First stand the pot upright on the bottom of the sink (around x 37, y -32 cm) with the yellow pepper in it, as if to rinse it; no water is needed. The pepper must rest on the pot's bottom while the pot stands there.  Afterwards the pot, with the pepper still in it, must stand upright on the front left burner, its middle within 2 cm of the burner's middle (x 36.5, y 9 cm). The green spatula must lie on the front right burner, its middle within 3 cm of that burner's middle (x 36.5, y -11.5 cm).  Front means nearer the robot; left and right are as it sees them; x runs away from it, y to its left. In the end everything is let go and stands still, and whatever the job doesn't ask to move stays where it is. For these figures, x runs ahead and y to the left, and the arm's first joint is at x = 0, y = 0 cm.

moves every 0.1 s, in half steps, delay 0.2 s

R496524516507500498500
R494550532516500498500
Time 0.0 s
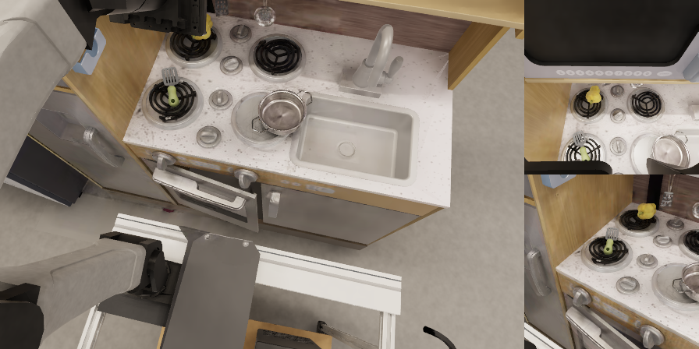C570 R472596346515565574598499481075

R493568519507502498500
R485598511497502501500
R484596524504502500500
R485606528508504501500
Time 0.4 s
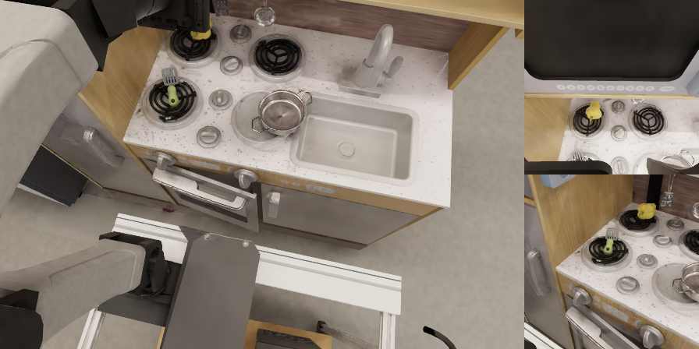C570 R472598352516554582598499481075

R484620524504504501500
R484630524501504503500
R484634524499504502500
R485634522499504502500
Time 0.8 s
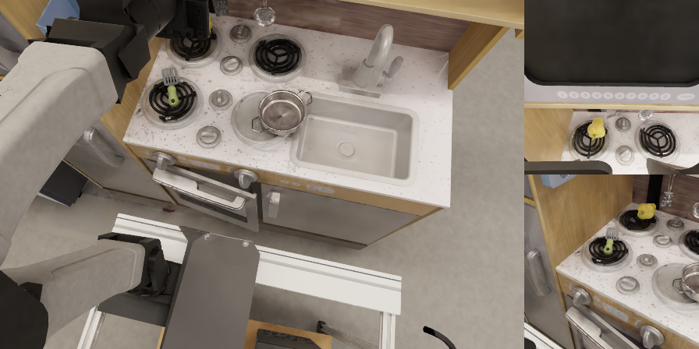C570 R471607360517540590598499481075

R484634520500504500500
R485634518500504500500
R483636517497504501500
R484630513496506500500
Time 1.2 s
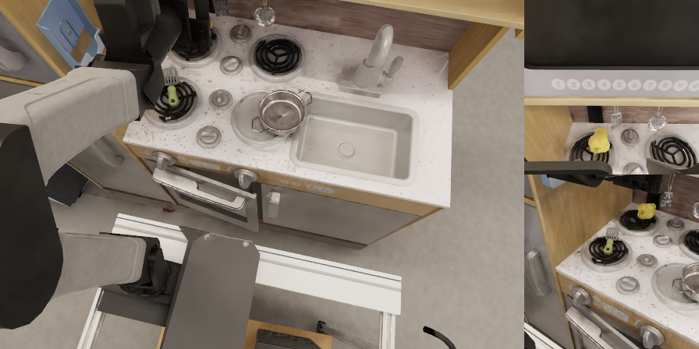C570 R469619369518527594598500481075

R485620507493504502500
R487606501493504502500
R491582490490504503500
R488576487488504504500
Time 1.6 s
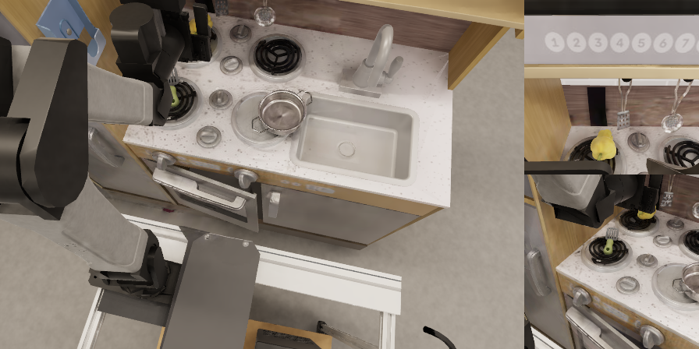C570 R467631376519519596598499480075

R487568489488502504500
R485570490488502504500
R486564491489502502500
R488554493490502503500
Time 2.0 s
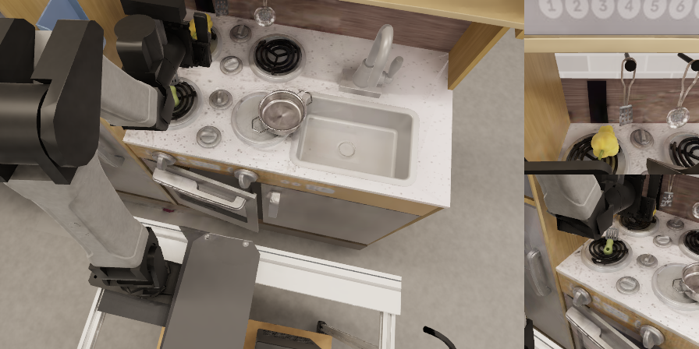C570 R466636377520519596598499479075

R488552493492502503500
R489548496492502503500
R488548498492502503500
R488540498492502503500
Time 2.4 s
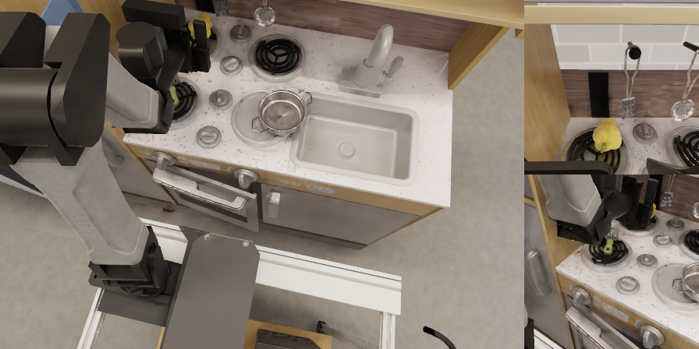C570 R465640377520520596598499479075

R491532496495502502500
R493526495
R493528495495500502500
R494530493492500503500
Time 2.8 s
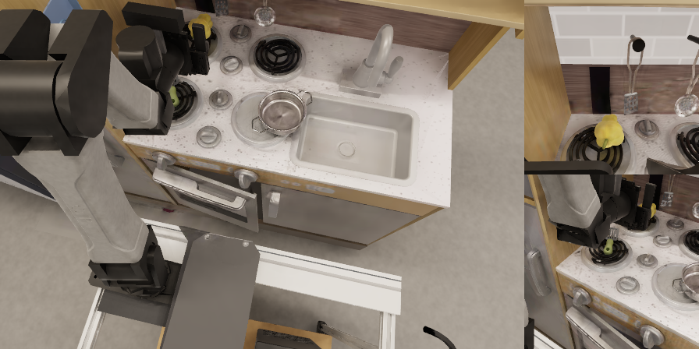C570 R464643378521521596598499479075

R494530493492500503500
R494524493495500502500
R495516496
R497510497
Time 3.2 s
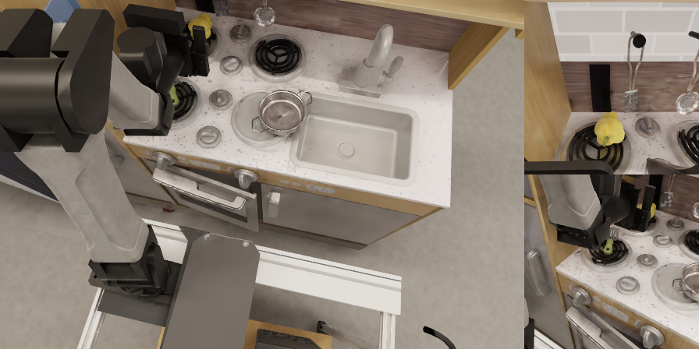C570 R464645378521521595598499479075

hold
hold
hold
R504510523
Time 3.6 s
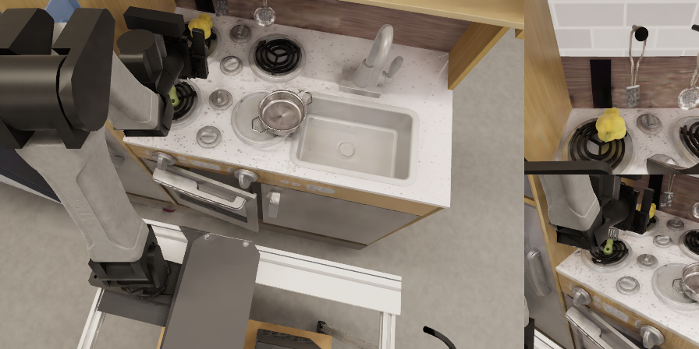C570 R463646377521523595598500479075

R507520548
R512522569
R515518568
R513510545
R514508537
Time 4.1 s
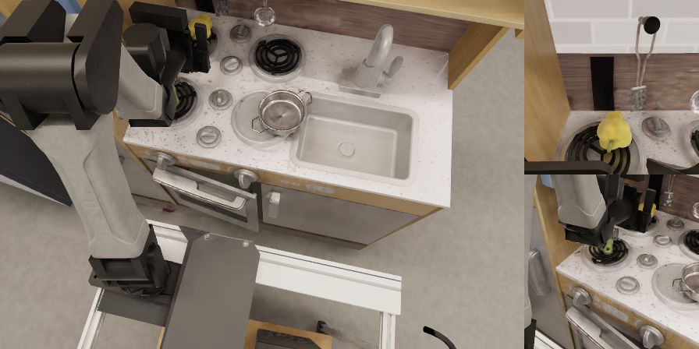C570 R463650385521523595598500479075

R517508534
R519510535
R518508526
R517508522
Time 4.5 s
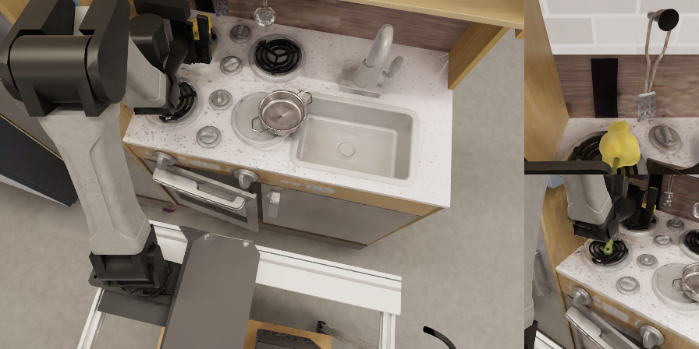C570 R464652392521522595598500479075

R516506521
R517506522
R516506519
R516506519
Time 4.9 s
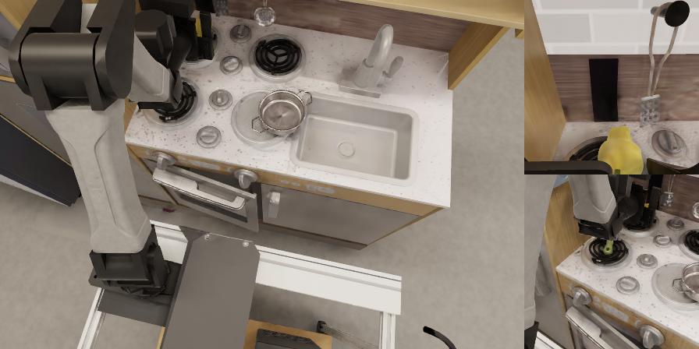C570 R464653395521522595598500479075

R517506517
R517504513
R515502506
R514500503
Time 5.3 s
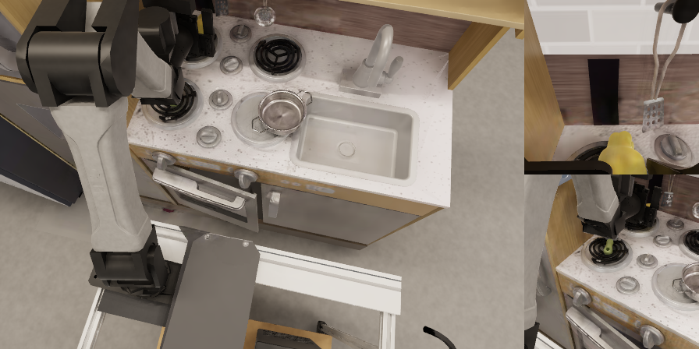C570 R465654398521522595598500479075

R514500503
R514500503
R511500504
R506500502
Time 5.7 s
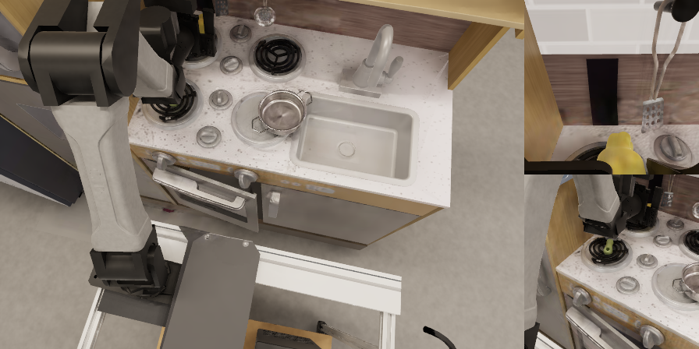C570 R466654398521523595598500479075

hold
hold
hold
hold
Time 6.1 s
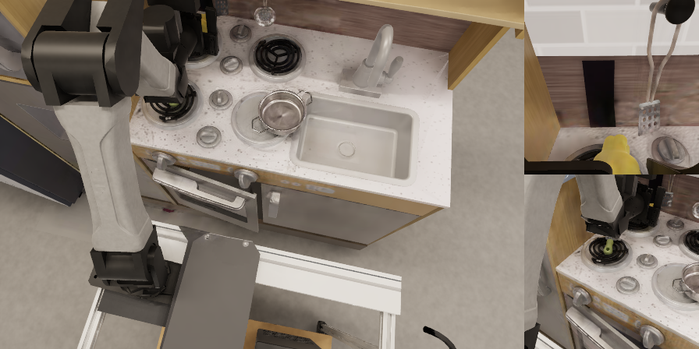C570 R466654398520523595598500479075

hold
hold
R500500500498502499460
R500500500498500499460
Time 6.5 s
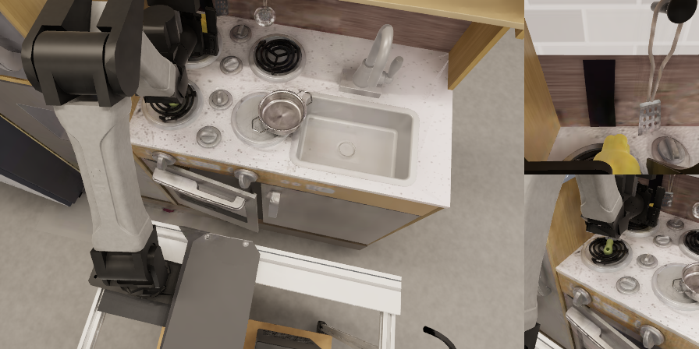C570 R466654398520523595598500479075

R502496501500500500460
R499494502502500501460
R501494503502502501460
R502496501502502501460
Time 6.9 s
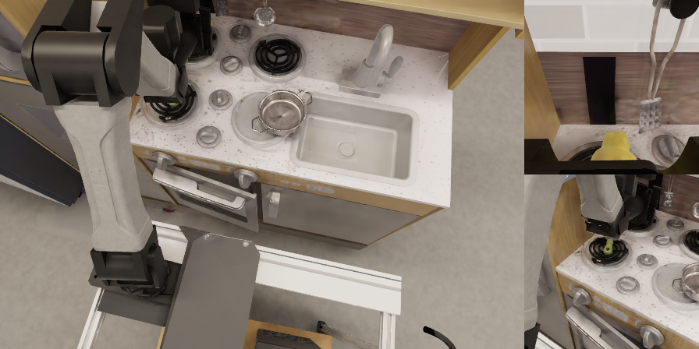C570 R466655398520524595598499479046

R497480486
R494464472
R501450447
R510436429502504501490
R514436435502506501490
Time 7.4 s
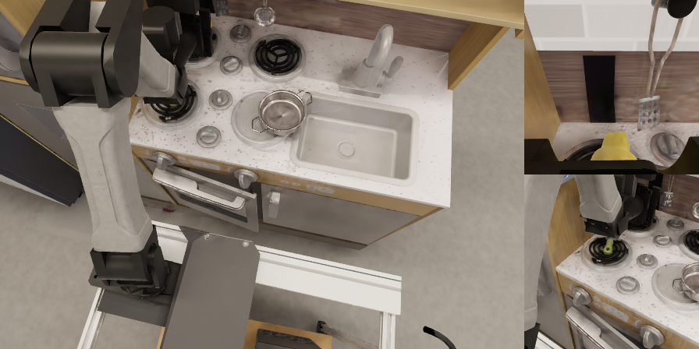C570 R466654396520525595598499479046

R537430426502510501490
R555428412499514502490
R566434412499514502490
R562440423501512503490
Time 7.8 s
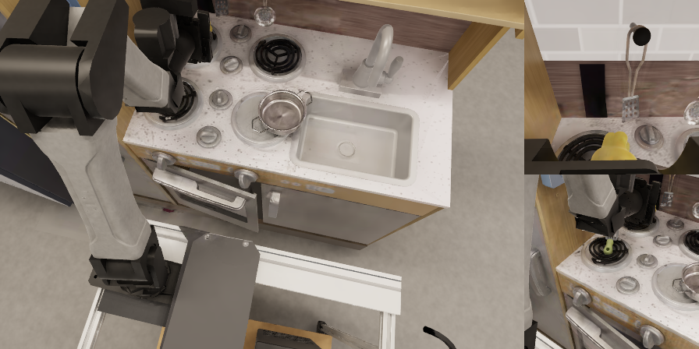C570 R469646385523527594597499477046

R551456428497510501490
R549480427492508503490
R552490430492508503490
R557498430492508503490
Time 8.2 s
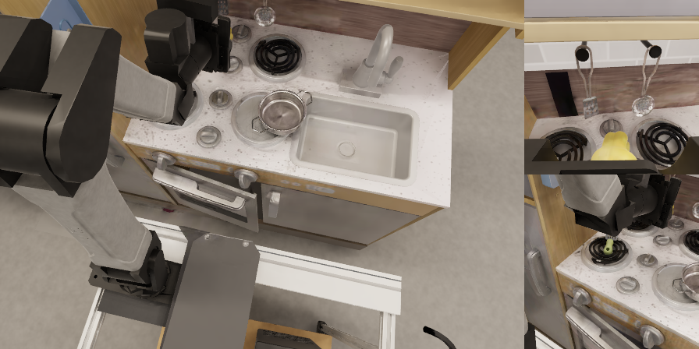C570 R480639374531529591595499468046

R532498450495504502490
R529500451495502502490
R536502445494504504490
R552506432492508505490
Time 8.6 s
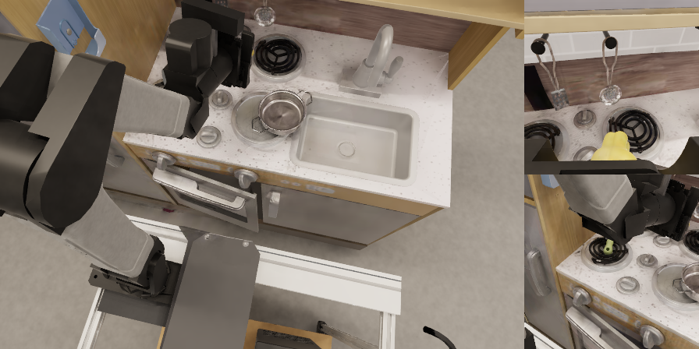C570 R491638364537534587592499461046

R534502451495504502490
R529500453495502502490
R527504451494502504490
R536504445494504504490
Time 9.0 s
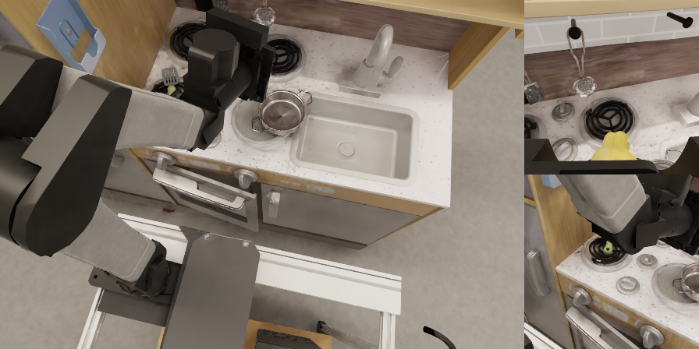C570 R500640356540539583590500456046

R529502453495502502490
R510500468
R504498472497498501490
R504498472
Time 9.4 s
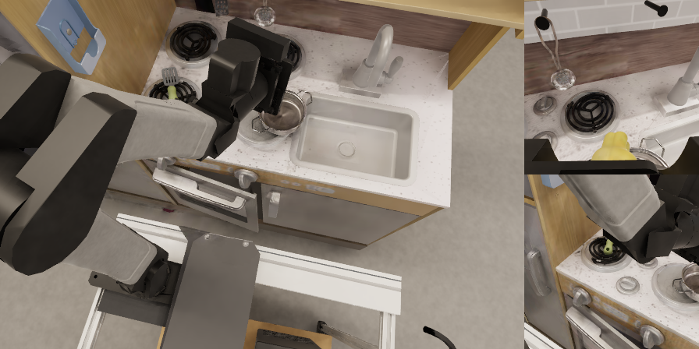C570 R507641350543544579588500452046

R508498473497500501490
R506498474
R502496477499500502490
R505492481
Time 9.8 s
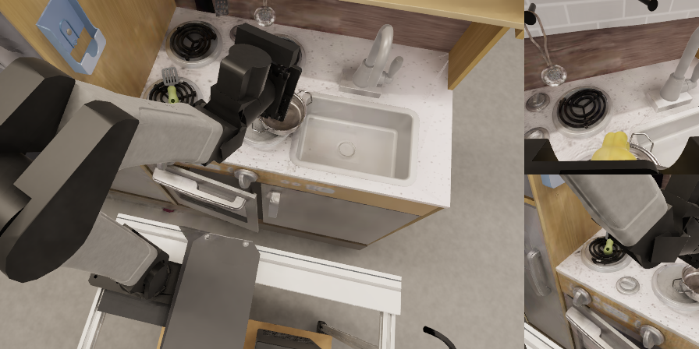C570 R510642347543546578588500452046

R505492481500500500490
R505494482
R501490487
R497488492
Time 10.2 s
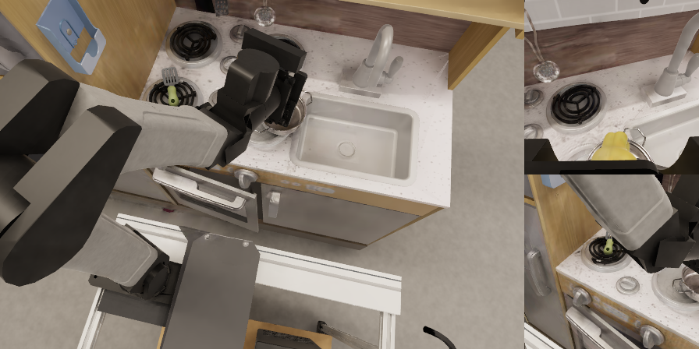C570 R512643344543548576587500451046

R494488493
R494488493
R494488493
R494488493
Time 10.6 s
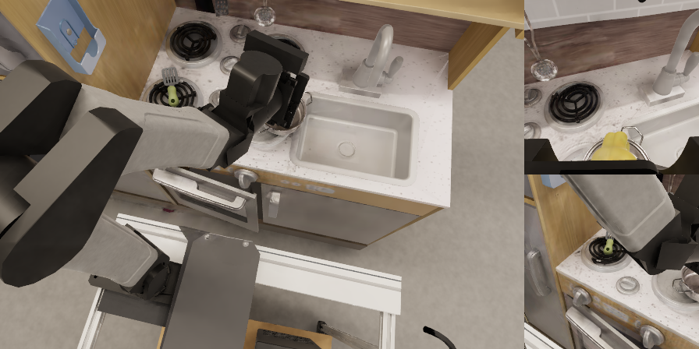C570 R512643344543548576587500451046

R495494492
R495502492
R496508494
R497504497
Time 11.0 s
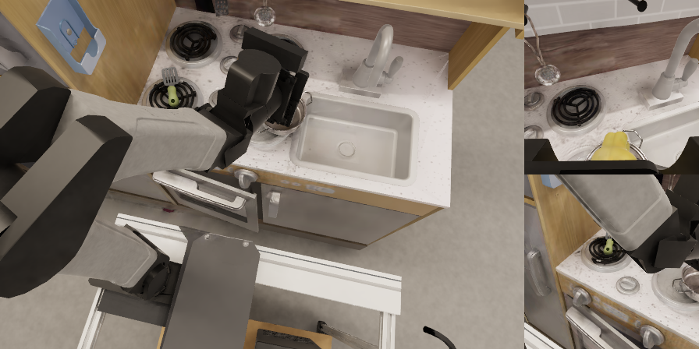C570 R512641344543546577587500451046

hold
hold
hold
hold
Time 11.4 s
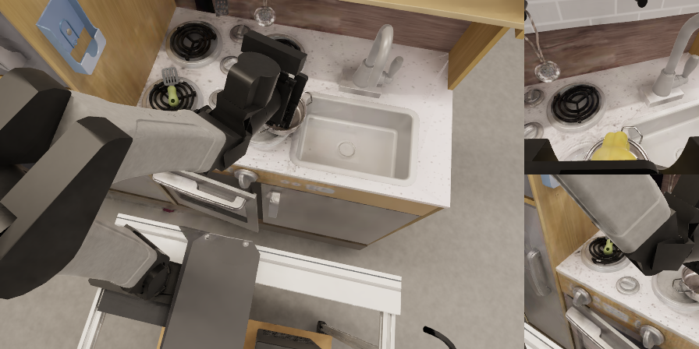C570 R511642343543547577587500451046

R500520500497502501490
R500538500495502502490
R500558500492502503490
R497576497489502506490
R496578494488502508490
R496570494489502506490
R496548499492500503490
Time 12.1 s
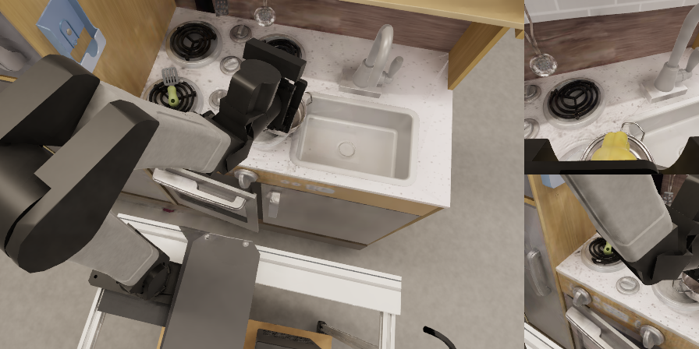C570 R512648343543548577587500451046

R496532499495500502490
R498522499495502502514
R500520500495502502512
R500520500495502502511
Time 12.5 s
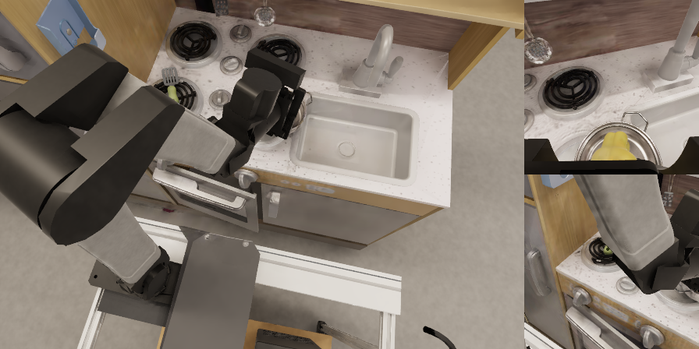C570 R511653343542551576587501451046

R500520500
R502514501
R504506501
R503502503
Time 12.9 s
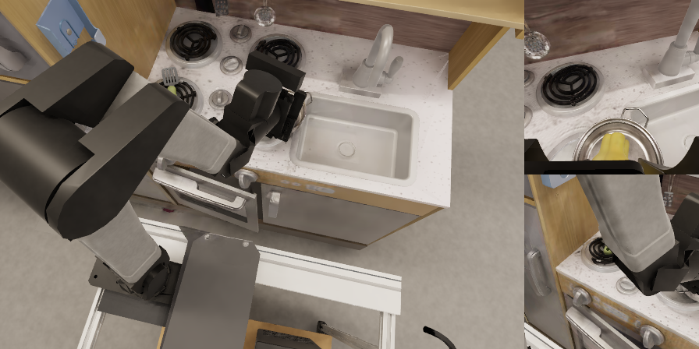C570 R511655342541552575587501451055

R503500503
R503500503
R501466503506500496500
R498432499510500495500
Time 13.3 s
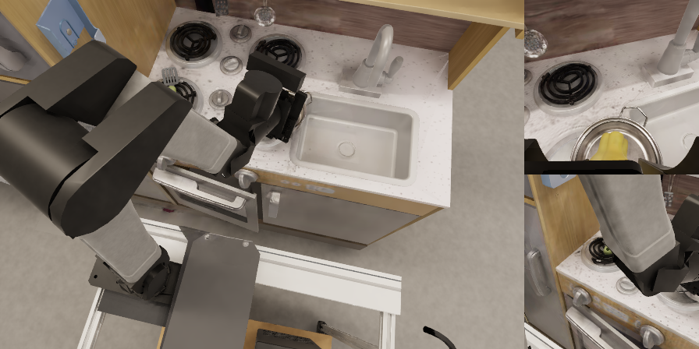C570 R511655342542553574587500450056

R502410494503498499500
R511394498500496500500
R524406505492494503500
R533422504485494507500
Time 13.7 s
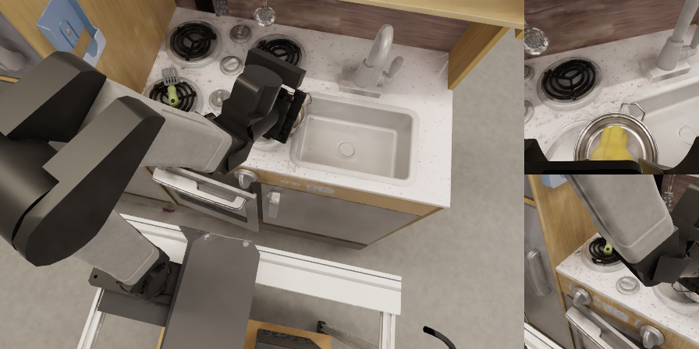C570 R510651339540558571587501450056

R532444499479492509500
R533454498477490510500
R534474496474490512469
R531490491473490513469
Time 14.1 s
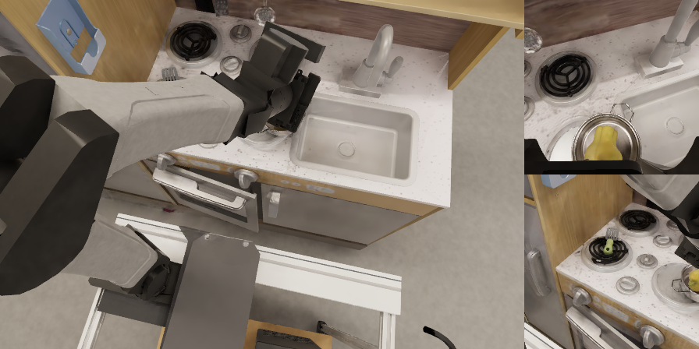C570 R513643337534573560587500451056

R524494494484492509483
R523492496489492506500
R519492496489492506500
R519494494486494508500
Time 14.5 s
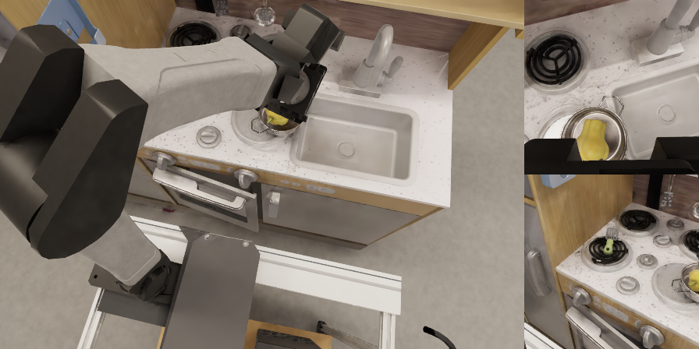C570 R516643334525585547588500453025

R519494496489494506500
R521494495490496505500
R522494493490496505500
R522494493490498505500
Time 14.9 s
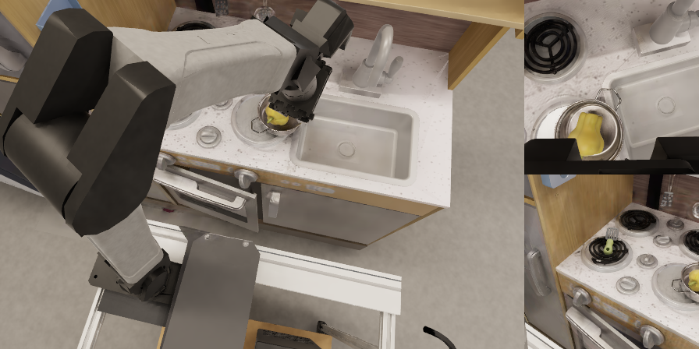C570 R517644333518590539590501456024

R519494496495498502500
R515490499
R511490500
R511490500
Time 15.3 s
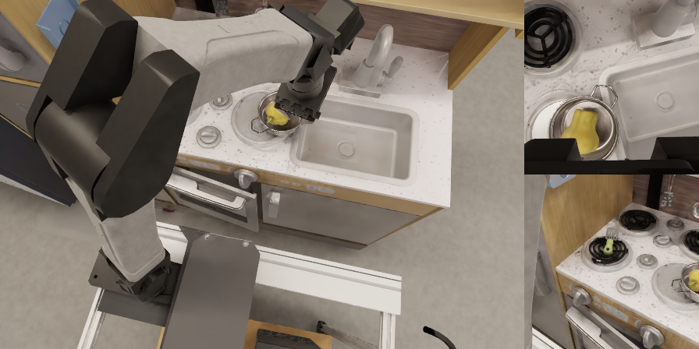C570 R519645332514593533590501457024

R511490500
R511490500
R508492501
R504494501
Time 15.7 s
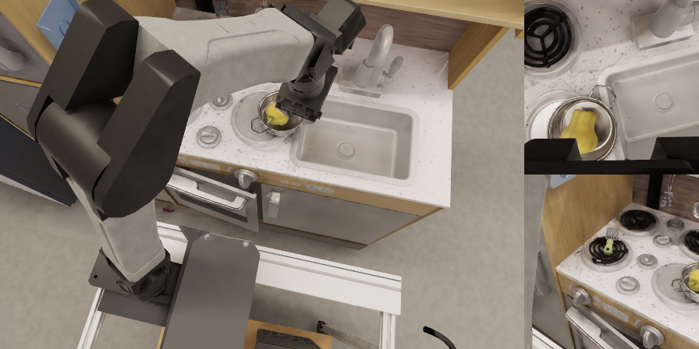C570 R519645332515593533590501457024

R499496502
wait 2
R504516512503500499500
R507534522505500498500
R504536519
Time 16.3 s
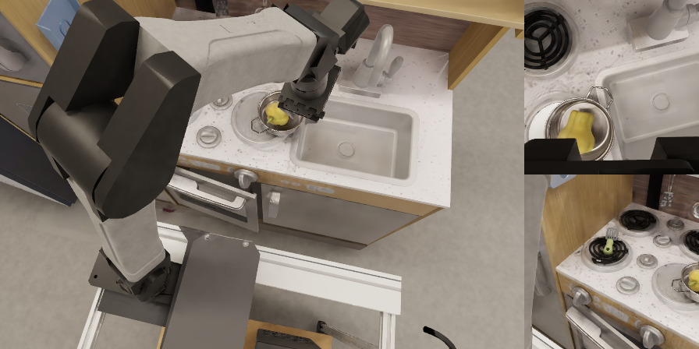C570 R520644332516593533590500457024

R493544508
R488548504496500505500
R485546501496500505500
R482548495495500507500
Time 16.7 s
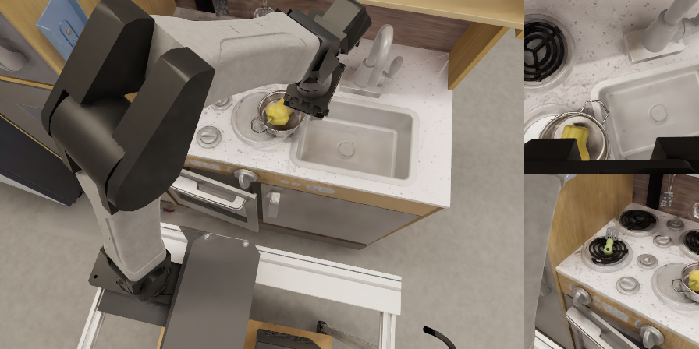C570 R524647335519591537590499457024

R483544494493500506500
R481546493493500506500
R481540493493500506500
R481536493495500507500
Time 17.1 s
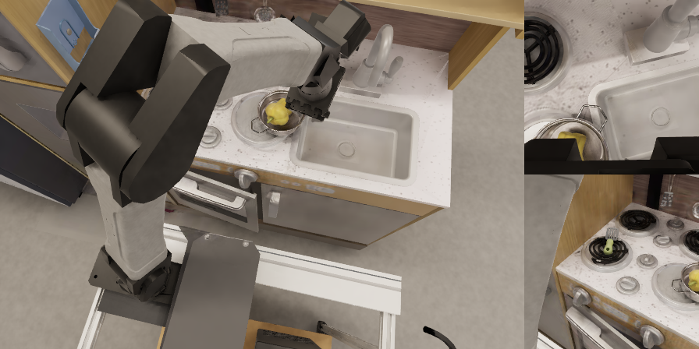C570 R525650336519591537590499457024

R481538495493500506500
R482540495493500506500
R482540495494500504500
R484532498
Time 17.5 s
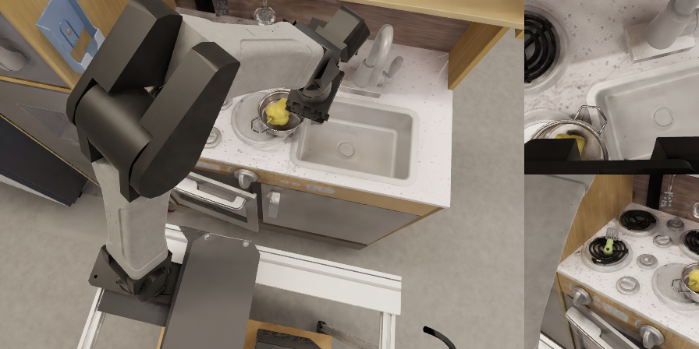C570 R525653336518592536590499457024

R482526495
R479526494496500505500
R479526494496500505500
R479526494496500505500
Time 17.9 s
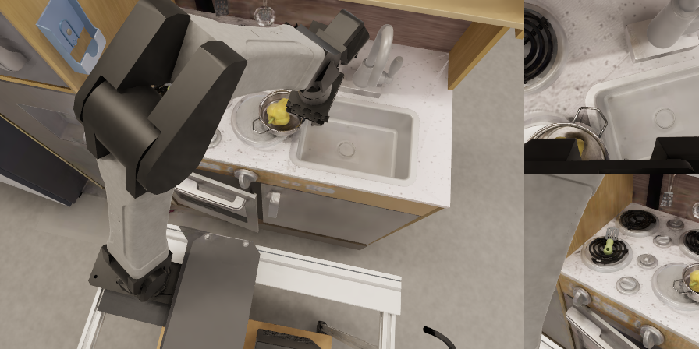C570 R525655337517592535590499457024

R479526494496500505500
R479520494496500505500
R486512497
R494504500
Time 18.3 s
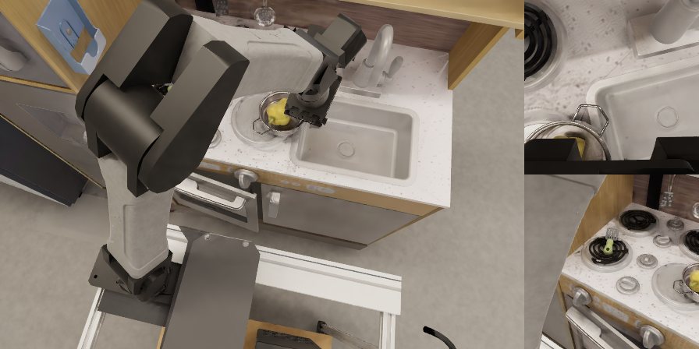C570 R524657336516592535591500458024

hold
hold
hold
hold
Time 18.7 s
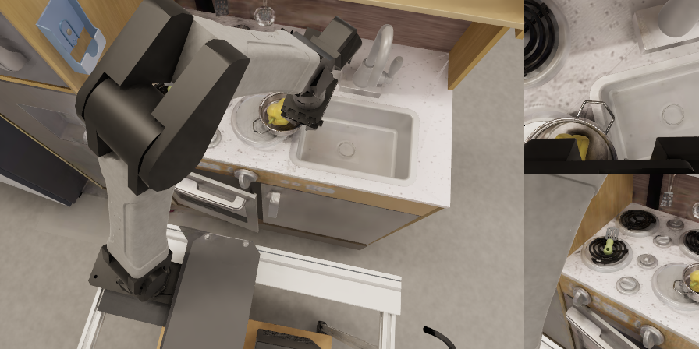C570 R522658336515593534590501457024

R500498500500500500477
R500498500500500500477
R502498501500500500490
R500498500500500500494
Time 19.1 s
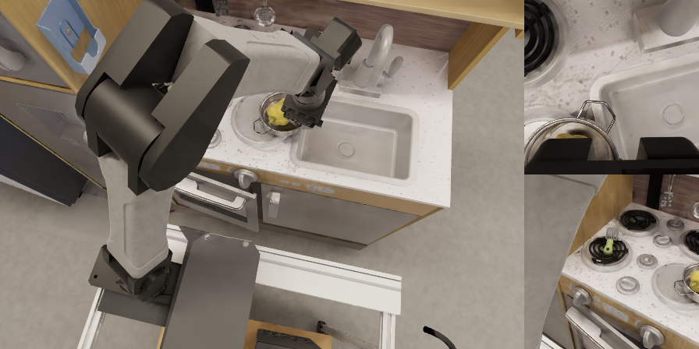C570 R522658336515593534590501457009

R500498500500500500494
R502498501500500500494
R503462499505500498494
R504426500513500494494
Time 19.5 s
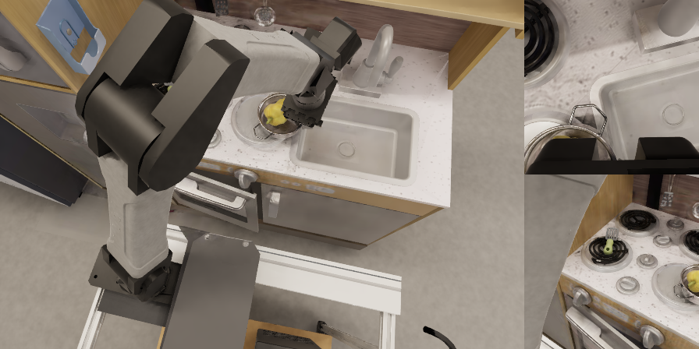C570 R522658336515593534590501457007

R532422484514504492494
R565424476520508488494
R581442462517510489494
R590456455514512490494
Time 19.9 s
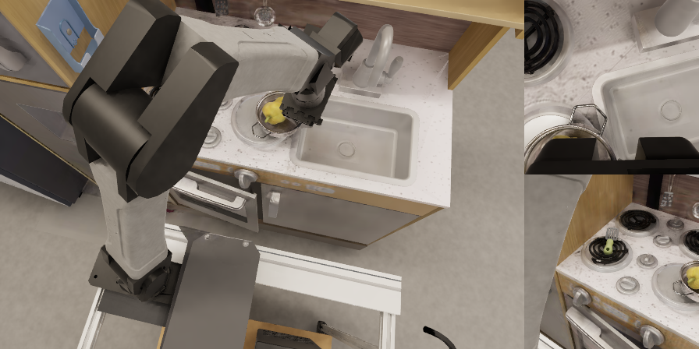C570 R522654334516592535590501456007

R589458463512508490494
R591458468513506488494
R574464481512502490494
R571476476509502493494
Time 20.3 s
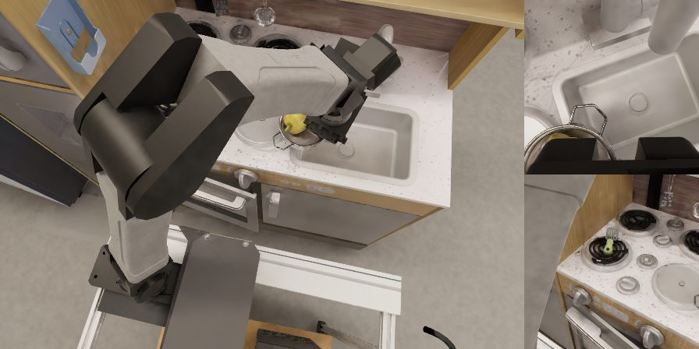C570 R534652325521591536585501448007

R575486471508504495494
R587486463508506495494
R570486467507504494494
R575490488504504495494
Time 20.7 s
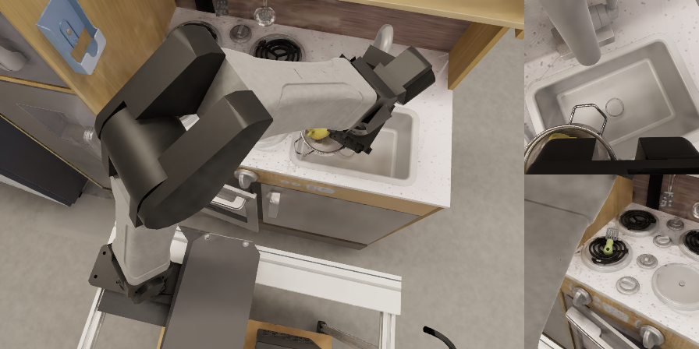C570 R544650320524589538583501444007

R583496506503504497494
R589498515503504497494
R568512528501502498494
R552524543497502501494
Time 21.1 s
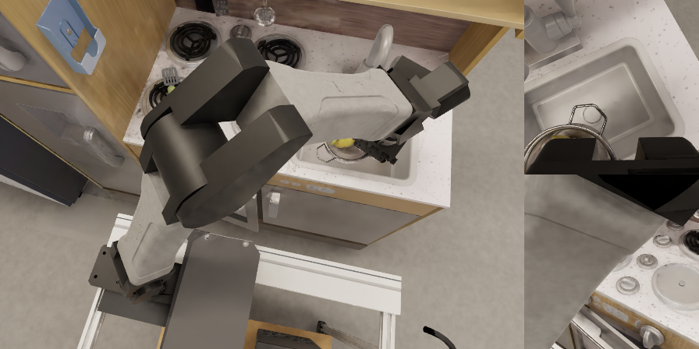C570 R555652317526590536580501440007

R540530552495502502494
R527548540493502502494
R517556528496502500494
R517550513496502499494
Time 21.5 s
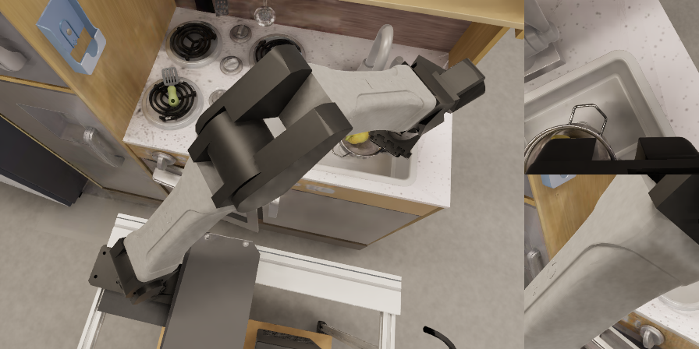C570 R562658322523591533580502439007

R521544506
R523534507500502496494
R521528508
R517526506499502497494
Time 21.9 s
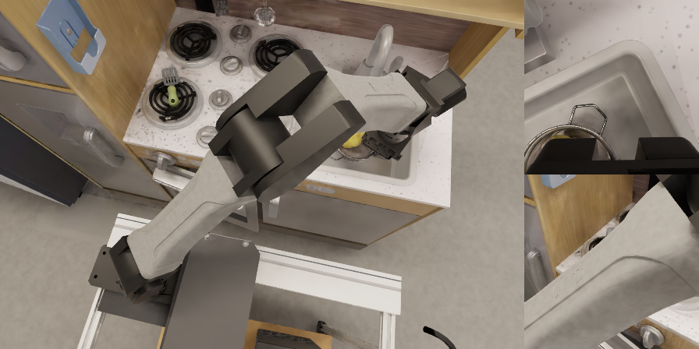C570 R562669324521593530580502439007

R518512509
R520506510
R521500512505500493494
R520502514505500493494
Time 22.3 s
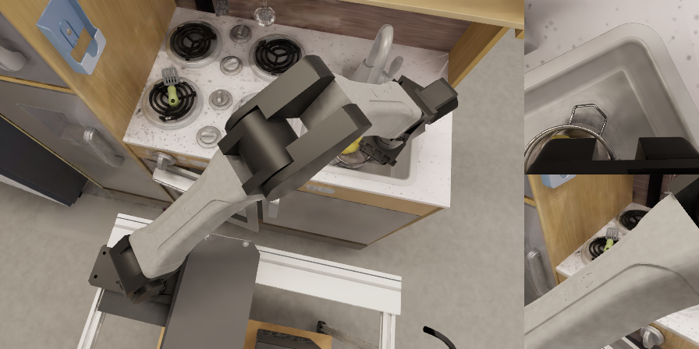C570 R561674323519594528579502439007

R517508511
R514512509
R510514508
R510508508
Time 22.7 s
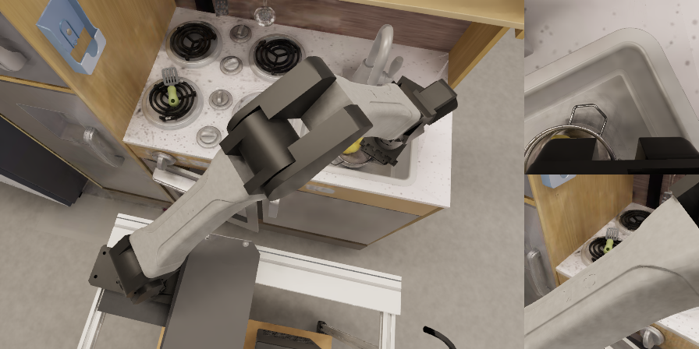C570 R563676324521593529579501439007

R510502508
R509500505
R509500505
R509500505
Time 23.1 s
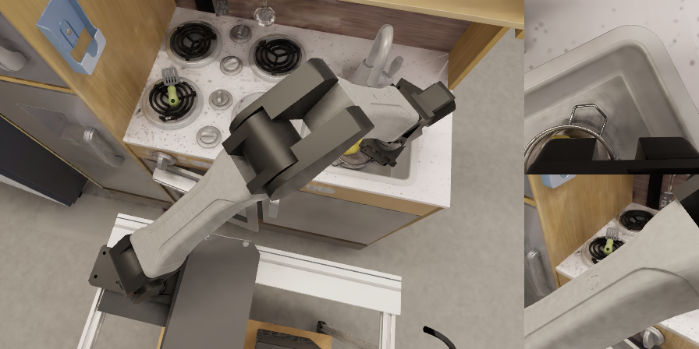C570 R563677324522593529579501439007

R508500507
R508500507
R509496505
R507496505
R505496504
R503496503
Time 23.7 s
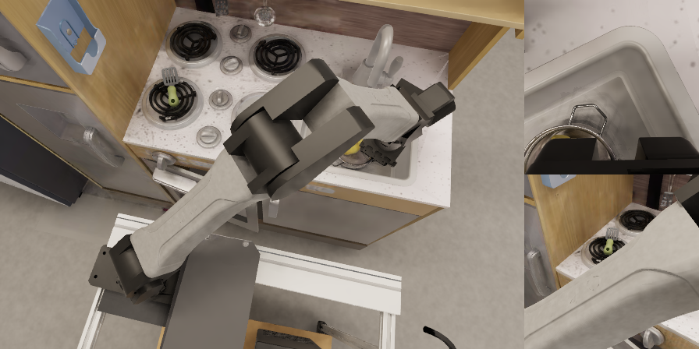C570 R563678324522593529579501439007

R503496503
R501498503
R501498503
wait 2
R500498500499500502518
R500498500499500502518
R498500499499500502516
R493504497
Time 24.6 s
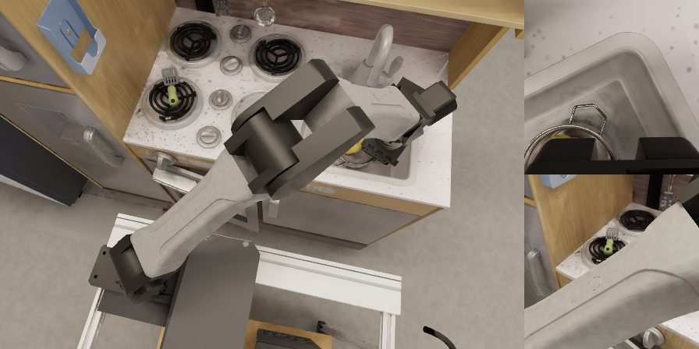C570 R564677325523593530579500439018

R493506497
R493506497
R496504499
R496476499501500498500
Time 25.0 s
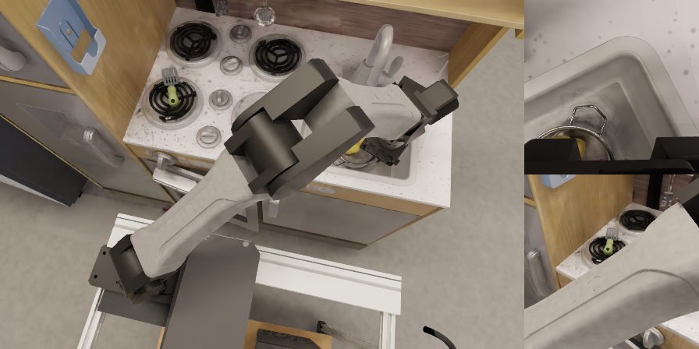C570 R565677325523593530579500439023

R498448499503500497500
R499408497507500494500
R504366501511500489500
R500330494517500483500
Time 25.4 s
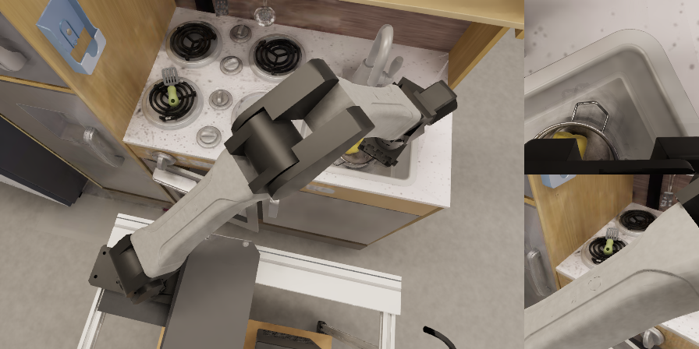C570 R563677324520594529579502439023

R492320486519502479500
R465360467516500485500
R444406455512500490500
R433444445509500493500
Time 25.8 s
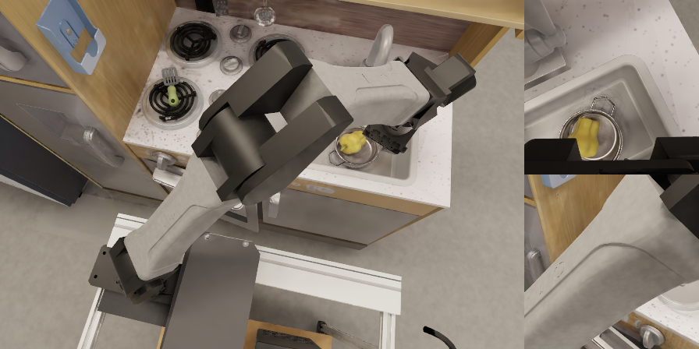C570 R560656325525591535580501440024

R457464456505500493500
R456462470505496493513
R446460484506490490513
R426458487506486490505
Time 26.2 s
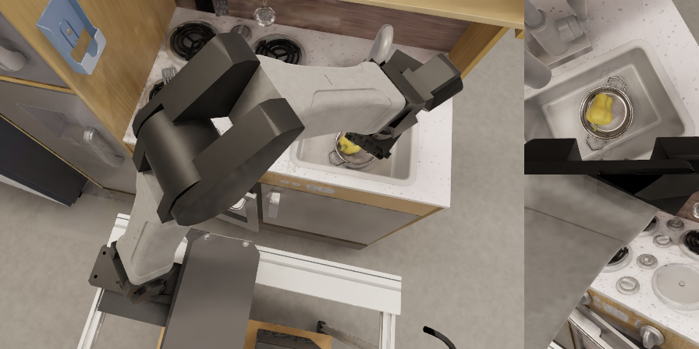C570 R550650319525589538580503440027

R422460502507480488500
R419466522507474488500
R416474530506472490500
R444480517505480493500
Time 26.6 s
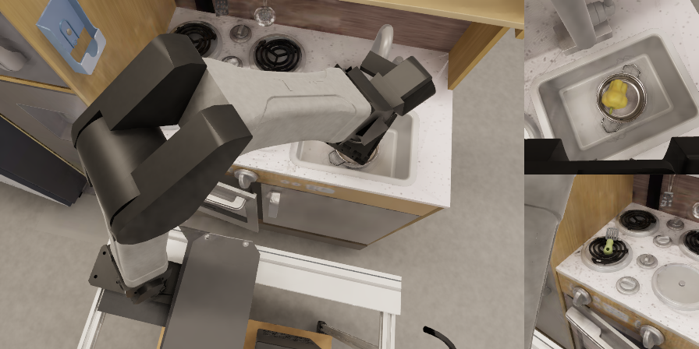C570 R540648317524588540582503443036

R445482515505482493500
R440482518505480491500
R422482526505476491500
R445478520505482491500
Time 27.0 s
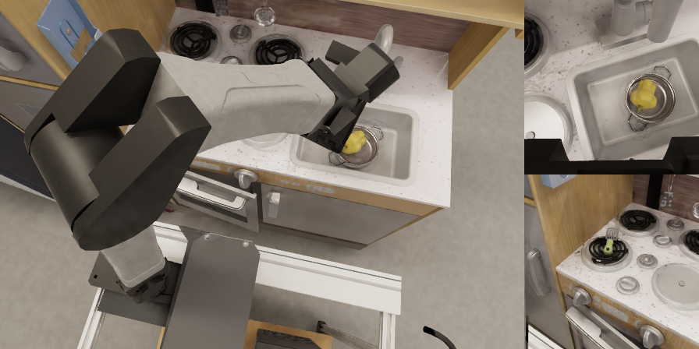C570 R528647323519587544589504454036

R446480518505482491500
R442482517505482491500
R423486522505478491500
R447484516505484491500
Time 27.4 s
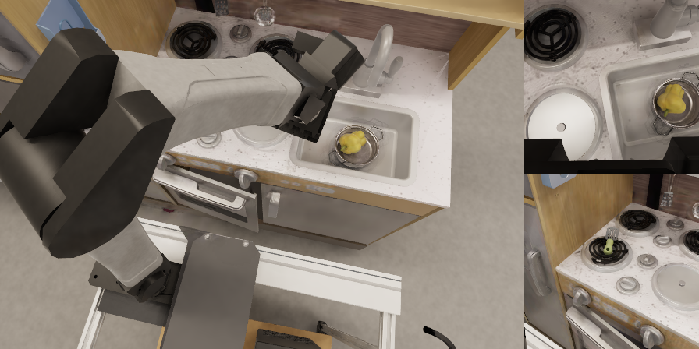C570 R519647327516587547593503463036

R447484514507486494500
R442486517507486494500
R425486523507480494500
R446486513507486494500
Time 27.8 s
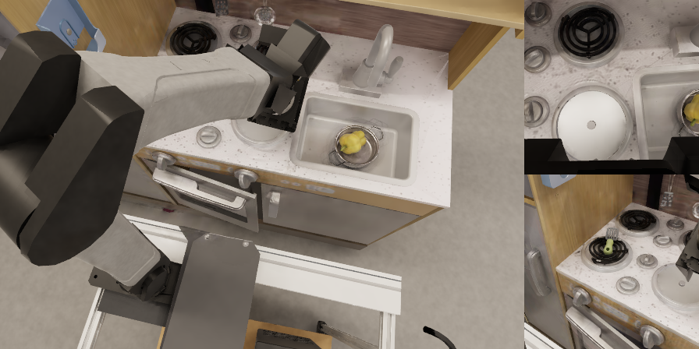C570 R506647332510586550597503475036

R450486513507488494500
R442488517507488494500
R425488523507482494500
R448488512504490495500
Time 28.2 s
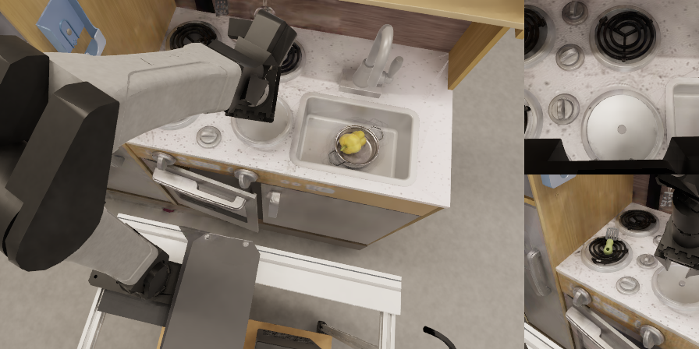C570 R497647336505585552599503485036

R453488510504490495500
R449488515507490494500
R429488522507484494500
R451488511506490496500
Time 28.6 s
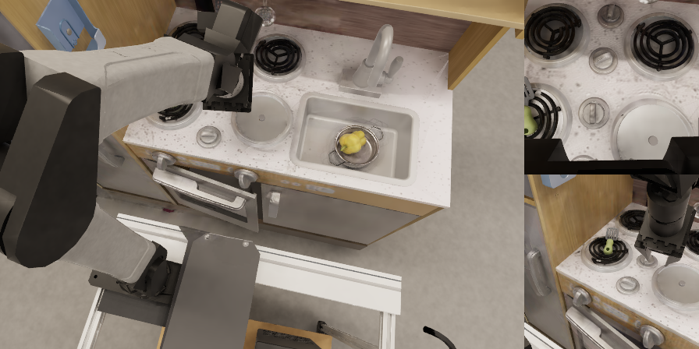C570 R485647341499585553600503496036

R455490511506492496500
R457490511507492494500
R449492515506488496500
R456494509506490496500
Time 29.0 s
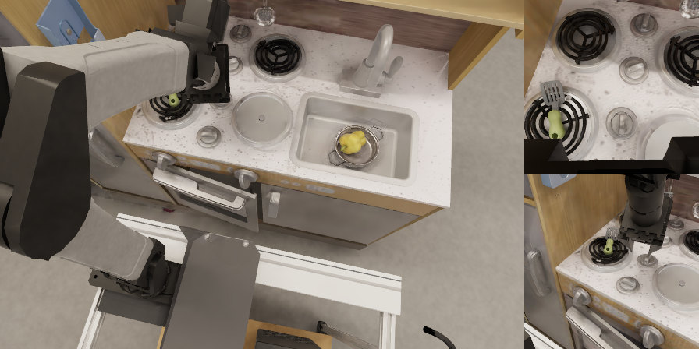C570 R474647345494584554600503506036

R474494505504496495500
R481496504504496495500
R486496503
R488498504503498497500
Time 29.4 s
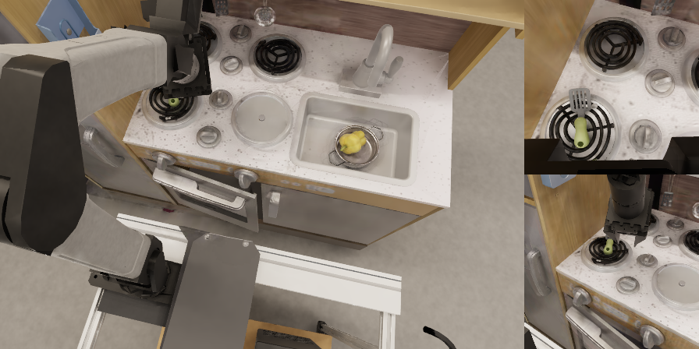C570 R466647348490583555599503514036

R490498503
R492498503501498496500
R490498505
R491498507501498496500
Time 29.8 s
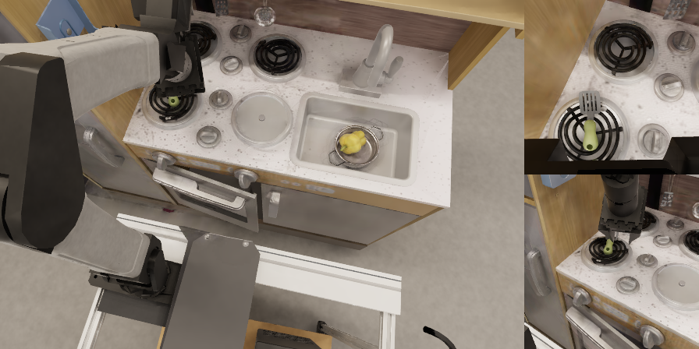C570 R463647349488583555599503516036

R495496509
R503492510504500495500
R507490509506502496500
R509488510506502496500
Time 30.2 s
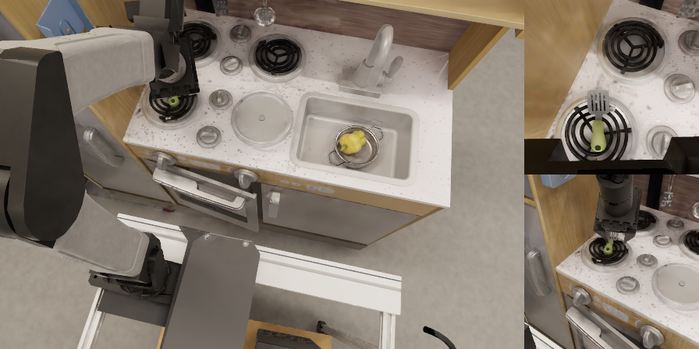C570 R460648349487584553598504519036

R509488510506502496500
R510488508506502496500
R508490507506502496500
R506490507504502495500
R505492504
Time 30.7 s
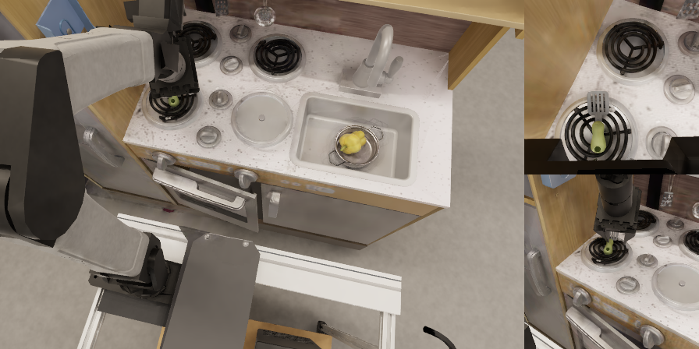C570 R460648349487583554598503519036

R501492503
R499492502
R499492502
R499492502
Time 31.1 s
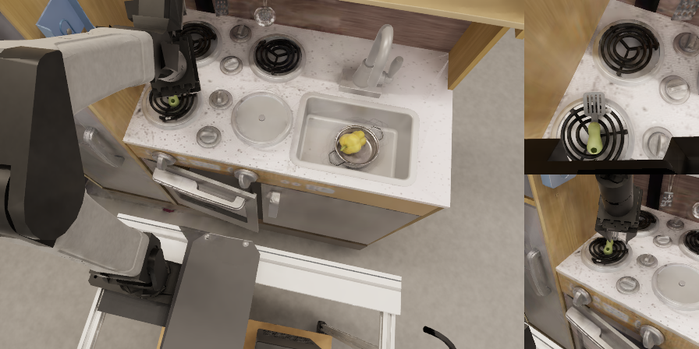C570 R461648349489583554598501518036

R499492502
R499494502
R499496502
hold
hold
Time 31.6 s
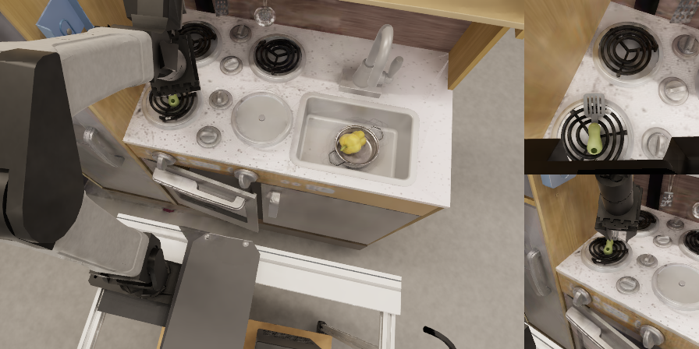C570 R461647350490583555598501518036

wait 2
R478508513504498501500
R460516526
R454524525503500503500
R467546513495504502500
R486558503490506503500
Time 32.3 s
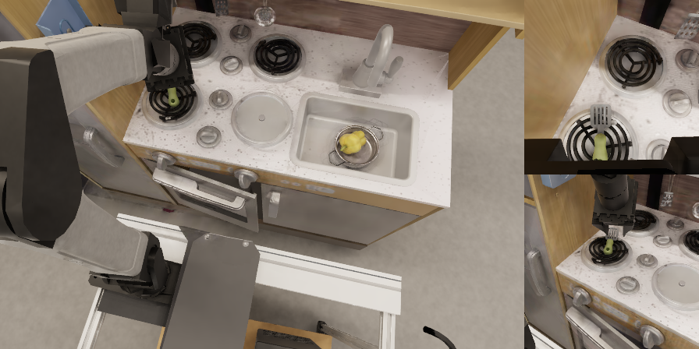C570 R457645354488580559598499521036

R495564496489506502500
R498556493489504502500
R497556486487504501500
R498556484487504501500
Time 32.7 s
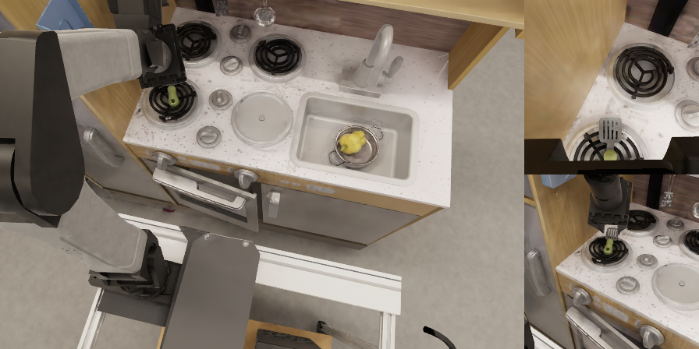C570 R454648357488578561598499520036

R498556484487504501500
R501556481487502501500
R502558479485502501500
R500556478485502501500
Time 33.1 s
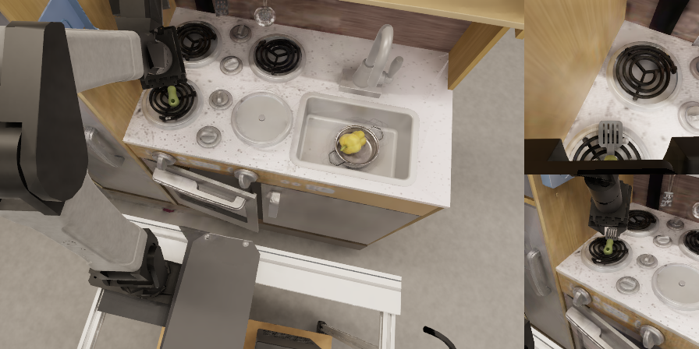C570 R453651358488578561598499520036

R500550477487502501500
R500542478489502502500
R500540478489502502500
R500542477487502501500
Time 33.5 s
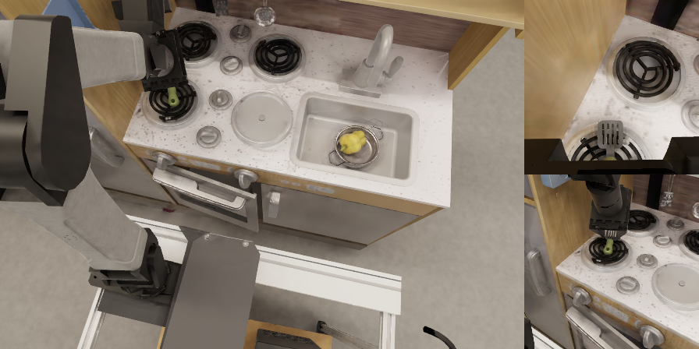C570 R453653358488579560598499520036

R500542477487502501500
R500536478489502500500
R501524481493502502500
R501514487
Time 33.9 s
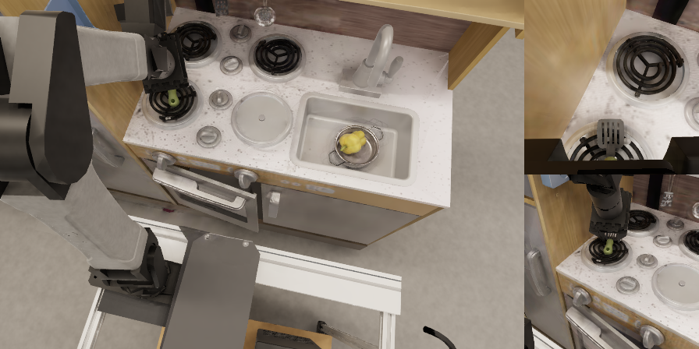C570 R453656358488581558598500520036

R500506496
hold
hold
R501502498498500499465
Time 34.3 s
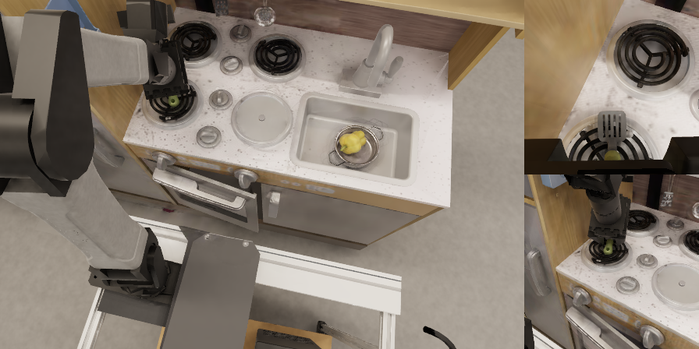C570 R453658356488582556598501519036

R501502498498500499465
R498502499500498500479
R498502499500498500485
R501502498498500499485
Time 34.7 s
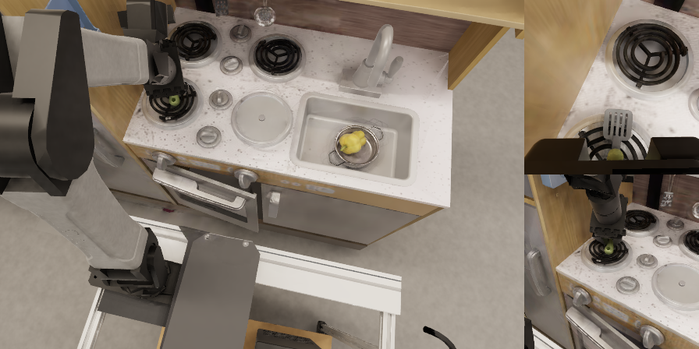C570 R453658356489582556598501518016

R501502498498500499485
R511466498506500500490
R525432497514500503490
R549428489513510501490
R576430486513518499490
R583446485510522497490
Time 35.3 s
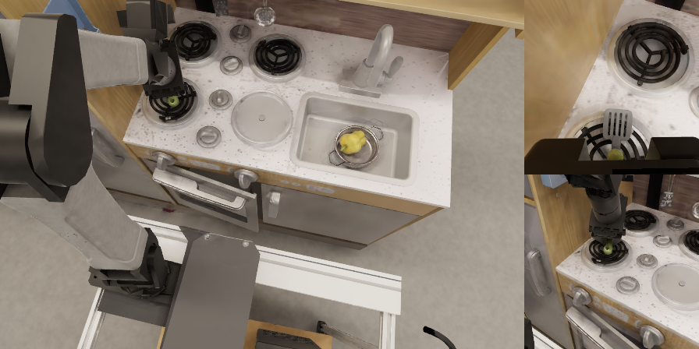C570 R454655354488582556598502518016

R587464475505524498490
R587472475503526497490
R590474472503528497490
R567472481503520497490
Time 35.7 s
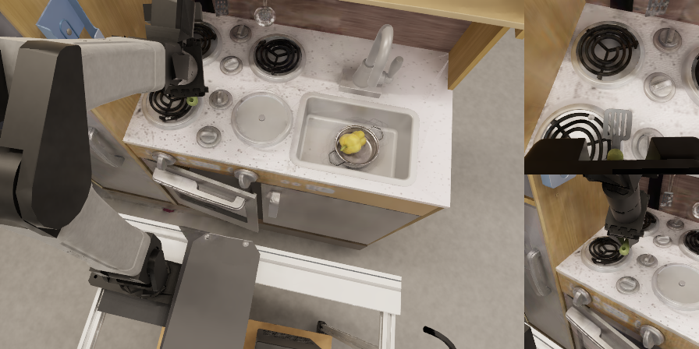C570 R467651351496581558600502504016

R570472480503522497490
R576472480504524495490
R590470477504530495490
R572468485504522495490
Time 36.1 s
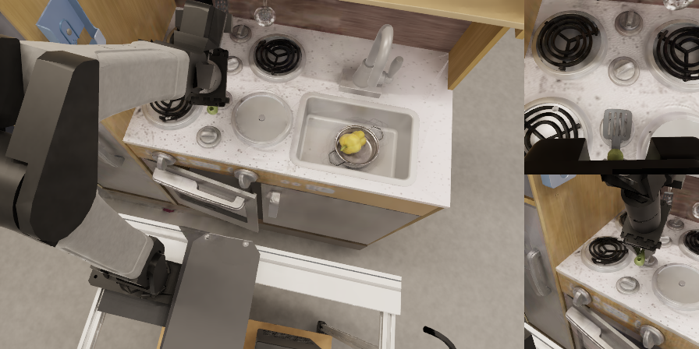C570 R477652347502583555600502493016

R573468487504524495490
R581468490504526495490
R592468490506528496490
R578470498507524494490
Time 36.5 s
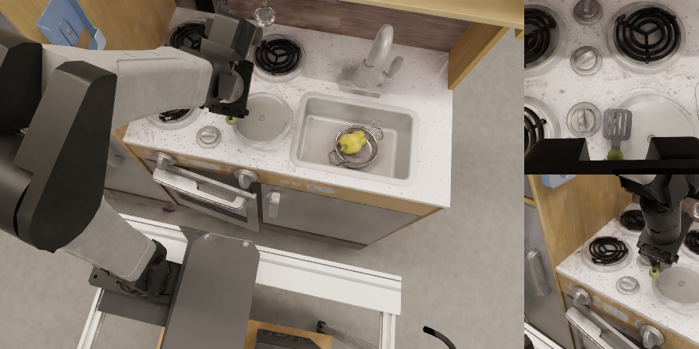C570 R487653341509585552598502479016

R559490503503518497490
R545504506501514498490
R542510508501512498490
R539500511503510497490
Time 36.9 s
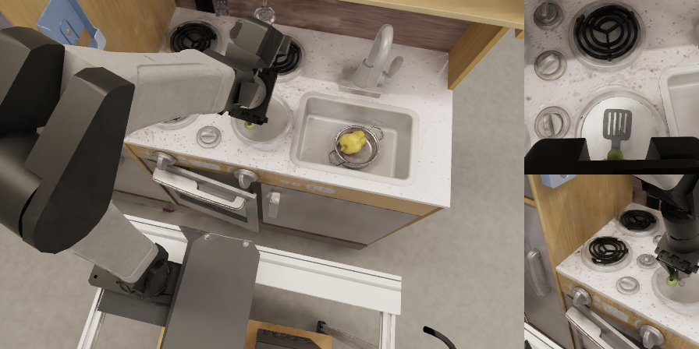C570 R498653337515586549594502467016

R535494515504508495490
R531492520507506494490
R528492521507506494490
R527492519507506494490
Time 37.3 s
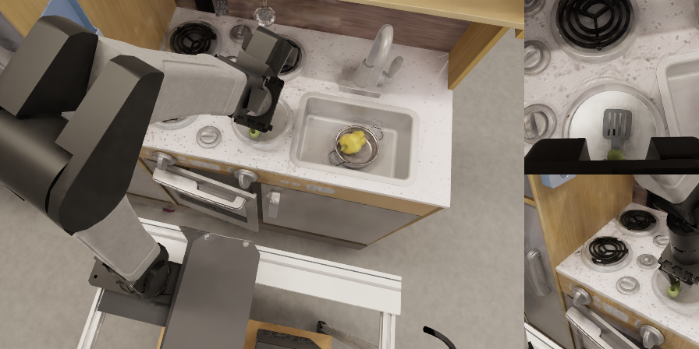C570 R499658336515588545594502465016

R523494517506506496490
R524496516504504495490
R521500512503504497490
R520500510
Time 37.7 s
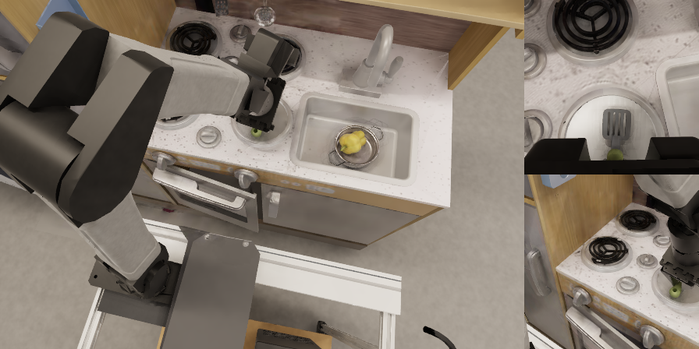C570 R500659337516587546593502464016

R516500504
R516498504
R516498504
R516498504
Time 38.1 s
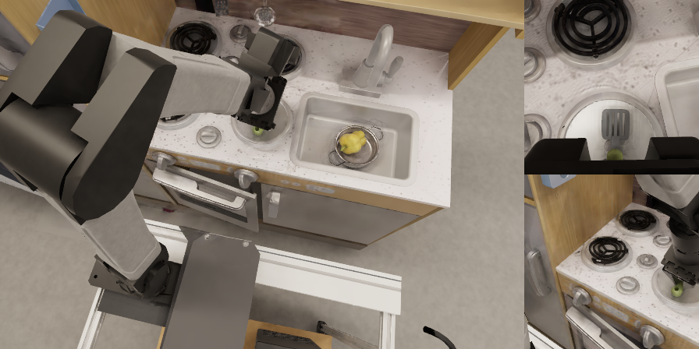C570 R501659338517587547593501464015

R514498503
R513498501
R511498500
R509498499
R506498500
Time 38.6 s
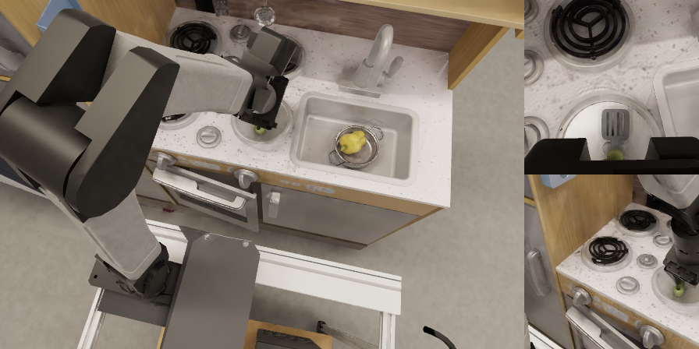C570 R502660339517587547593502463015

R504498500
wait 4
R500498500499500497518
R499498502500500500518
R499498502500500500517
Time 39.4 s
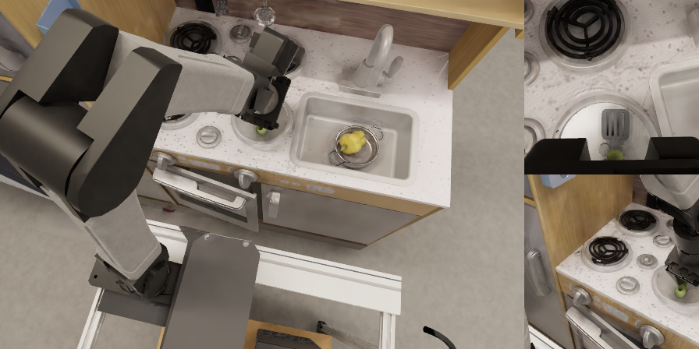C570 R503660338518587547593501462016

R496496505
R498494506
R498494506
R498494506
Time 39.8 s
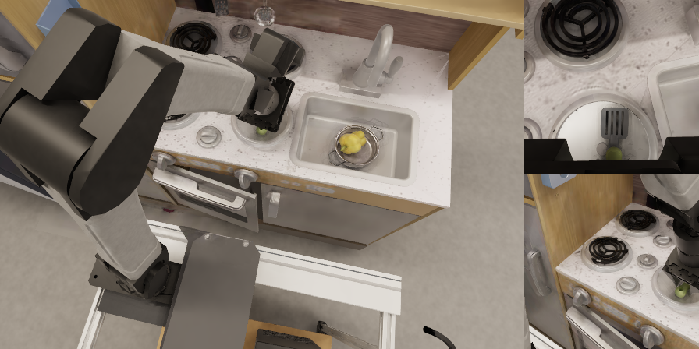C570 R503660338519587546592500462032

R498460506510498497500
R498426506515498495500
R519406494520502493493
R541400488523504490493
R560434472515506493500
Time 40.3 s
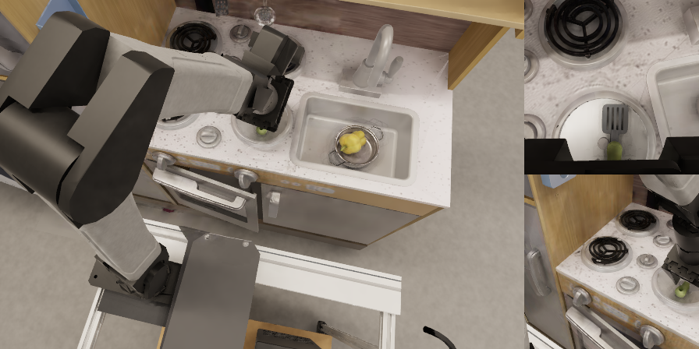C570 R503656337519586547592500462030

R566466463508504497500
R566482461503502499500
R566488461503500499500
R567492464501500498500
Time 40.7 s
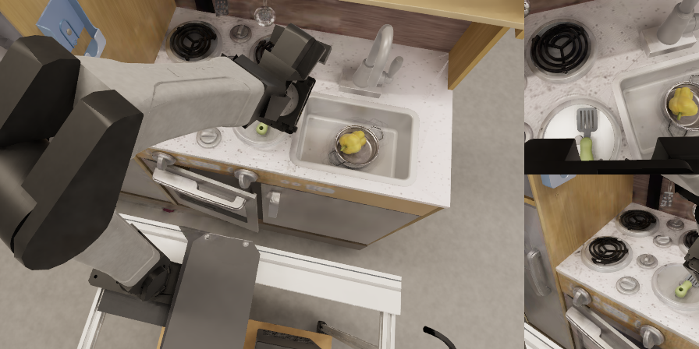C570 R513648331525583550589501455025

R566502461500500500500
R565506458497500501500
R567506459499500502500
R566504461499500502500
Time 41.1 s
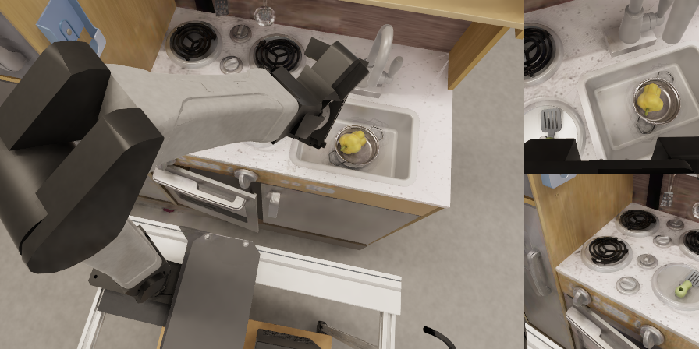C570 R526646324528583548586500450024

R567504459500500500500
R567504459500500500500
R567504459499500502500
R573512472497500503500
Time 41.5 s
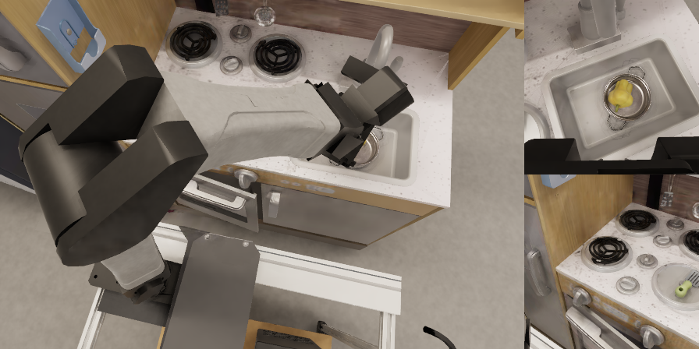C570 R538647315529584546584501445024

R577518482495500502500
R574520492494500504500
R558528516491500507500
R548532536489498506500
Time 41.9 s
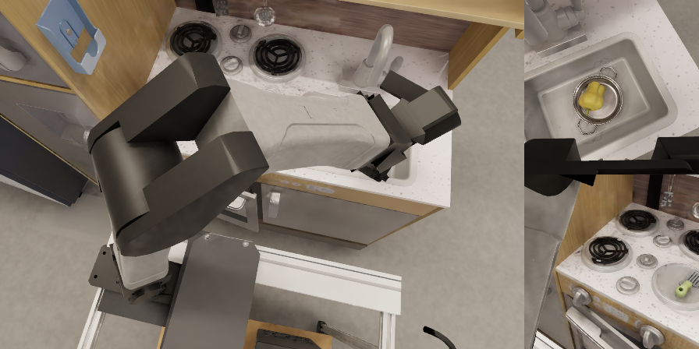C570 R550649310529586542581501442024

R537534544487498506500
R524532543489498506500
R511522534492498503500
R509518527495500502500
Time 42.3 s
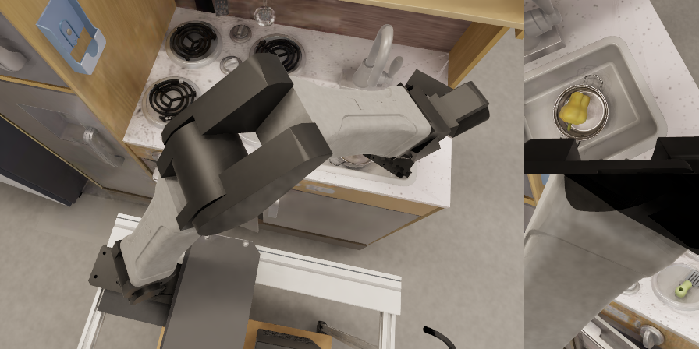C570 R559653313525589537581501442024

R508516524494502504500
R507518526494502504500
R503520527494500504500
R499520525494500504500
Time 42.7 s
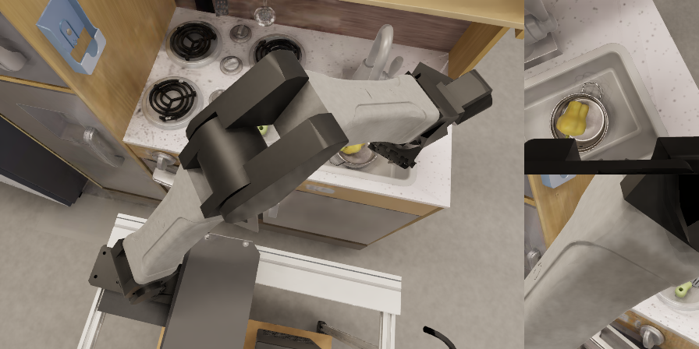C570 R562655317524591535581501442024

R501518524494500504500
R502518522494500504500
R502518522
R497516518
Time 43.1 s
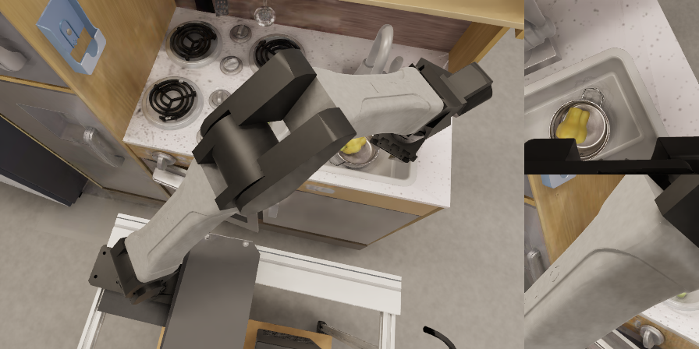C570 R563657320523592533581501442024

R492514514
R491512512
R492510510
R492510510
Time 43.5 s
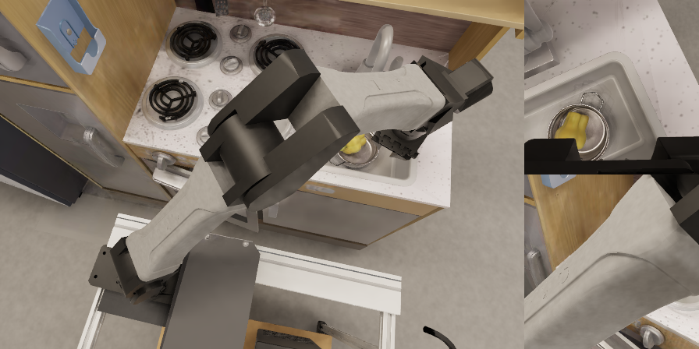C570 R564658321523592532581500442024

R492512510
R492510510
R493506506
R499502502
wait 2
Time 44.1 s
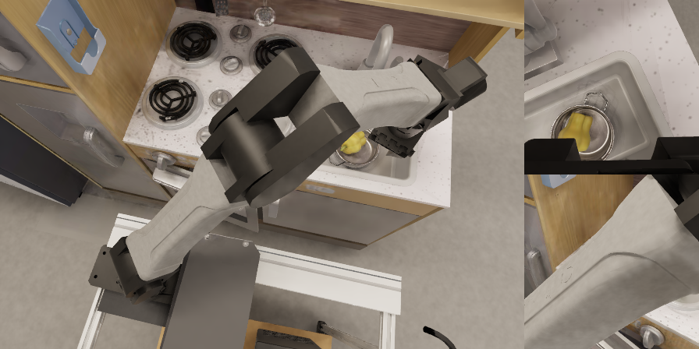C570 R563659322521593531582501442024

hold
hold
R500530500
R500556504497500503500
R497562503
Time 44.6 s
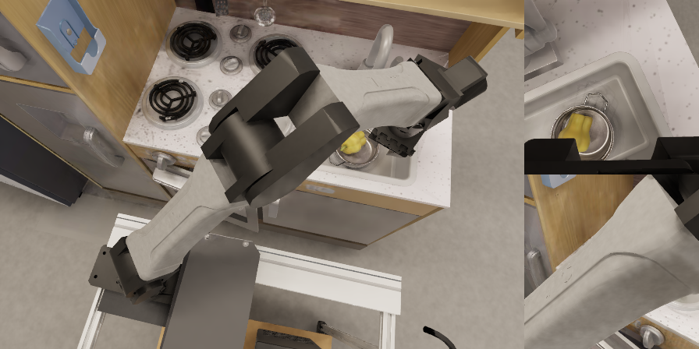C570 R563659322521592531582501442024

R493564502496500505500
R499548508
R499538508
R494538504
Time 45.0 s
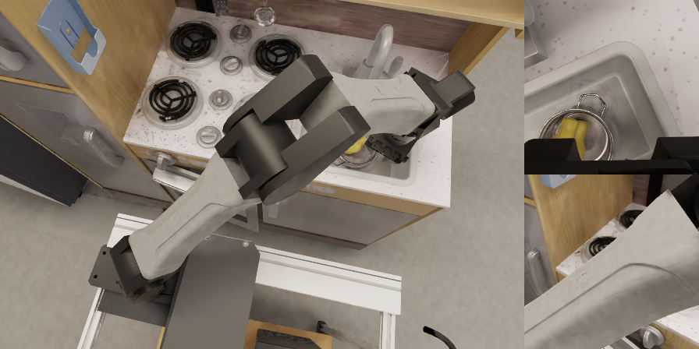C570 R564668323520593530581501442024

R490538503
R489534502
R490530503
R492526503
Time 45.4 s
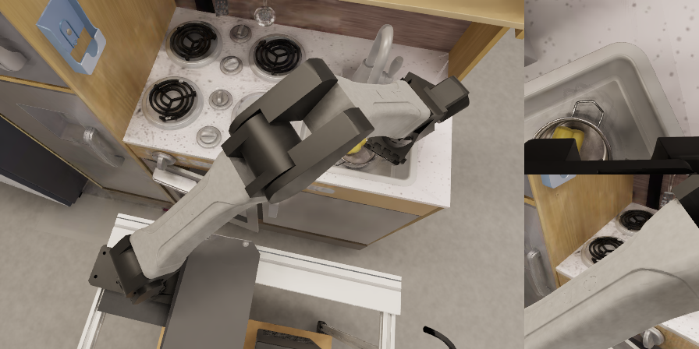C570 R565673324521593530581501442024

R492528503
R493528502502500501500
R495520502
R491512501
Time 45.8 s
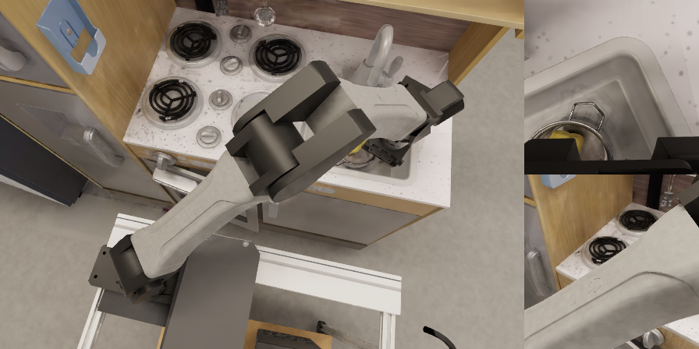C570 R565676324521593530581501442024

R484514496
R486514497
R484514496
R487514495
R486512497
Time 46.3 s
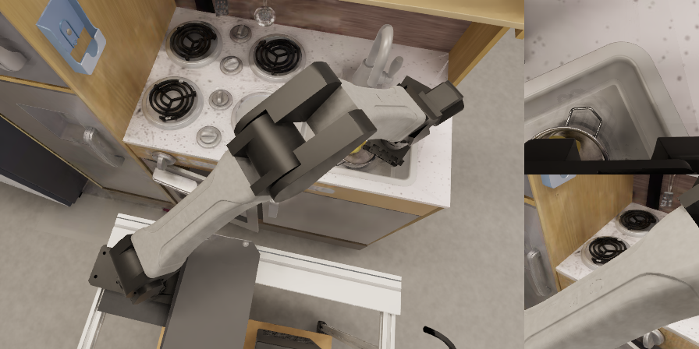C570 R566676325522592531581500441024

R492506499
R496502500
hold
hold
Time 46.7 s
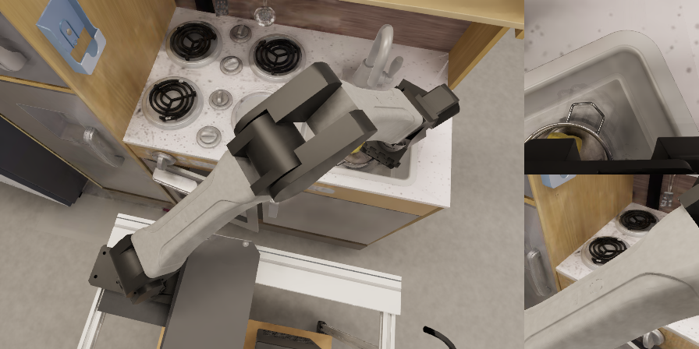C570 R565678324521593530581501441024

hold
hold
R500498500500498500476
R500498500500498500476
R500498500500500500490
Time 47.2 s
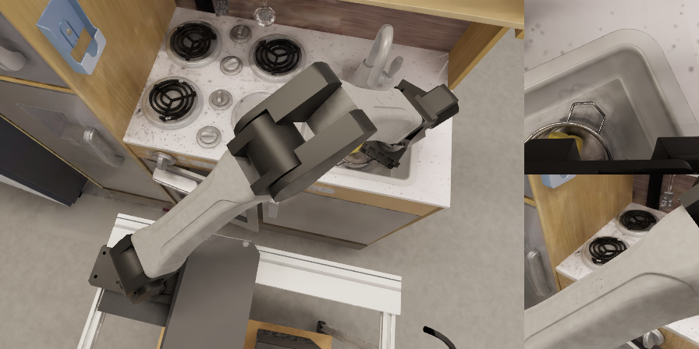C570 R564678324521593530581501441024

R500498500500500500494
R500498500500500500494
R500498500500500500494
R500470500501500498494
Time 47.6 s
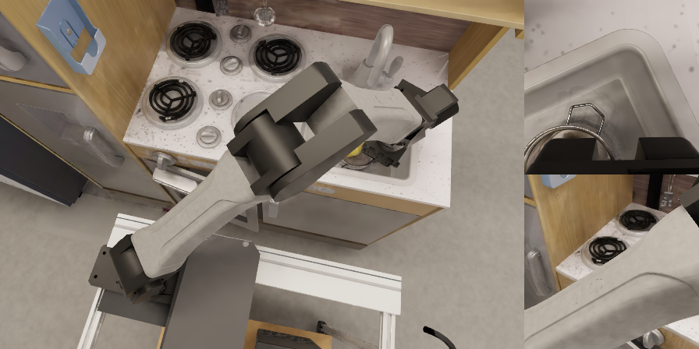C570 R564678324521593530581501441007

R500442500503500497494
R500398500507500494494
R506354502513500488494
R519360512515500482494
R517346506519500479494
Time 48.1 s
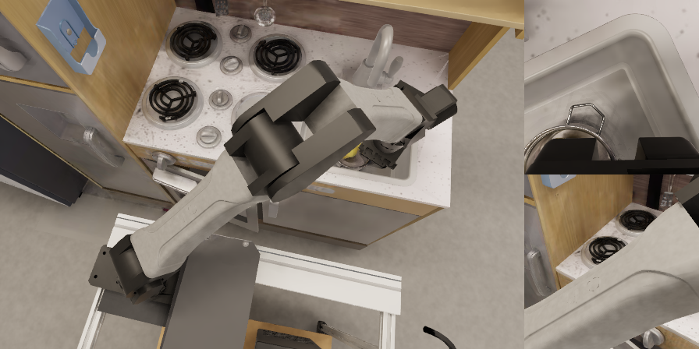C570 R561676323517594529581503441007

R495348492518500486494
R468372473514500490494
R456392468513500488494
R449410461513500488494
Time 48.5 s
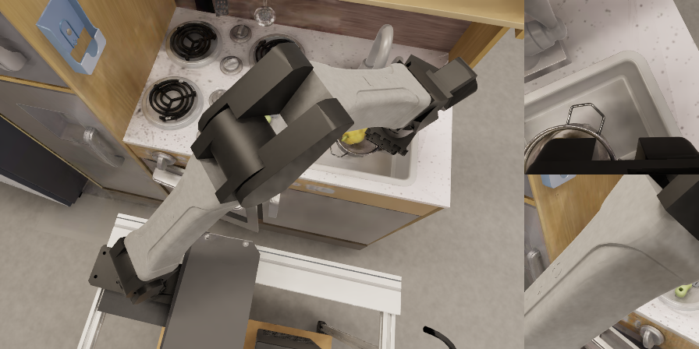C570 R561659323522591534582501442007

R467434468510500491494
R462442481510500491494
R452448490508500490494
R429448494507498492494
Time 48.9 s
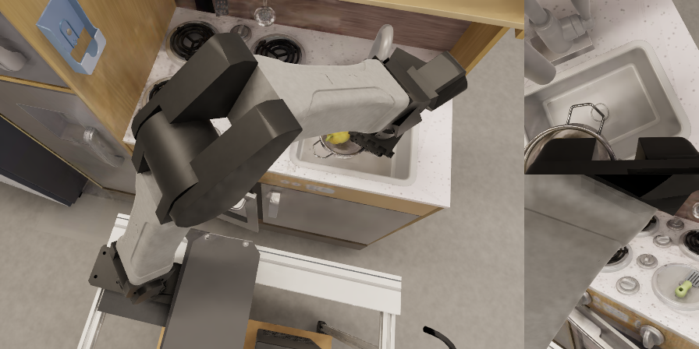C570 R550648318524590537582502443007

R452448501508500490494
R452454520508500490494
R447462527505500491494
R430470531502500494494
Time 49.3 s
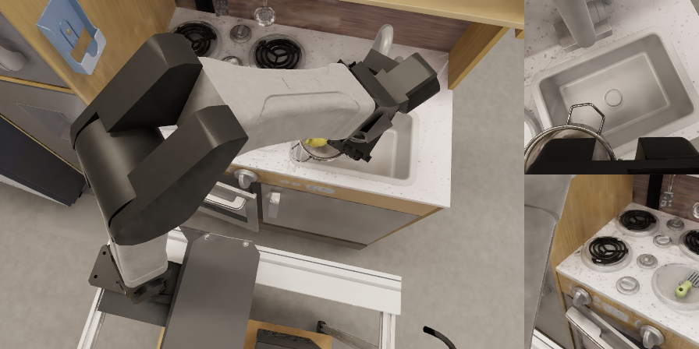C570 R540646317524589539583502444007

R450470526505502493494
R454468525505504491494
R448470523505506491494
R433470530503504493494
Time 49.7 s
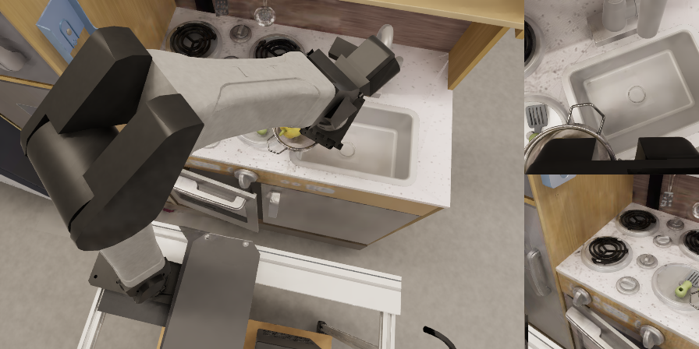C570 R529646321521589539585503447007

R452470525505504493494
R454472525505506493494
R450474524505506493494
R435474531505504493494
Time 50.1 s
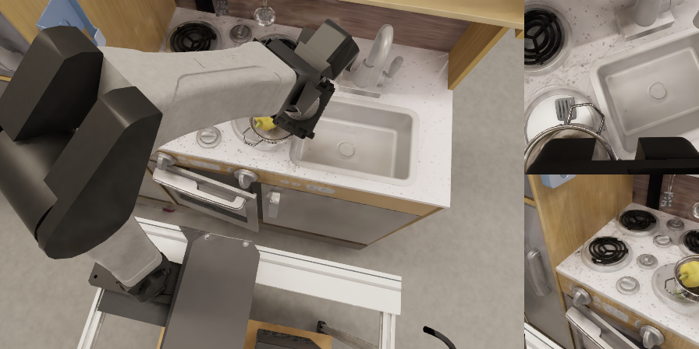C570 R517645326521590539586502449007

R451474526507504494494
R454474525507506494494
R450474526507508494494
R434476533507504494494
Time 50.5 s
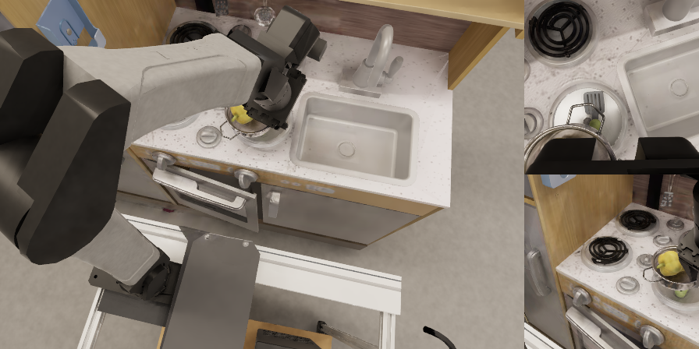C570 R507646329520590538587502451007

R453474527507506494494
R456476526507508494494
R450476526507508494494
R432478532506506496494
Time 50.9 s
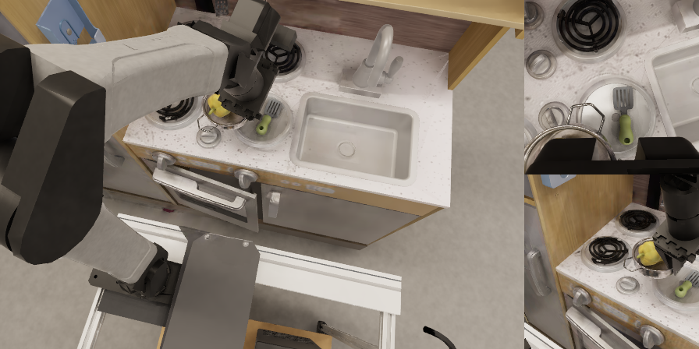C570 R495646334519591538588501453007

R450476526508506497494
R452476525508508497494
R450478526505508498494
R432478532505506498494
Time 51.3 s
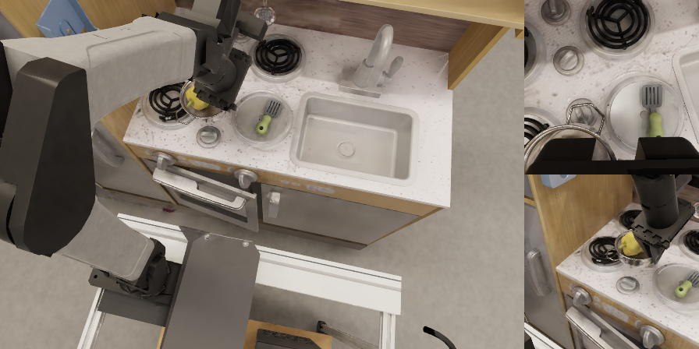C570 R484646338519591538589500454007

R450478530507506498494
R454480536507508498494
R450484541505508498494
R441488548505506498494
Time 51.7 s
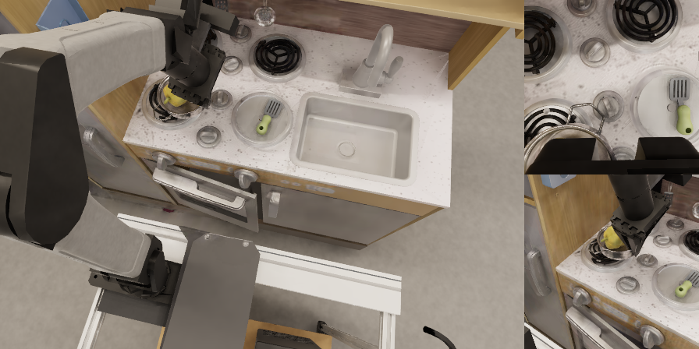C570 R474646341518591537590500456007

R459486540507506498494
R481498533504508500494
R496508528502508501494
R496516528502506501494
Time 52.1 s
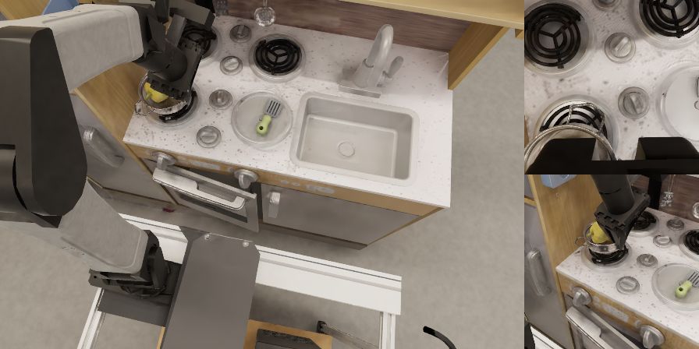C570 R463648344518592536590499457007

R496508528504504501494
R497502529506504500494
R501500526506504500494
R501500526506502500494
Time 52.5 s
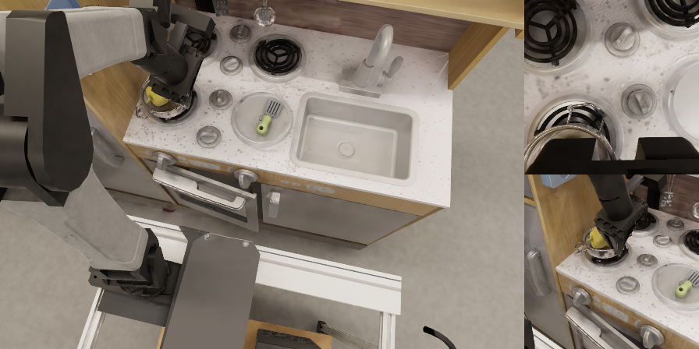C570 R462653345518593532589498455007

R501502524
R502502522504502501494
R501504520
R501502520
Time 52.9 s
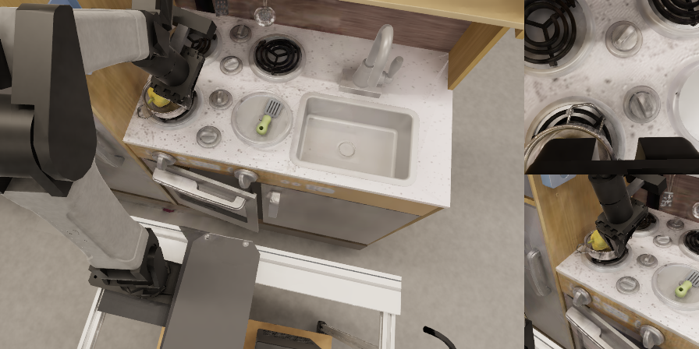C570 R462655346518593532589498455007

R501498520
R502496516
R503496514
R503496514
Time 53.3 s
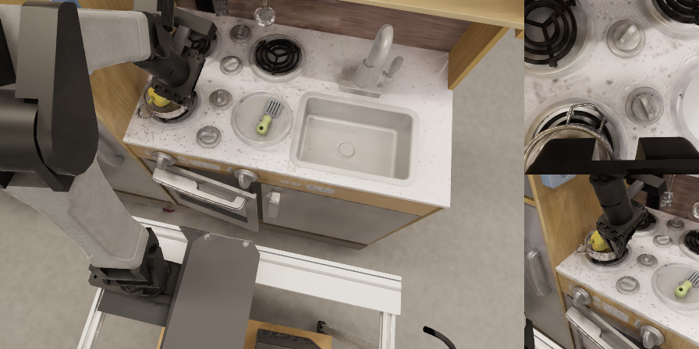C570 R462656346518593532589499455007

R503496514
R504496512
R503496508
R505496504
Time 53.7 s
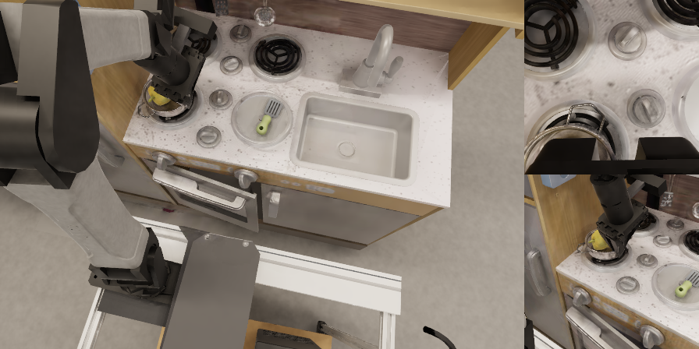C570 R462656347517593532589499455007

R503496503
R503496503
R501496503
R501496503
R501496503
R501496503
R501496503
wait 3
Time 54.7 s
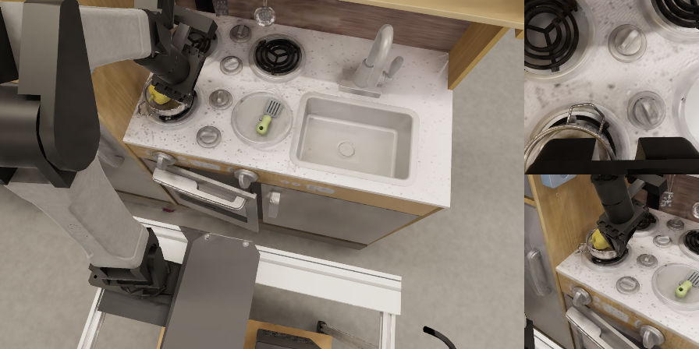C570 R462656348518593533589499455007

hold
R500498500500500500518
R500498500500500500518
R500498500500500500516
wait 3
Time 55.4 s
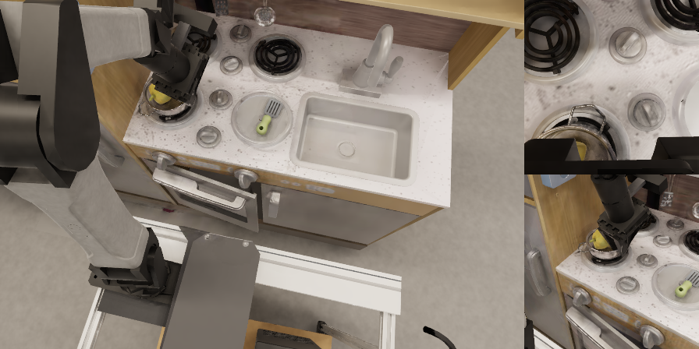C570 R462656348518593533589499454024

hold
R499468497506500496500
R501434498514500492500
R506404485515500493540
R506390472517500494540
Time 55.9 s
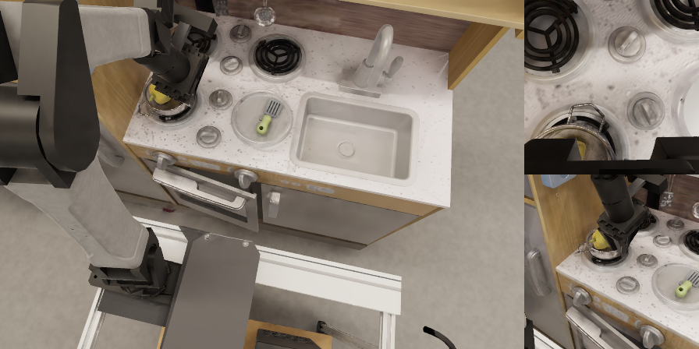C570 R462656348518593533589499454023

R508406450507498498536
R512426434499498502514
R510458452
R506480479
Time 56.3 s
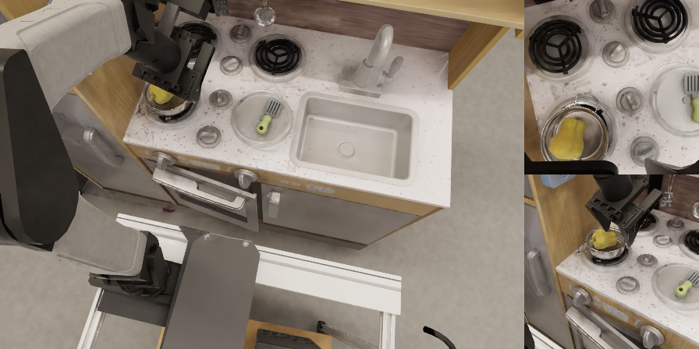C570 R463640343520590538588500453071

R499496491
R499500491
R499500491
R499500491
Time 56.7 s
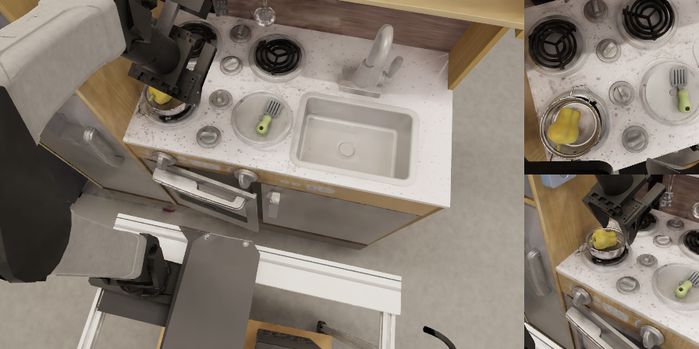C570 R464635339520590538588500453074

R498500493
R500500494
R500500494
R500502494
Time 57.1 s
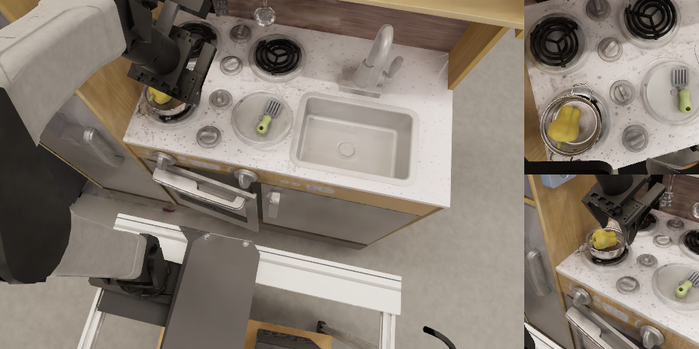C570 R464634338519591538589500454074

R500506494
R500506496
R500506496
hold
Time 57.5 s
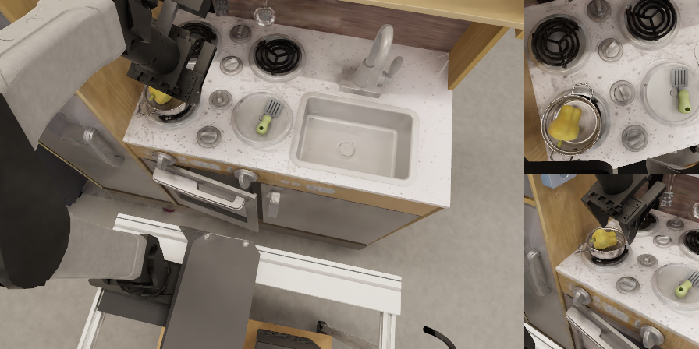C570 R464634338519591538589500455074

hold
hold
hold
hold
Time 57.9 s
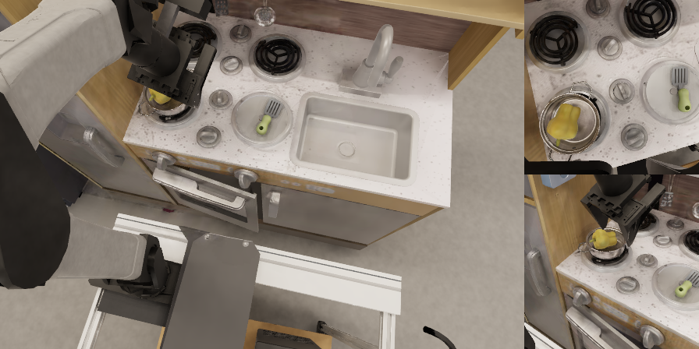C570 R464635337519591537589500455074

hold
hold
hold
hold
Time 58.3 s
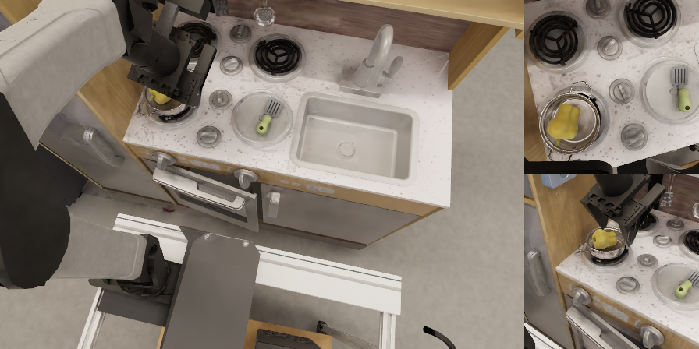C570 R464635337519591537589500455074

hold
hold
hold
hold
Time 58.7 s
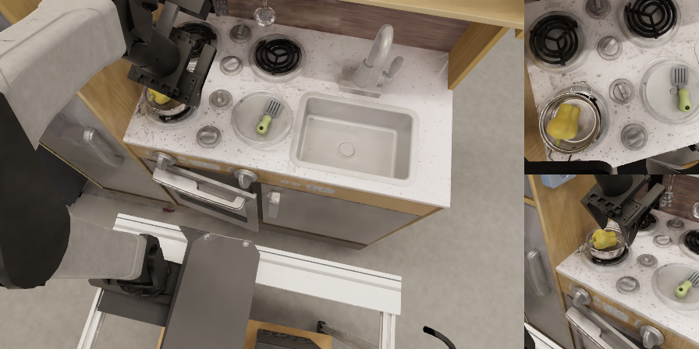C570 R464635337519591537589500455074

hold
hold
hold
hold
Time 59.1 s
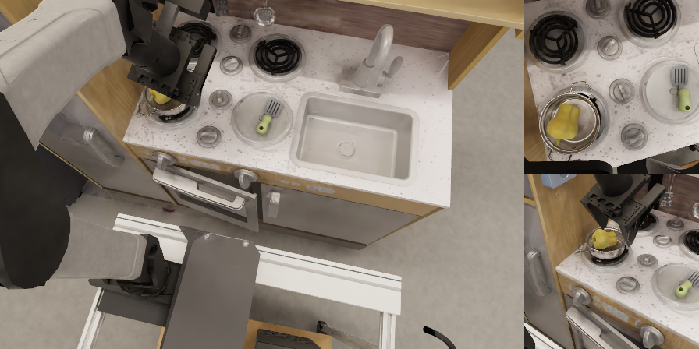C570 R464635337519591537589500455074

done
